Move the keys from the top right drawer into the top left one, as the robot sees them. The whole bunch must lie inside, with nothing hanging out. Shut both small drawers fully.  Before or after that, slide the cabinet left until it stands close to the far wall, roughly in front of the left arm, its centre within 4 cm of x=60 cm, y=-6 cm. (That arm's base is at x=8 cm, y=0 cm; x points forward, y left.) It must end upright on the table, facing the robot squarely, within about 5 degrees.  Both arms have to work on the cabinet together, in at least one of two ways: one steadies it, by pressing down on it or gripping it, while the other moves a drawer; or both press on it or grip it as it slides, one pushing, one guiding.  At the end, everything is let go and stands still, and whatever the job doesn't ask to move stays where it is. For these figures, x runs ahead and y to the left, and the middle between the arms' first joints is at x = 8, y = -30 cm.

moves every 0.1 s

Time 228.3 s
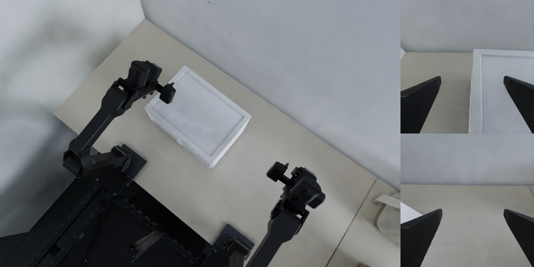C575 R587724273543566562582502442086 L465722363543565563581502442086

R491500504501500502500 L500500499498499498500
R483500507503501505500 L499500498496498497500
R467500514505501509500 L499500496493496495500
R457499518507501511500 L499501495491494493500
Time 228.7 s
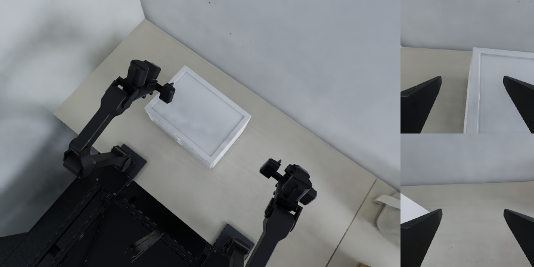C575 R577724277537566565581511442086 L464722362544567560583495445086

R449498522509501513500 L498501493488492490500
R447499523510502514500 L498501492487491488500
R445498524510502515500 L498501492486491488500
R445498524509502515500 L498501491485491488500
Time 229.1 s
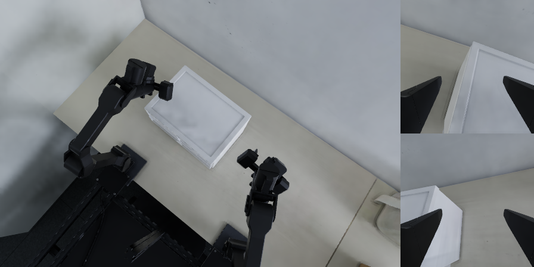C575 R555724286527564572575533443086 L464723359547571553587472459086

R445498524509502515500 L497499491486491489500
R446498524509502514500 L498501493487492490500
R449498523509502513500 L499502494489493491500
R452497521509501513500 L499500494491494492500
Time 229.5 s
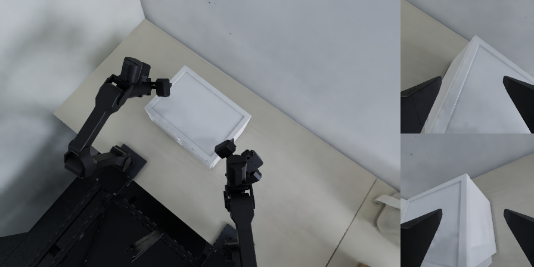C575 R534724295517559579566553446086 L463724356551572546586455475086

R462498517507501510500 L499500496493495494500
R469498514506501509500 L499500496494496495500
R480499509504501505500 L499500497496498497500
R486498506502500503500 L499500498497498497500
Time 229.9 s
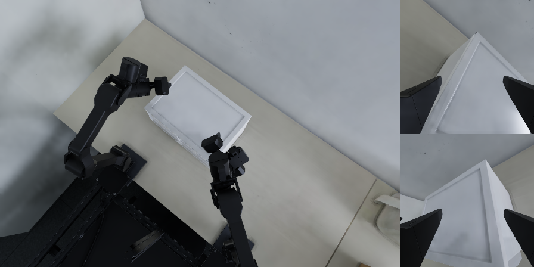C575 R522723300512555583559563449086 L463724355554573543584448483086

R495499503
hold
hold
hold
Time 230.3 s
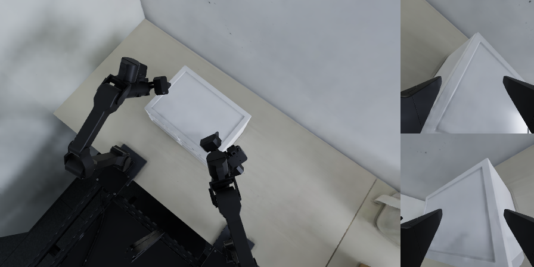C575 R521723301512555583559563450086 L462724355554572543583447484086

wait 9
R499510500 L501510499
R497520500 L501519499
R496529501 L502527499
R496530501 L502529498
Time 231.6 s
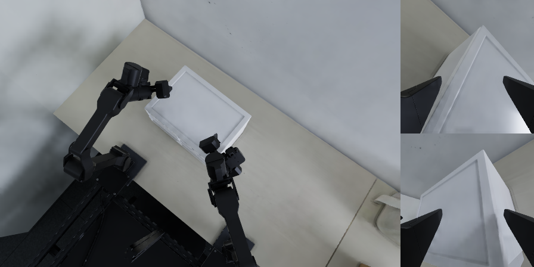C575 R521731301512555583559563449086 L463732354554572543583447484086

R493521503 L504521496
R491513506500499501500 L506512494
R491505507 L508504493
R492503506500498500500 L508502494
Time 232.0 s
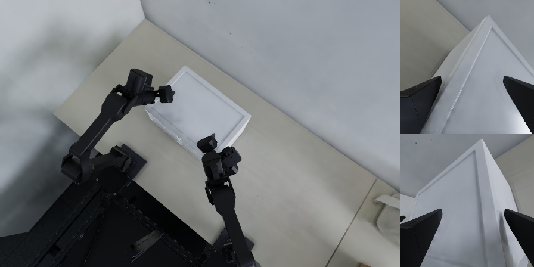C575 R519736302513555583559563449086 L465737353553572545584448484087

R494500503 L505500496
R495500502 L502500497
R495500502 L502501497
R496500501 L503500497
R496500501 L503501497
R496501501 L503500497
R495501501 L502500497
R496501501 L503499497
R495500501 L503500497
R496501501 L503500497
R497498507 L503498504
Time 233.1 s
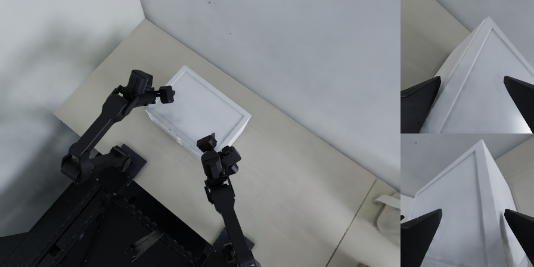C575 R519736303513555582560562449086 L465737353552572546585449485088

R498495513 L503496510
R499495521500500501500 L504497517
R500496526501501501500 L505497522
R501495531 L506497526
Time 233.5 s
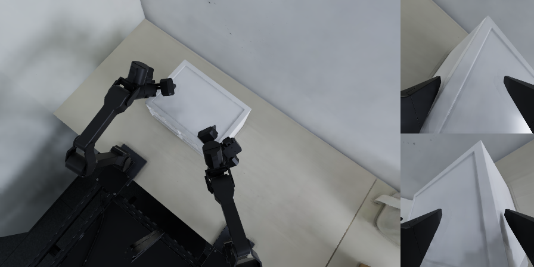C575 R520735312514556582558562447086 L465736361552573545585449486088

R502496534 L507497529500502500500
R501497535 L507497530
R500496534 L506497530
R500496534 L506497529
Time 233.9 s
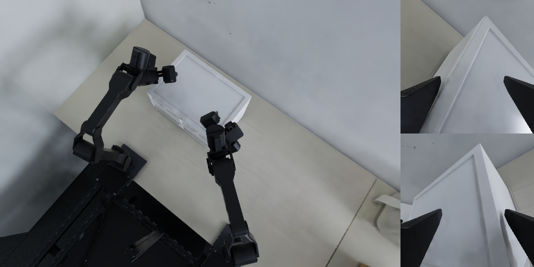C575 R522735325515556582558562447087 L466736373552573544585449485088

R501496535 L507498529
R501497535 L507498530
R500496534 L507498530
R500497533 L506498529
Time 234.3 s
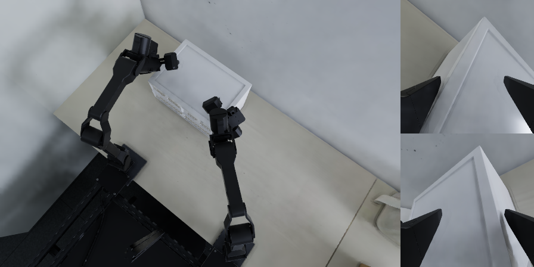C575 R524734339515556582558562447087 L468736386552573544585449485088

R500497533 L507497528
R499497530 L506498525
R498498526 L506499521
R497498520 L506499515
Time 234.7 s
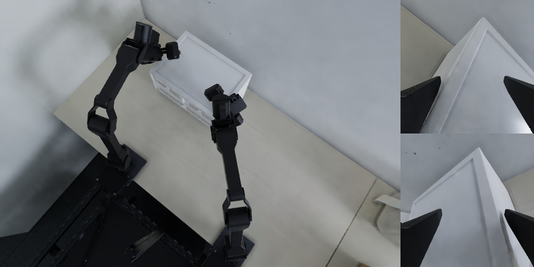C575 R525734350515556582558562447087 L469736397552573544585449485088

R497500515 L505499511
R496499508 L504500505
R494499503 L504500501
R494500501 L504500498
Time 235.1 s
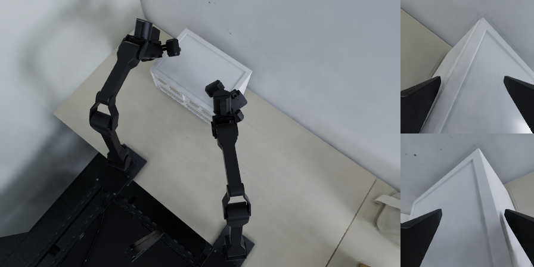C575 R526734353515556582558562447087 L469736399552573544585449485088

R495499501 L503500498
R495499501 L503500498
R495500501 L503500498
R495500501 L503500498
R495499501 L504501498
R495500501 L503499498
R495501501 L503501498
R495499501 L504501498
R495499501 L504499498
R495499501 L503500498
R494500501 L504500498
R494500501 L503500498
R495500500 L504501497
R494500500 L503500498
R496500496 L494497498500500500500
R500499491 L485494499500498500500
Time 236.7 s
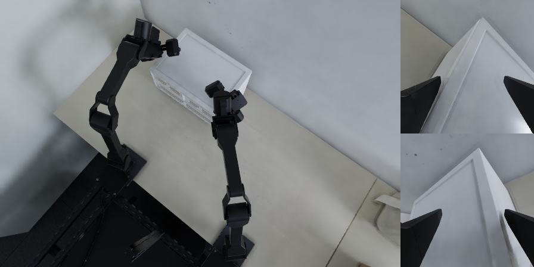C575 R525734352513556582558563448087 L468735398553573544584448485088

R504501493501498499500 L478494486502503504500
R510504497502498498500 L474494476505507509500
R516507507504497497500 L472496466507511513500
R520509514505495496500 L470496462508512514500
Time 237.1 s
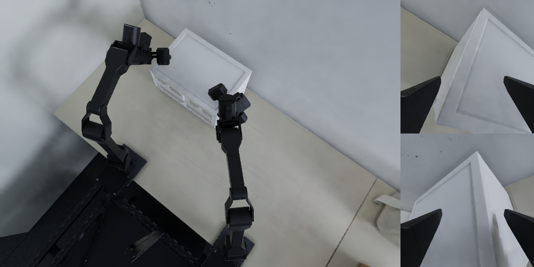C575 R529736352511552585561564453086 L458732388548576543587460473087

R520511517506494495500 L477500466507510512500
R521512517506495495500 L485504472505508510500
R517511515505496496500 L494508474504508509488
R513510511504496497500 L497511473504509510488
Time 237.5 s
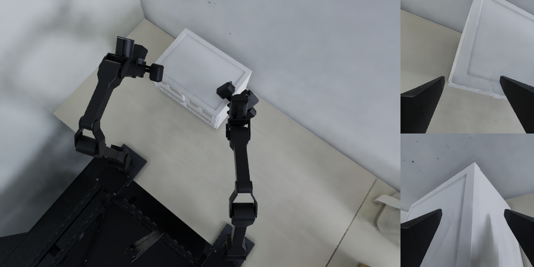C575 R537740359508544589567564462086 L452733376543579543588475459075

R507509507502497498500 L504519468505512513482
R504510504 L509525463505513515486
R502510502 L510523466505512513482
R500510502 L508520473505510511500
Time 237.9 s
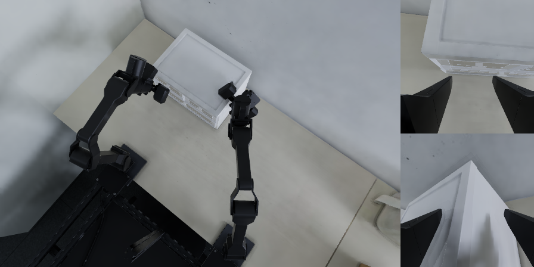C575 R539744360507543590569563464086 L456742363536584542582493443049

R500510501 L505513482503506507490
R500509500 L504509488502504505500
R500509500 L501503496
R499505500 L501501498
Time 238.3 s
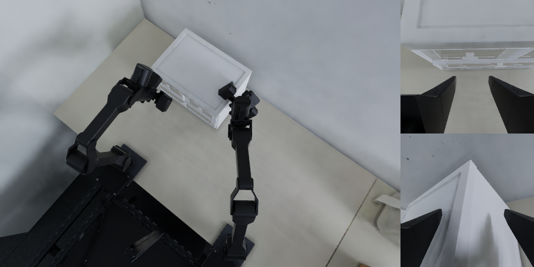C575 R539744361507542591569564466086 L457745358533584542579500439045

R500505500
R500506499
R500506499
R500506500
R500505500
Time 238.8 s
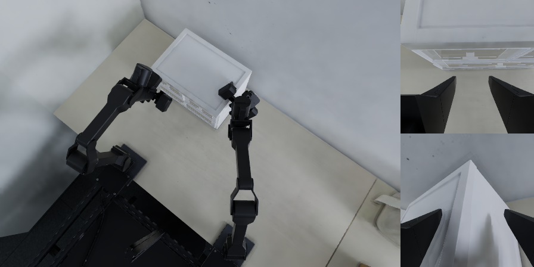C575 R539744361507542591569564466086 L457744358533584542579500439045

R499505500
R499504500
R499504500
R499505499
R500505499
R500505499
R500504500
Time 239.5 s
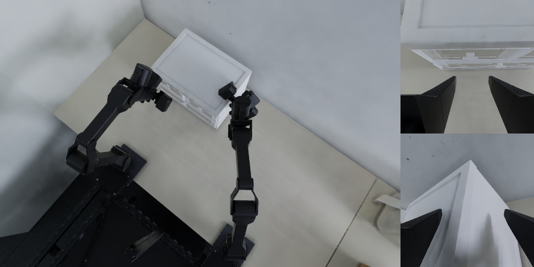C575 R539744361507542591569564466086 L457744358533584543579500439045

R499505500
R499504500
R499505499
R499505500 L503505505499500501500
R500505500 L506509510498499501500
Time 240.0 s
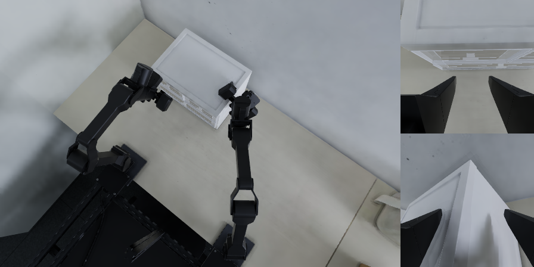C575 R539744361507542591569564466086 L458746360532585542579500439045

R499504500 L509513513
R500504500 L510514514498499501500
R500504499 L509512512498499501496
R499504500 L508509510
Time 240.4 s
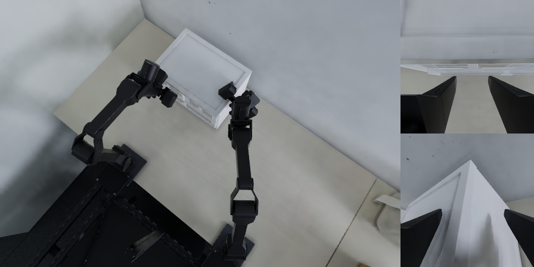C575 R539744361507542591569564466086 L461751365531586540580500440041

R500504500 L506506508500500500495
R500503499 L505506506
R500504500 L503503504500500500479
R501504500 L502502502500500500480
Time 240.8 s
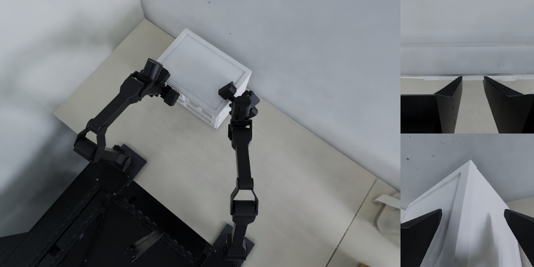C575 R539744361507542591569564466086 L463753367531586540580500440026

R500503499 L500500501500500500492
R500504499 L501501501500500500494
R500504500 L496501494500500500494
R500504499 L489501486500500500494
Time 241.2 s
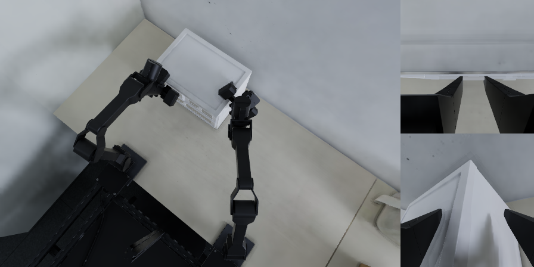C575 R539744361507542591569564466086 L462753366531586541580500440026

R500503499 L481501476499500501504
R500505500 L477501467
R500503500 L474502464
R500504500 L473501464499500501500
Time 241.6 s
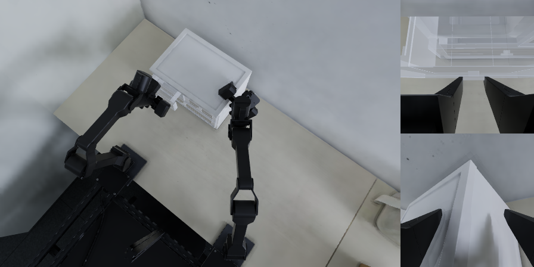C575 R539744361507542591569564466086 L453753353529587540580500440026

R500504500 L474501464
R500503499 L474502464
R500504499 L478501470
R500504499 L482501475499500501500
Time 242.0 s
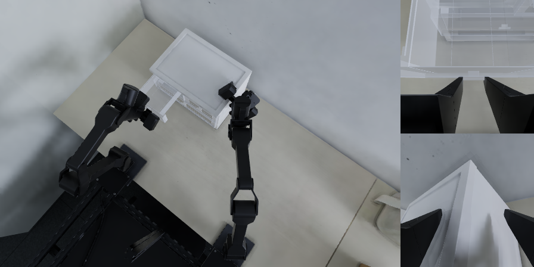C575 R539744361507542591569564466086 L443753340529587539580500440025

R500504500 L488500483
R500504500 L492500488
R500504499 L496501494
R500503499 L499500498
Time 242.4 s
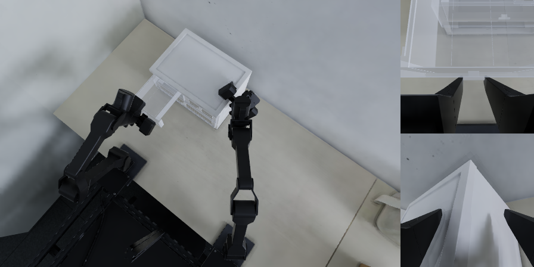C575 R539744361507542591569564466086 L440753336528588539580501441025

R500504500
R500504500
R500503499
R499503499
R500505499
R500505500
R500504500
R499503499
R500504499
R500504500
R500504500
R500503499
R500503499
R500503500
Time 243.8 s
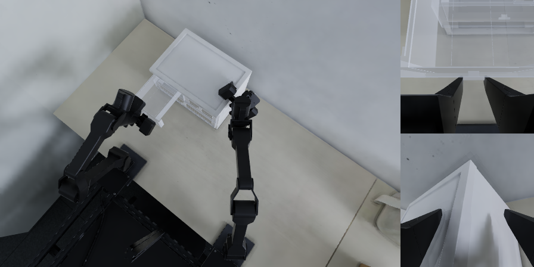C575 R539744361507542591569564466086 L440753336528588539580501441025

R500503500 L499500500500500500521
R500504500 L499500499500500500521
R500503499 L498490495500500500513
R500504499 L497480491
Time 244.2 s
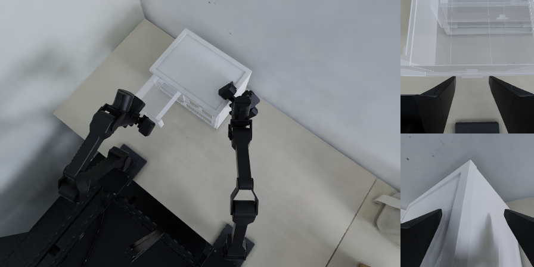C575 R539744361507542591569564466086 L440750334529588538580500440045

R500504499 L508468489501499499500
R500504500 L519461489502499498500
R500504499 L539471490
R500503499 L552484491501500498500
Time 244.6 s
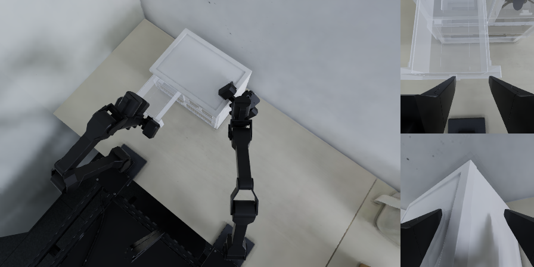C575 R539744361507542591569564466086 L451738330530586540580500439045

R500504499 L561495492
R500503500 L563498494500498498500
R500504500 L562502496501499498500
R500505499 L559504499
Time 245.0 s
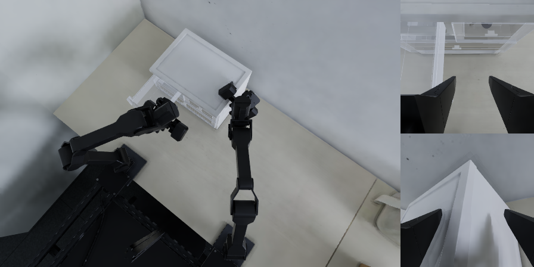C575 R539744361507542591569564466086 L476739327531586540580499440045

R500504500 L548508504501500498500
R500504500 L537511509
R500503499 L522510510
R500503499 L514507508501500499500
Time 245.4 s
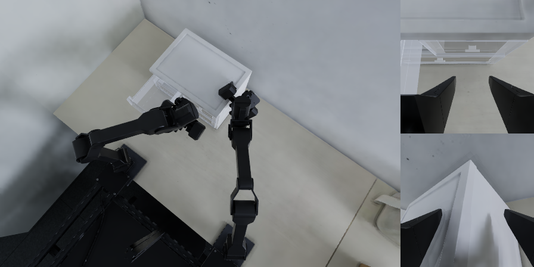C575 R539744361507542591569564466086 L489743330532585541580498440045

R500504500 L506502504
R499505500 L502501501
R500504500
R500503499
R499504500
R500504499
R500503499
R500504499
R500504500
R500504500 L505505506500500501500
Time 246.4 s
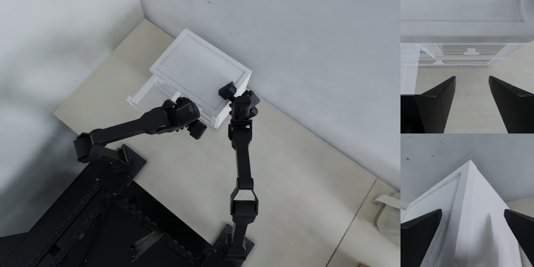C575 R539744361507542591569564466086 L491744331533585541580498440045

R500503499 L510510512499500501500
R500504500 L513514516499500501500
R500504500 L514516517498500502500
R500503499 L512514515
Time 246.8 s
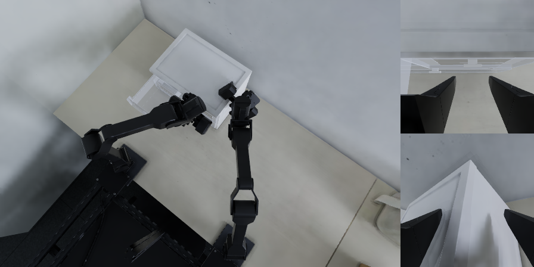C575 R539744361507542591569564466086 L495750337530586540580499440045

R500504499 L509511511
R500504500 L507508508500500500493
R500505500 L506506506500500500493
R500503499 L504503504500500500479
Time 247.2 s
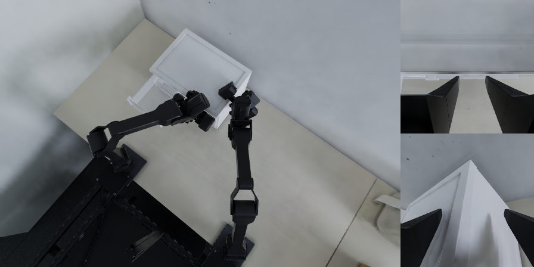C575 R539744361507542591569564466086 L498753341530587540580499441032

R500503499 L502502502500500500483
R500504500 L502500501500500499490
R500504500 L501501501500500500494
R500504499 L495501493499500500494
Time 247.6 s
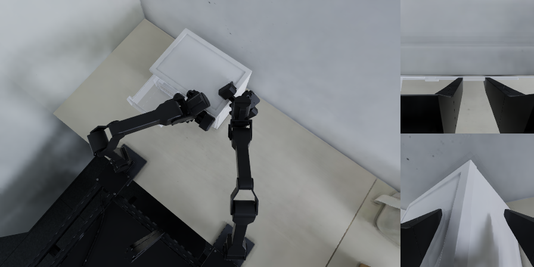C575 R539744361507542591569564466086 L498753341530587540580499441025

R500503499 L490501486498500500494
R500505499 L482501475498500501504
R500504500 L476501467497500502500
R500505499 L473502463497500502500
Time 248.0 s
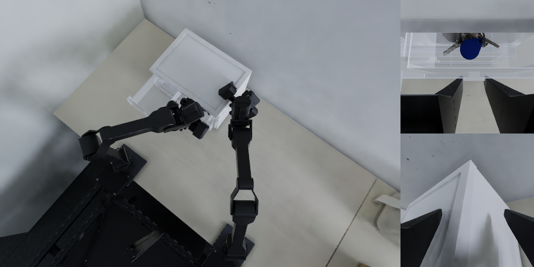C575 R539744361507542591569564466086 L490753331529588538580499441025

R500504499 L473501463497500501500
R500504499 L473502463497500502500
R500504499 L473501464497500502500
R500504500 L477500469
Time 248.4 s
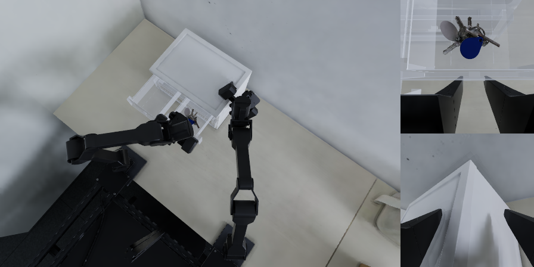C575 R539744361507541591569564466086 L480753316526590535580499441025

R500504500 L481500473498500501500
R500503499 L487500482
R500503499 L492500488
R500504499 L497500495
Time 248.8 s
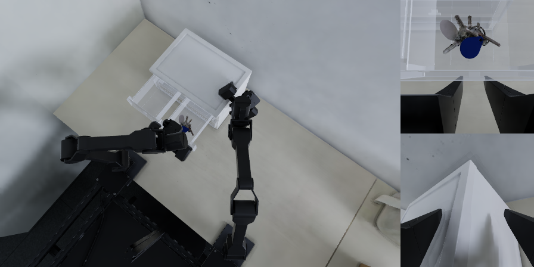C575 R539744361507542591569564466086 L475753310526591534581500441025

R500504499 L499500498
R500504500
R500505500
R500504500
R500503499
R500503499
R499504500
R500504500
R501504499
R500504499
R500504499 L500500499499500500521
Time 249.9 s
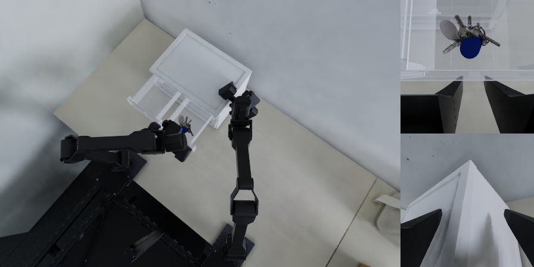C575 R539744361507542591569564466086 L475753309526591534580499441029

R499503500 L500499499499500500521
R500504500 L497493497500500500520
R500504500 L495486496
R500504499 L497481497500500500513
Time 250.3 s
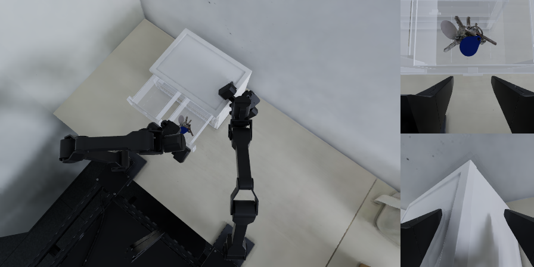C575 R539744361507542591569564466086 L474749308526591533580498440054

R500504499 L498479499499500500509
R500504499 L500477501499500500516
R500504499 L501478503499500501509
R500504500 L504483507499500501511
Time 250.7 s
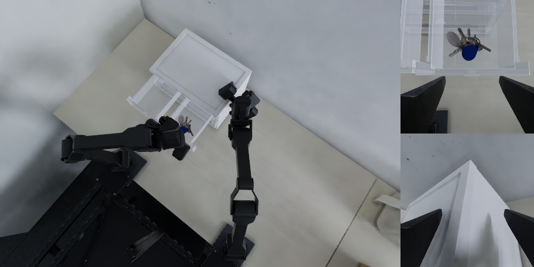C575 R539744361507542591569564466086 L474741309526591532581498441074

R500503500 L506488511499500502500
R500504499 L512494517498501502510
R500504499 L516497523498501502506
R500504499 L513499519498500501506
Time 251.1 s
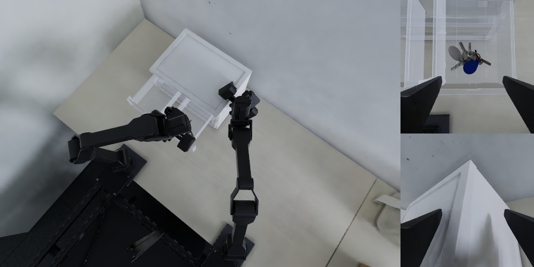C575 R539744361507542591569564466086 L479738316524592530580498440085

R501503500 L509501512
R500503500 L504500505
R500504499 L502500502
R500503499
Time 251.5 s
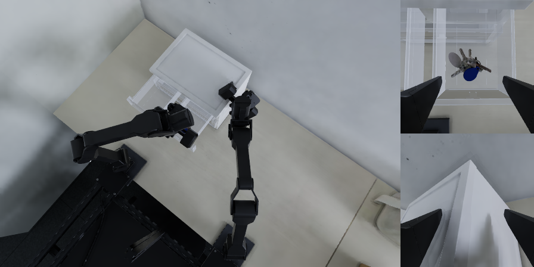C575 R539744361507542591569564466086 L481738319524592530581498441085

R500504500
R500504500
R500504499
R500504499
R500504500
R500504500 L503502503498496502500
R500503499 L506503506495492504500
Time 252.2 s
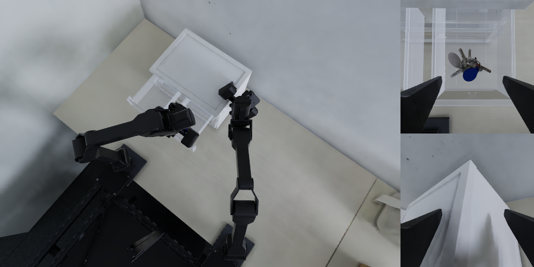C575 R539744361507542591569564466086 L481739319521593528582499443085

R500504499 L507507507493490504500
R500505499 L506509507493490504500
R500504500 L506517506495495503500
R500504499 L505525505497498502500
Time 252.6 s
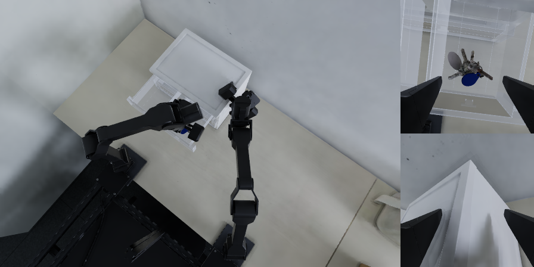C575 R539744361507542591569564466086 L483744322514596523588498453085

R500504499 L503527504
R500504500 L503524502498500501500
R500503500 L501520502
R500503499 L500517501
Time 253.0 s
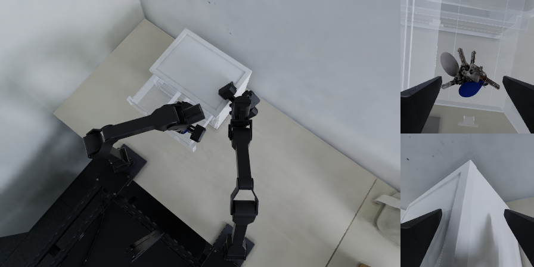C575 R539744361507542591569564466086 L484753323513597520588498453085

R499503499 L500513500
R500504499 L500511500
R500504500 L500506500
R500504500
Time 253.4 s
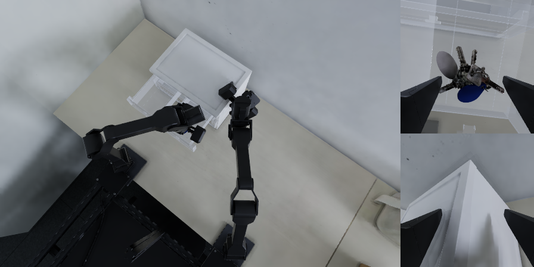C575 R539744361507542591569564466086 L484756323513597520588498452085

R500504500
R500505499
R500503499
R500504499
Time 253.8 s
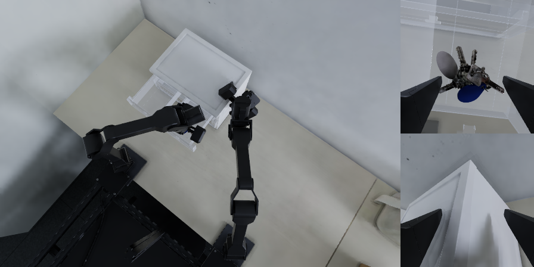C575 R539744361507542591569564466086 L484756323513597520588498452085

R500504500
R500503500
R500504500
R500504500 L500501499500500500495
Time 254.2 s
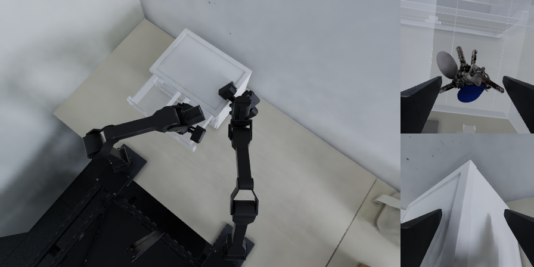C575 R539744361507542591569564466086 L484756323513597521588498453084

R500504499 L500501500500500500495
R499503500 L499501500500500501490
R500504499 L500501499500500500490
R500503499 L500500500500500500490
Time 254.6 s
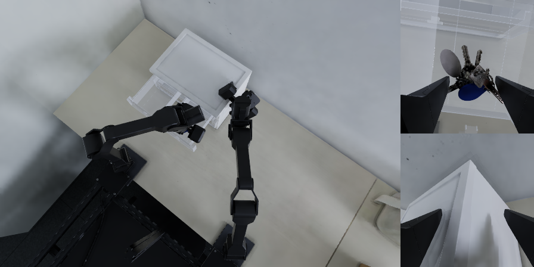C575 R539744361507542591569564466086 L484756323513597521588499453065

R500504499 L500500500500500500490
R500504500 L500501500500500500490
R500505500 L500501500500500500490
R500503499 L500501500500500500490
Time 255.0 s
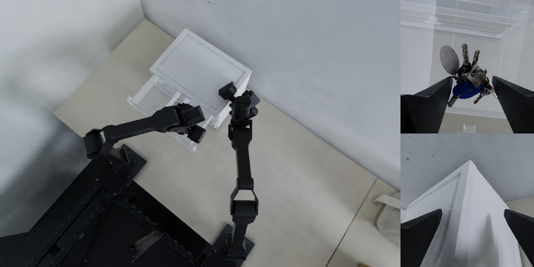C575 R539744361507542591569564466086 L484756323513597521588498453050

R500503500 L499500500500500501490
R500503500 L500500499500500501490
R500503499 L500500499500500500495
R500503499 L500501500500500500490
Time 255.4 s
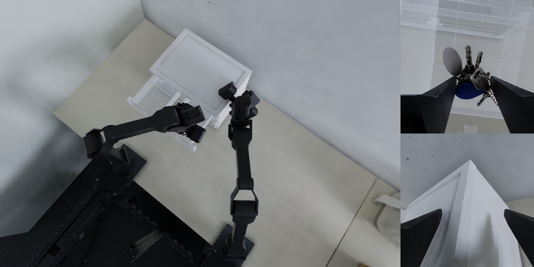C575 R539744361507542591569564466086 L484756323513597522588499452044

R500504499 L499501500500500500490
R499504500 L500500500500500500495
R500504500 L500501499499500500490
R500503500 L500501500499500500495
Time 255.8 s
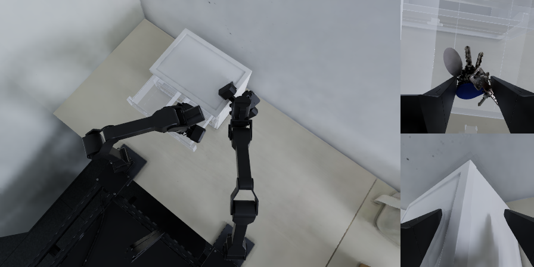C575 R539744361507542591569564466086 L484756323513597522588499453043

R500504500 L500501500500500500495
R500503500 L499501500500500501495
R500503500 L500501499500500501505
R500503500
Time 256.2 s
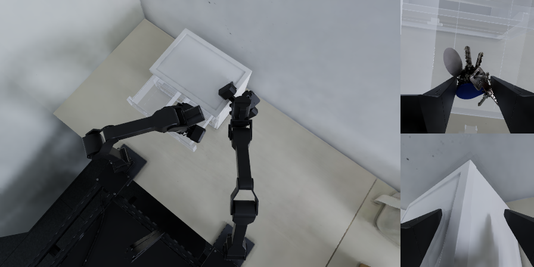C575 R539744361507542591569564466086 L484756323513597522588499452043

R500503500
R500503500
R500503500
R500503500
R500503500
R498493497 L499495500
R496483495 L499490500
R497480489499499498494 L499480499
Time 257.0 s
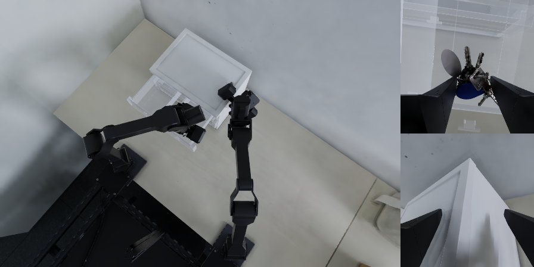C575 R538743359506545589569563464084 L484754323512597520588499452042

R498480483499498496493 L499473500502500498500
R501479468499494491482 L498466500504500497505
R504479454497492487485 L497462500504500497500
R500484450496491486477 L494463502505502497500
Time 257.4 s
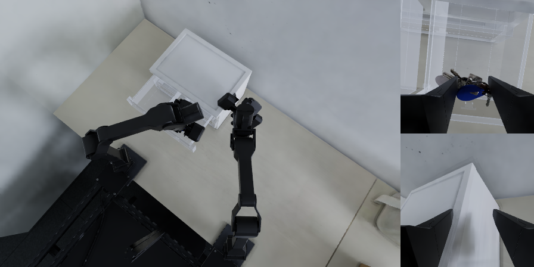C575 R539736345505548588580551468055 L484741322515596524587498451034

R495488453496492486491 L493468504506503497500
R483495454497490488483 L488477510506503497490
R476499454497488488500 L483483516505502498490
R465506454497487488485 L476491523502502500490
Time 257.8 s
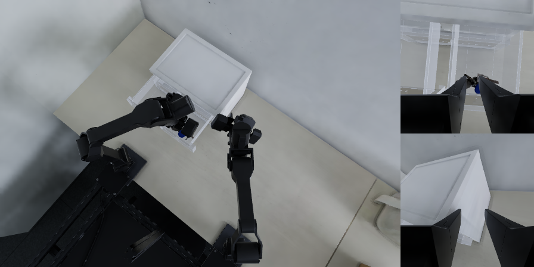C575 R532735326500552585591535479033 L478733327519594530585499448019

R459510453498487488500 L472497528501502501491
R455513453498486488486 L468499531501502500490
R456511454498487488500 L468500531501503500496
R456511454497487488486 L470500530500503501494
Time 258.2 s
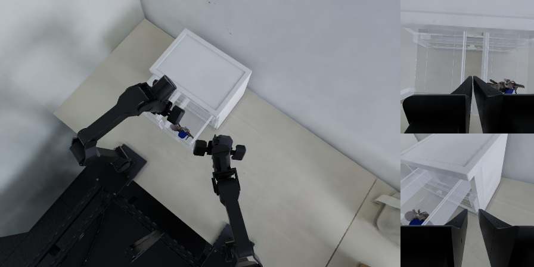C575 R514741307493556582598518496015 L466733339520594529584499445001

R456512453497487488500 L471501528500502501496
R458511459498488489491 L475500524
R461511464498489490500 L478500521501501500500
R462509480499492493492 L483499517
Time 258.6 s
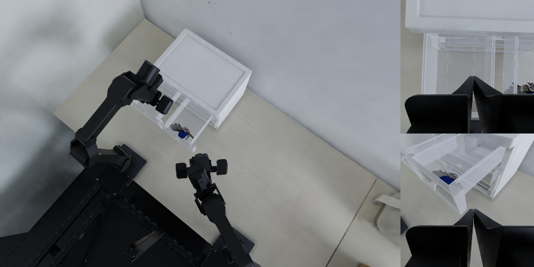C575 R498747291488562578599503513000 L456733348520594529582500443000

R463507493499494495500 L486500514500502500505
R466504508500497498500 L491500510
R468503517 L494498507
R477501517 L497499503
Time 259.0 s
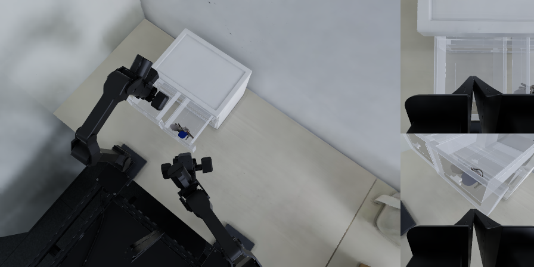C575 R485750294488563577599499517000 L453733352521594528581499442000

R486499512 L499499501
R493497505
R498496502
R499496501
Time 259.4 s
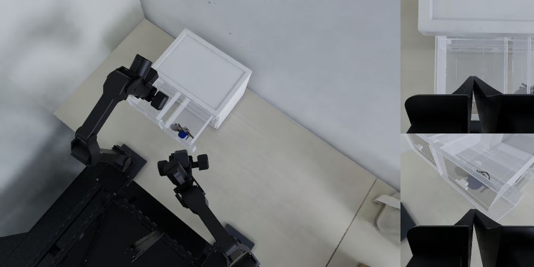C575 R482751296488563577599499517000 L453733352521594528582499442000

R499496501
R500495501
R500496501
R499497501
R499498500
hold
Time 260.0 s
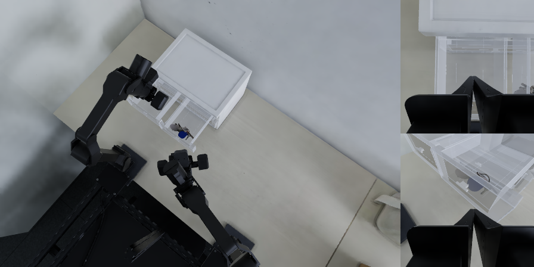C575 R482750296487562577599499517000 L453733352521594528582499442000

hold
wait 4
R509499493 L505501495500500500514
R518497487 L509501489501500500509
R532494484500501501514 L517503480500500500519
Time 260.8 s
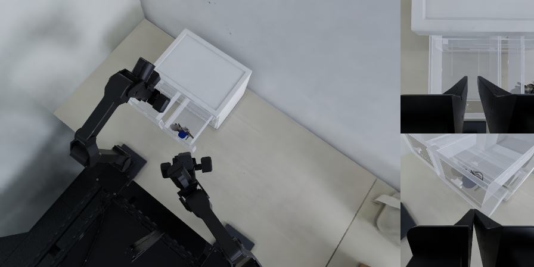C575 R487749293488562578599500516000 L455733349521594528581500442013

R541491484500501501506 L522505474500500499509
R547488504502506506509 L527506468500500499527
R546485524504511510500 L528506467500500499515
R546484539504513512515 L528505466501500499527
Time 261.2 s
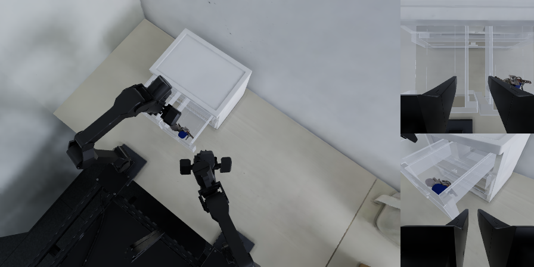C575 R505744297490559580599509505013 L466735336522593529581499441046

R543483543504513512506 L528506466500501499515
R543483545504513512514 L527506468500501499523
R542483546504512512509 L525506470500500499512
R543484546504512512514 L520505476500499500517
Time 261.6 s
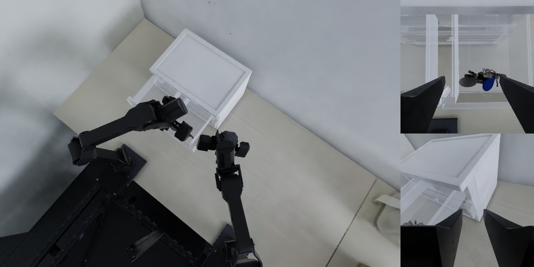C575 R522738316496553584596526488029 L477737323523593529580498440076

R543484545504512512508 L516504481500500500507
R536487542503512511513 L511503488500500500508
R529490540503511510507 L507502492
R520496535503509509514 L503501496
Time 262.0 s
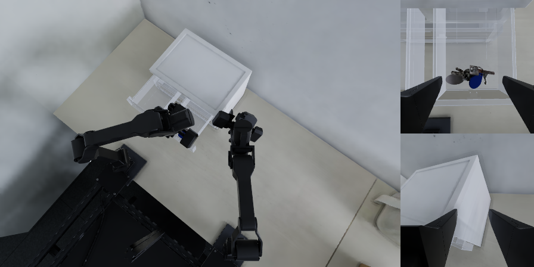C575 R536733333503550587588540474045 L481738318523593529580499440084

R515499532503507509509
R508505539504507511522
R503509547505508513516
R498512545505508513521
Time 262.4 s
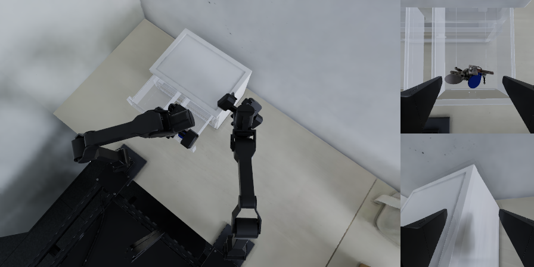C575 R538736349505546589577555467073 L481738318523593529580499441084

R498511539504507511510
R498510526503505507511
R498511516502503505500
R499511508
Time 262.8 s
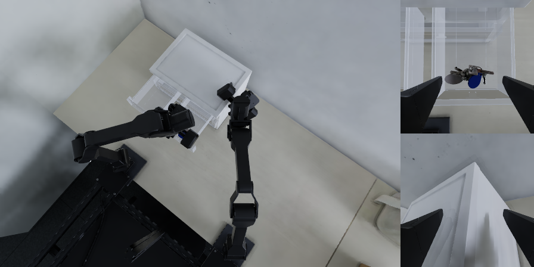C575 R537741359507543590569563464084 L481739318523593529580499441084

R500513504
R500513501
R500513500
R500508500
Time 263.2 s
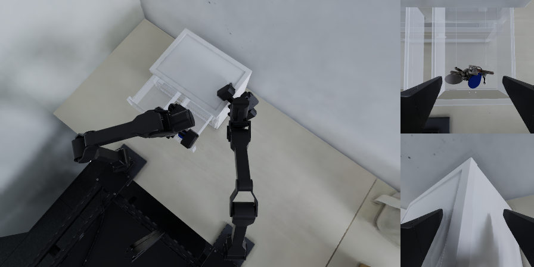C575 R537744359507542591568564465084 L481739318523593529580499441084

R500505500
R499506500
R500506500
R500505500
R500505500
R500505499
R500505500
R500506500
R500505500
R500505499
R500506500 L500500501500506501500
R500507500 L499500501500512501500
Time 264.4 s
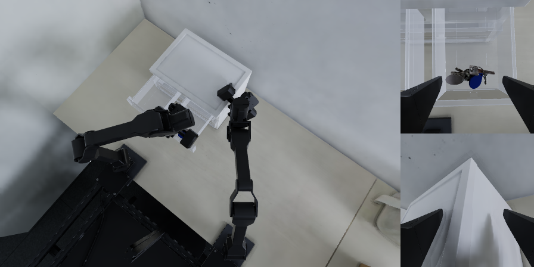C575 R538744359507542591568564465084 L481739319524593529578500437084

R500505500 L499501500500523503495
R500505500 L500500501501530504495
R500505500 L500501501501535505490
R500505500 L499501501500536505492
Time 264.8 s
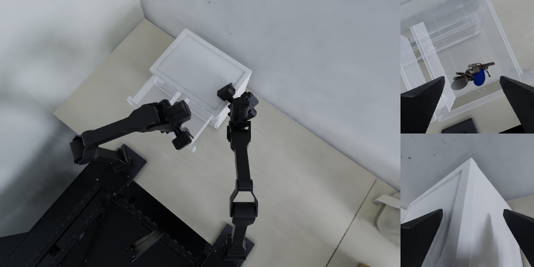C575 R538744359507542591568564465084 L481739320528594518545503411070

R500505500 L499501500500536505490
R500506500 L500500500500537504495
R500505499 L500501500500537504490
R500505500 L499501501500536505490
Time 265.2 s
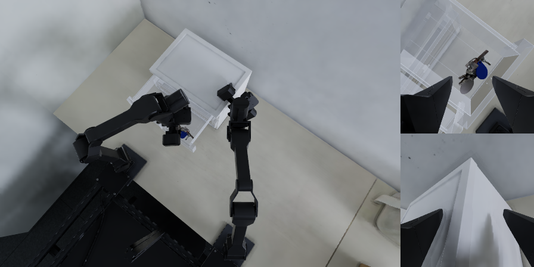C575 R538744359507542591568564465084 L480739320528596502495504400054

R500506500 L499502500501536505490
R500505500 L499501501501535504490
R500506500 L500502500500530504495
R499505500 L500501501500526504494
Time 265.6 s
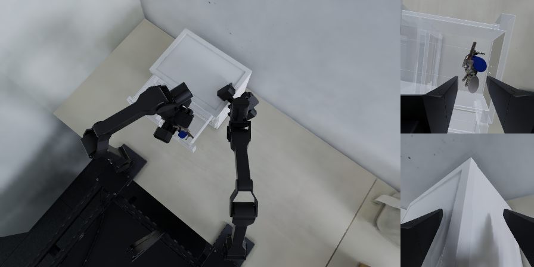C575 R538744359507542591568564465084 L480740320520598492452502412038

R500506499 L499505501501516504500
R500506499 L498509502502510505500
R499506500 L499521503505504508500
R500505500 L500530503507501510500
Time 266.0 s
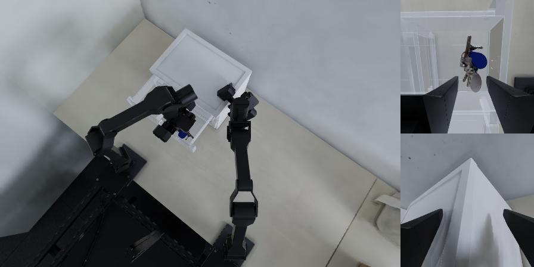C575 R538744359507542591568564465084 L480746321511599493440501420039

R500505500 L500527501506500508500
R500505500 L500517501504499505500
R500505500 L500507500502500502500
R499505500 L500503500
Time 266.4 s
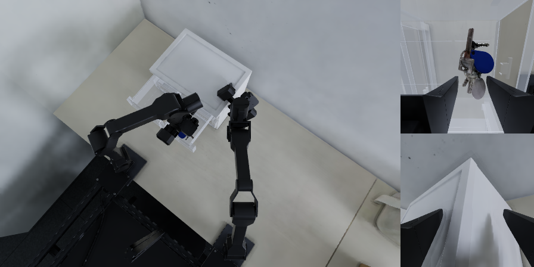C575 R538744359507542591568564465084 L480752321504600499441501420039

R499505500
R500505500
R500505500
R500505500
R499506499
R500505500
R500505500 L500505500
R500505500 L500510500
R500506500 L500512500
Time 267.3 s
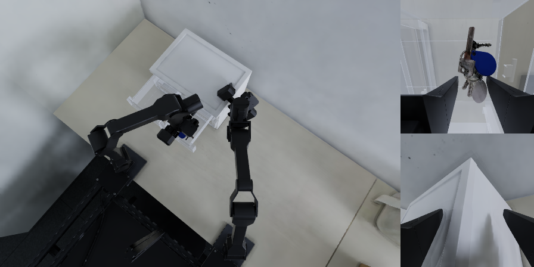C575 R538744359507542591568564465084 L480755321504600498441501420039

R500505500 L501510499
R500506500 L500505500
R500505500
R500505500
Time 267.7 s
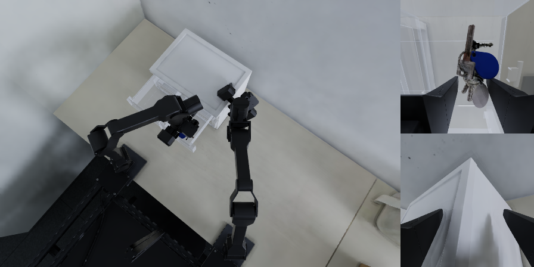C575 R538744359507542591568564465084 L480757321504600499440501420039

R499505500
R499505500
R500506499
R499505500
R499505500
R500505500
R499506500
R500505500
R499506500
R500505500
R500505500 L500501499
R500505500 L501501500
R499505500 L500502500500499501495
R500505500 L500501500500499501495
R499505500 L500501500500500500490
R499505500 L500501499500500500490
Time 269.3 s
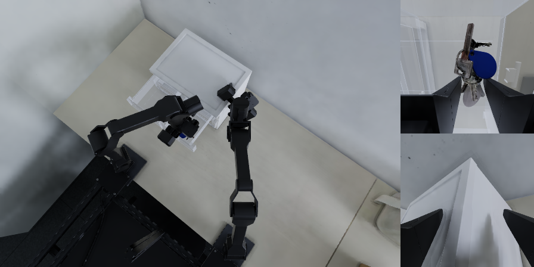C575 R538744359507542591568564465084 L480757321504600499441501419027

R499505500 L499501500500500501490
R499505500 L500501500500500500490
R500505500 L500501500500500500495
R500505500 L500501500500500500490
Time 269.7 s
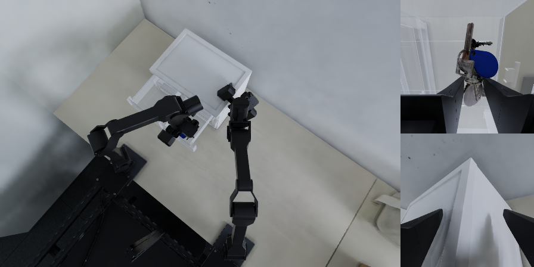C575 R538744359507542591568564465084 L480757321504600499441502419023

R499505500 L500500500500500500495
R499506500 L500500499500500500495
R500505499 L500500500500500500495
R499505500 L500500500500500500505
R500506500
R499506500
R499505500
R499506500
R499505499
R500505500
R500505500
R499505499
R499505500
R500505500
R500506500
R500505500
R499503500 L500497500
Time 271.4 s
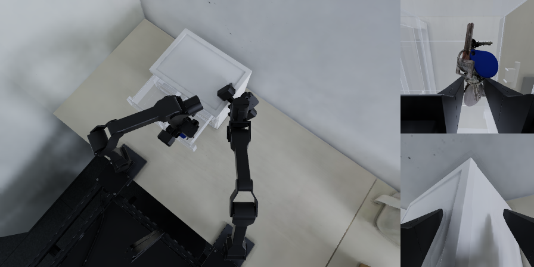C575 R538744359507542591568564465084 L480757321504600499441502419022

R500505500 L501494500
R499503500 L502491502
R500505500 L502492502
R499504500 L501495501
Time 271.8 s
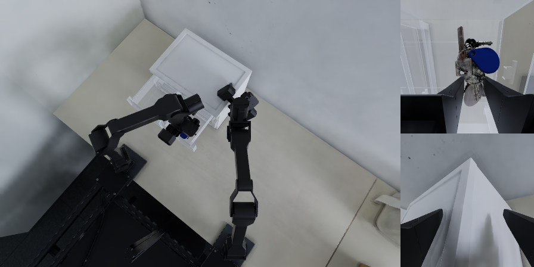C575 R538744359507542591568564465084 L481754322503600499441501419022

R500504499 L500498500
R499505500 L501500501
R500504500
R499504500
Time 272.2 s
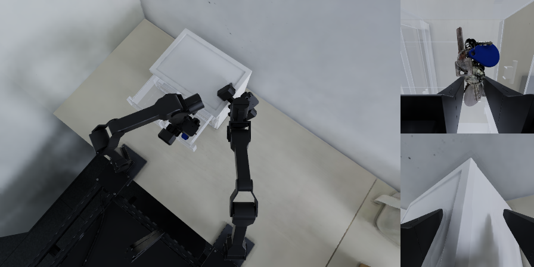C575 R538744359507542591568564465084 L481754322503600499441501419022

R499504500
R500504500
R500504500
R499505500
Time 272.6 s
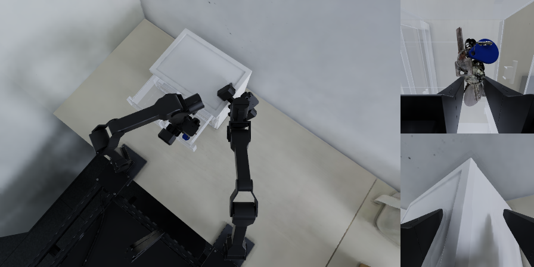C575 R538744359507542591568564465084 L481754322503600499441501419022

R499504500
R500504499
R500504500
R499505500
R499504500
R499504500
R500494499 L501493502499496499500
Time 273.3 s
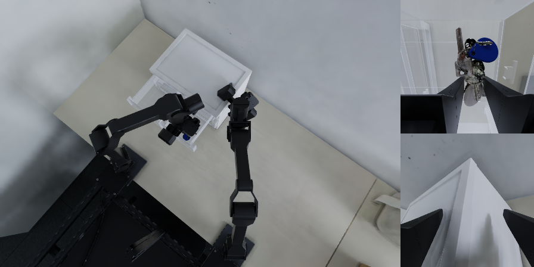C575 R538744359507542591568564465084 L481754322504600499441501419022

R499485499 L503487503498492497500
R500483492498498497495 L504482505497489496500
R501481486499497495495 L505481505497488496500
R503482468497494491479 L503483504497489496500
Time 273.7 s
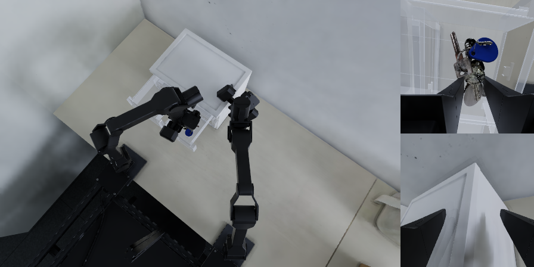C575 R538739355506545589573559465073 L483747324509599496454501411022

R504484454496492488486 L502488503498489496500
R499487450495491486477 L501486503498486494500
R494491453496491486492 L501481503497482492500
R484497454496490488483 L499481504497481491500
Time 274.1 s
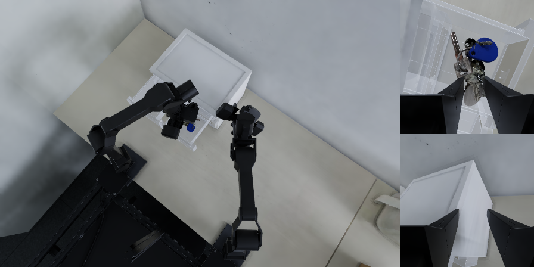C575 R537734336504549587586543472041 L483741325519598496474501404022

R476502454497489488500 L497484504497483492500
R465509453496487488485 L494487507498483494500
R459513453496487488500 L492488508499482495500
R457514453497487488486 L490491509500483495500
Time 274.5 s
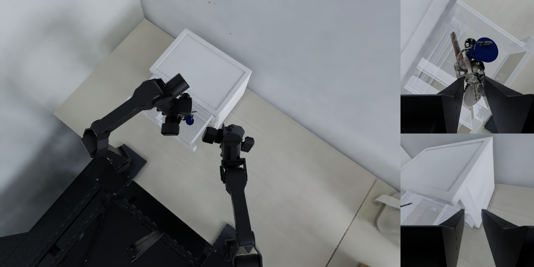C575 R523738317496554584595527487024 L480735328528596500498500400022

R456514454497487488500 L489495510500485496500
R456514454497487488486 L487498510500488497500
R456515454497487488500 L485498511500489498500
R458514458497487488491 L474500519500485499500
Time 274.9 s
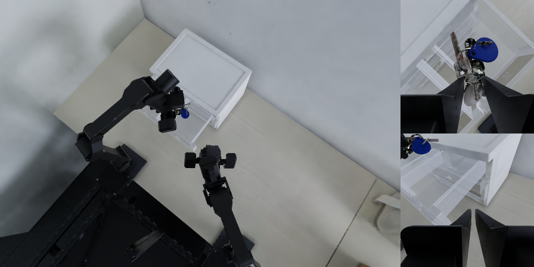C575 R505744298490559580599510505006 L474734333531595506516501401022

R460513463497488489500 L464501527500481499500
R462511479498492492492 L457503532500479499500
R464509494499495495500 L457502532501478498500
R466506509500498498500 L463502527501481499500
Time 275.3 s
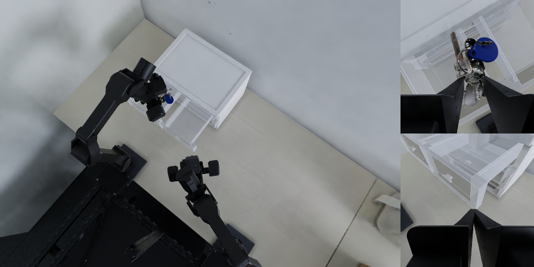C575 R490748291488562577599500516000 L458734345530594515543501410022

R469505517 L470501522501484499500
R478502516 L480501514500490499500
R486500511 L486501509500493500500
R494500505 L494501504
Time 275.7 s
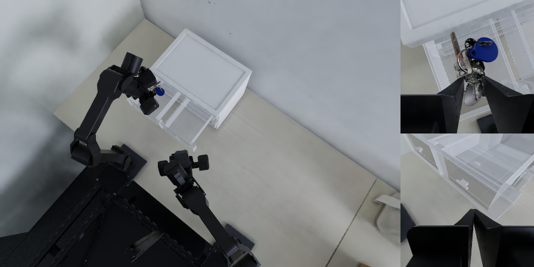C575 R482750296488562577599499516000 L450734350529594520555501417022

R497498502 L499501501
hold
hold
hold
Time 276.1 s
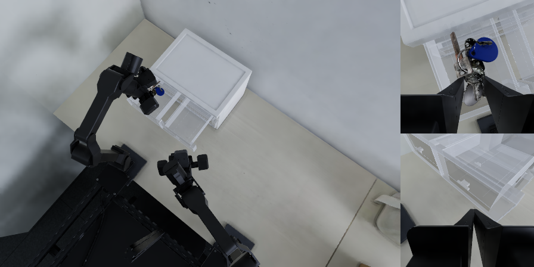C575 R482750296488562577599499516000 L450735350528594520555501417022

hold
R506499508 L501509500497500503500
R514499517 L502517500495500507500
R519498525 L503529501493500509500
R520498528 L502535502493500510500
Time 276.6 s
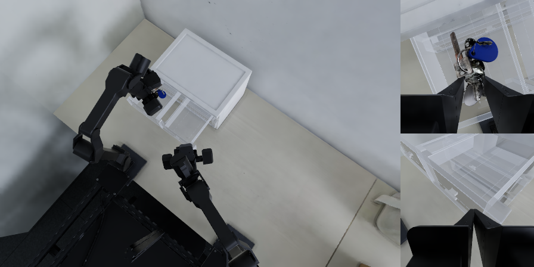C575 R487750303488562577599500515000 L451743350519597513555500417022

R521498529 L501532501494500508500
R522499529 L501524501496500507500
R521498529 L500518500498500503500
R522497530500499499500 L500516501
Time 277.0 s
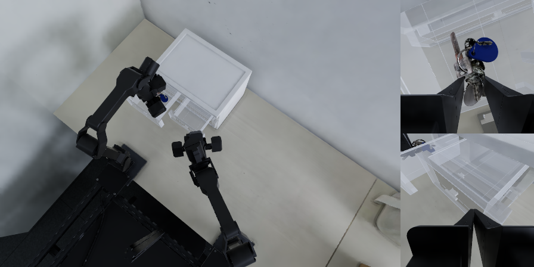C575 R496750315488563577599500516000 L451752351512599508555500417022

R521498530 L500513501
R521498530 L500510500
R521498529 L500506500500500500518
R521499527 L500501500500500500518
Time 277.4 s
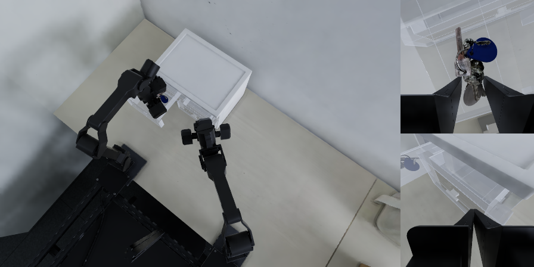C575 R504750327487563577599500516000 L451756351512599508556500417036

R515498520 L500500500500500500511
R510498514
R507499510 L500490499502500497500
R505499508 L499479498504500494500
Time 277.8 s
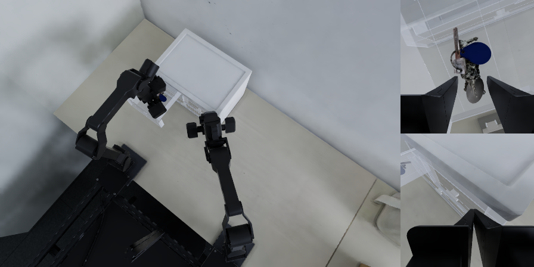C575 R508750332487563577599500516000 L451753351515598510556500417040

R505499507 L498467495507500490500
R504499506 L497463494508500489500
R503499504 L496471493507499490500
R502500502 L496481492506497492500
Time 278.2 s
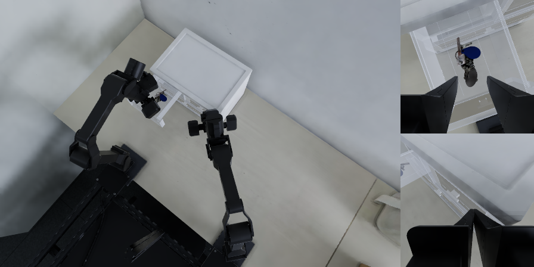C575 R509750334487563577599500517000 L449741349528594520557501418040

L494488489507489492500
R502499501 L492490487508482491500
L491493487507480490500
L491496487507482491500
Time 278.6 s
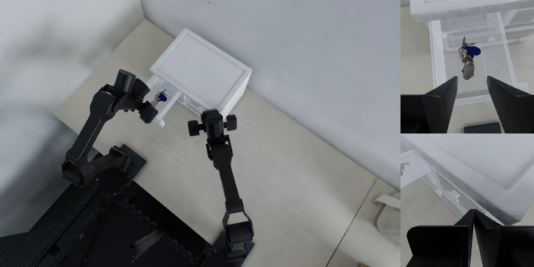C575 R509750334487563576599500517000 L446737343532587537574501433040

L494498490505488494500
L496498493503492497500
L497499497501496499500
hold
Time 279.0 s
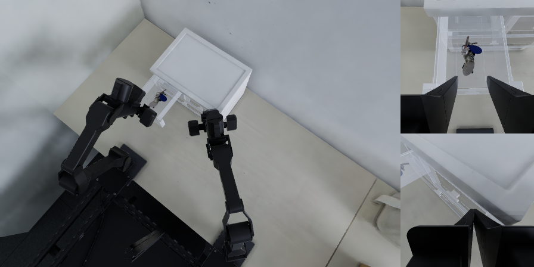C575 R509750334487563577599500517000 L445736341532584543581500441040

hold
hold
hold
R497500490 L495503492502500498500
R495499481 L489503483504499497500
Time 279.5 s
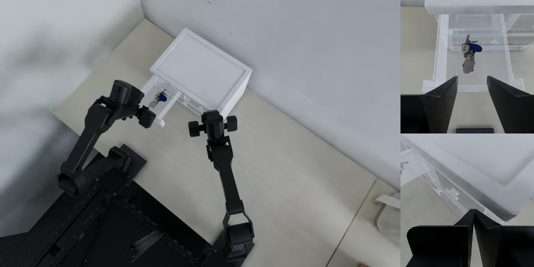C575 R510750332487563577599500516000 L443737339533583545581500441040

R494499470 L486509477506499496506
R493497464 L485512475507500495506
R499495467501502500514 L491525486504500497500
R505493473501503500508 L499532497
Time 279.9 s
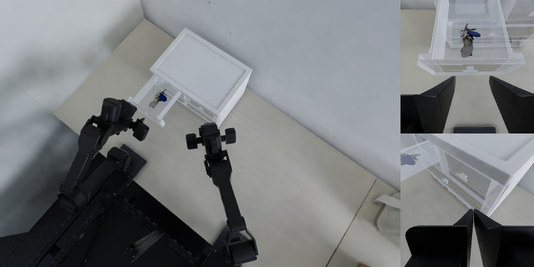C575 R508748320489562577599499515006 L439743331537577551581500441047

R519490474500506500521 L509525512
R528485472500508500510 L515514521
R536482469500509500528 L520503528
R538480468500510501515 L522500531
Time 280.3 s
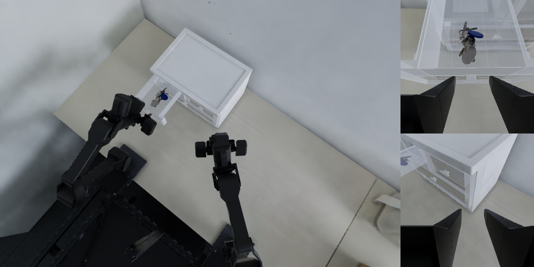C575 R521741309498562578600499504036 L445749340537578551581500441047

R540480468500510501527 L523499533
R540480468500510500516 L523499534
R537481470500509500524 L523498533
R534483472499509500512 L523498532
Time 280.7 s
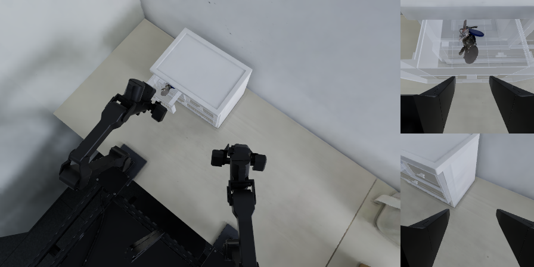C575 R537733297509562578599499489070 L454749353537579550581500441047

R527486477500507500517 L522499531
R522488481500506500507 L521498530
R514492488500503500509 L516498523
R509495492500502501500 L512499516
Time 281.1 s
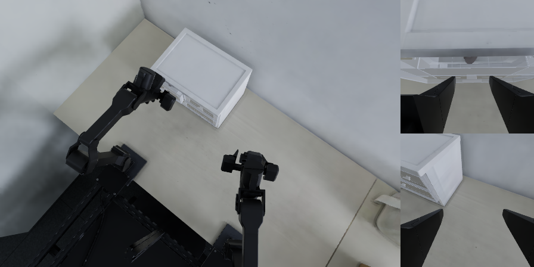C575 R546729290515562577598499481083 L461749363536579550581500441047

R503497496 L508499512
R500498499 L506499510
R498499500 L505499508
L505500507
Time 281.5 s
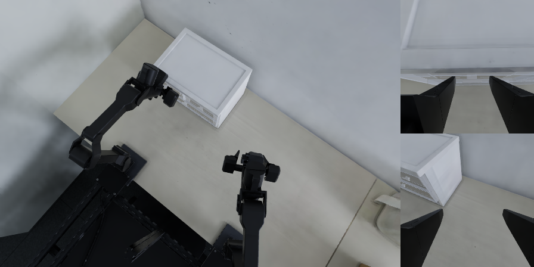C575 R546728290515562577598499481083 L464749367536579550581500441047

L503500504
L501499502
hold
hold
L499496491500500499508
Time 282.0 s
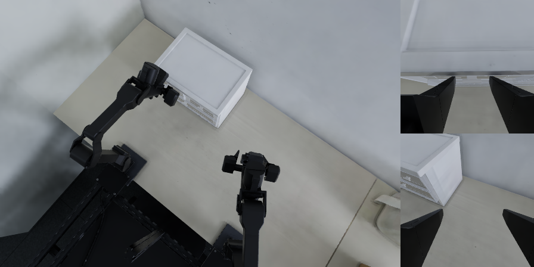C575 R546728290515562577598500481083 L464749367537579550581500441048

L498493481500500499508
L495488467500500500521
L493486458500500500515
L493486460500499500519
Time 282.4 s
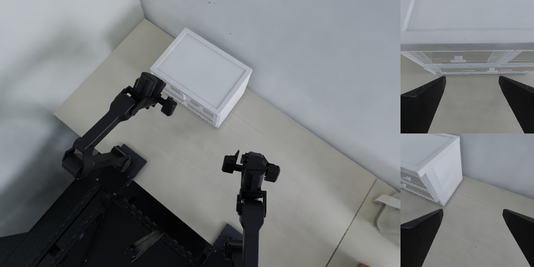C575 R546728290515562577598500481083 L463744354537578550580500441075

L494489466500499500508
L496492477499500500510
L497495484
L498497493
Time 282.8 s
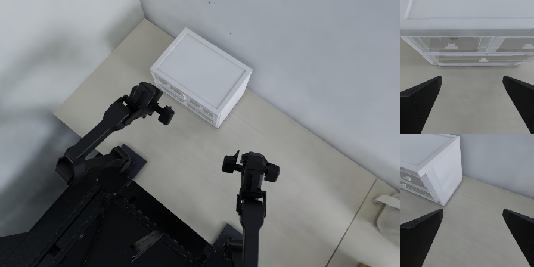C575 R546728290515562577598500481083 L461741345537579549580499441085

L500499498
hold
hold
hold
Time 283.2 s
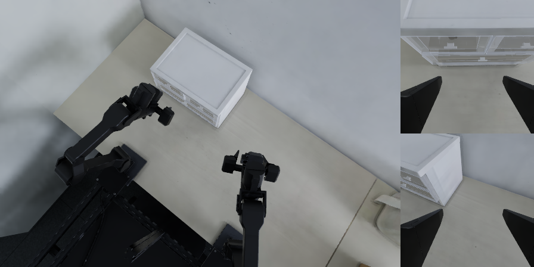C575 R546728290515562577598500481083 L461740345537578550580499441085

hold
hold
hold
hold
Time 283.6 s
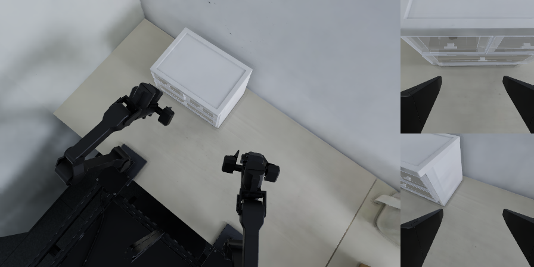C575 R546728290515562577598500481083 L461740345537578550581499441085

hold
hold
hold
hold
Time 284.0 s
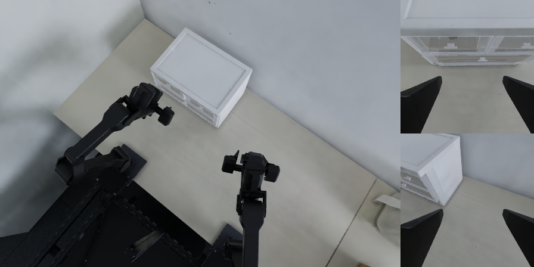C575 R546728290515562577598500481083 L461740345537579550581499441085

done
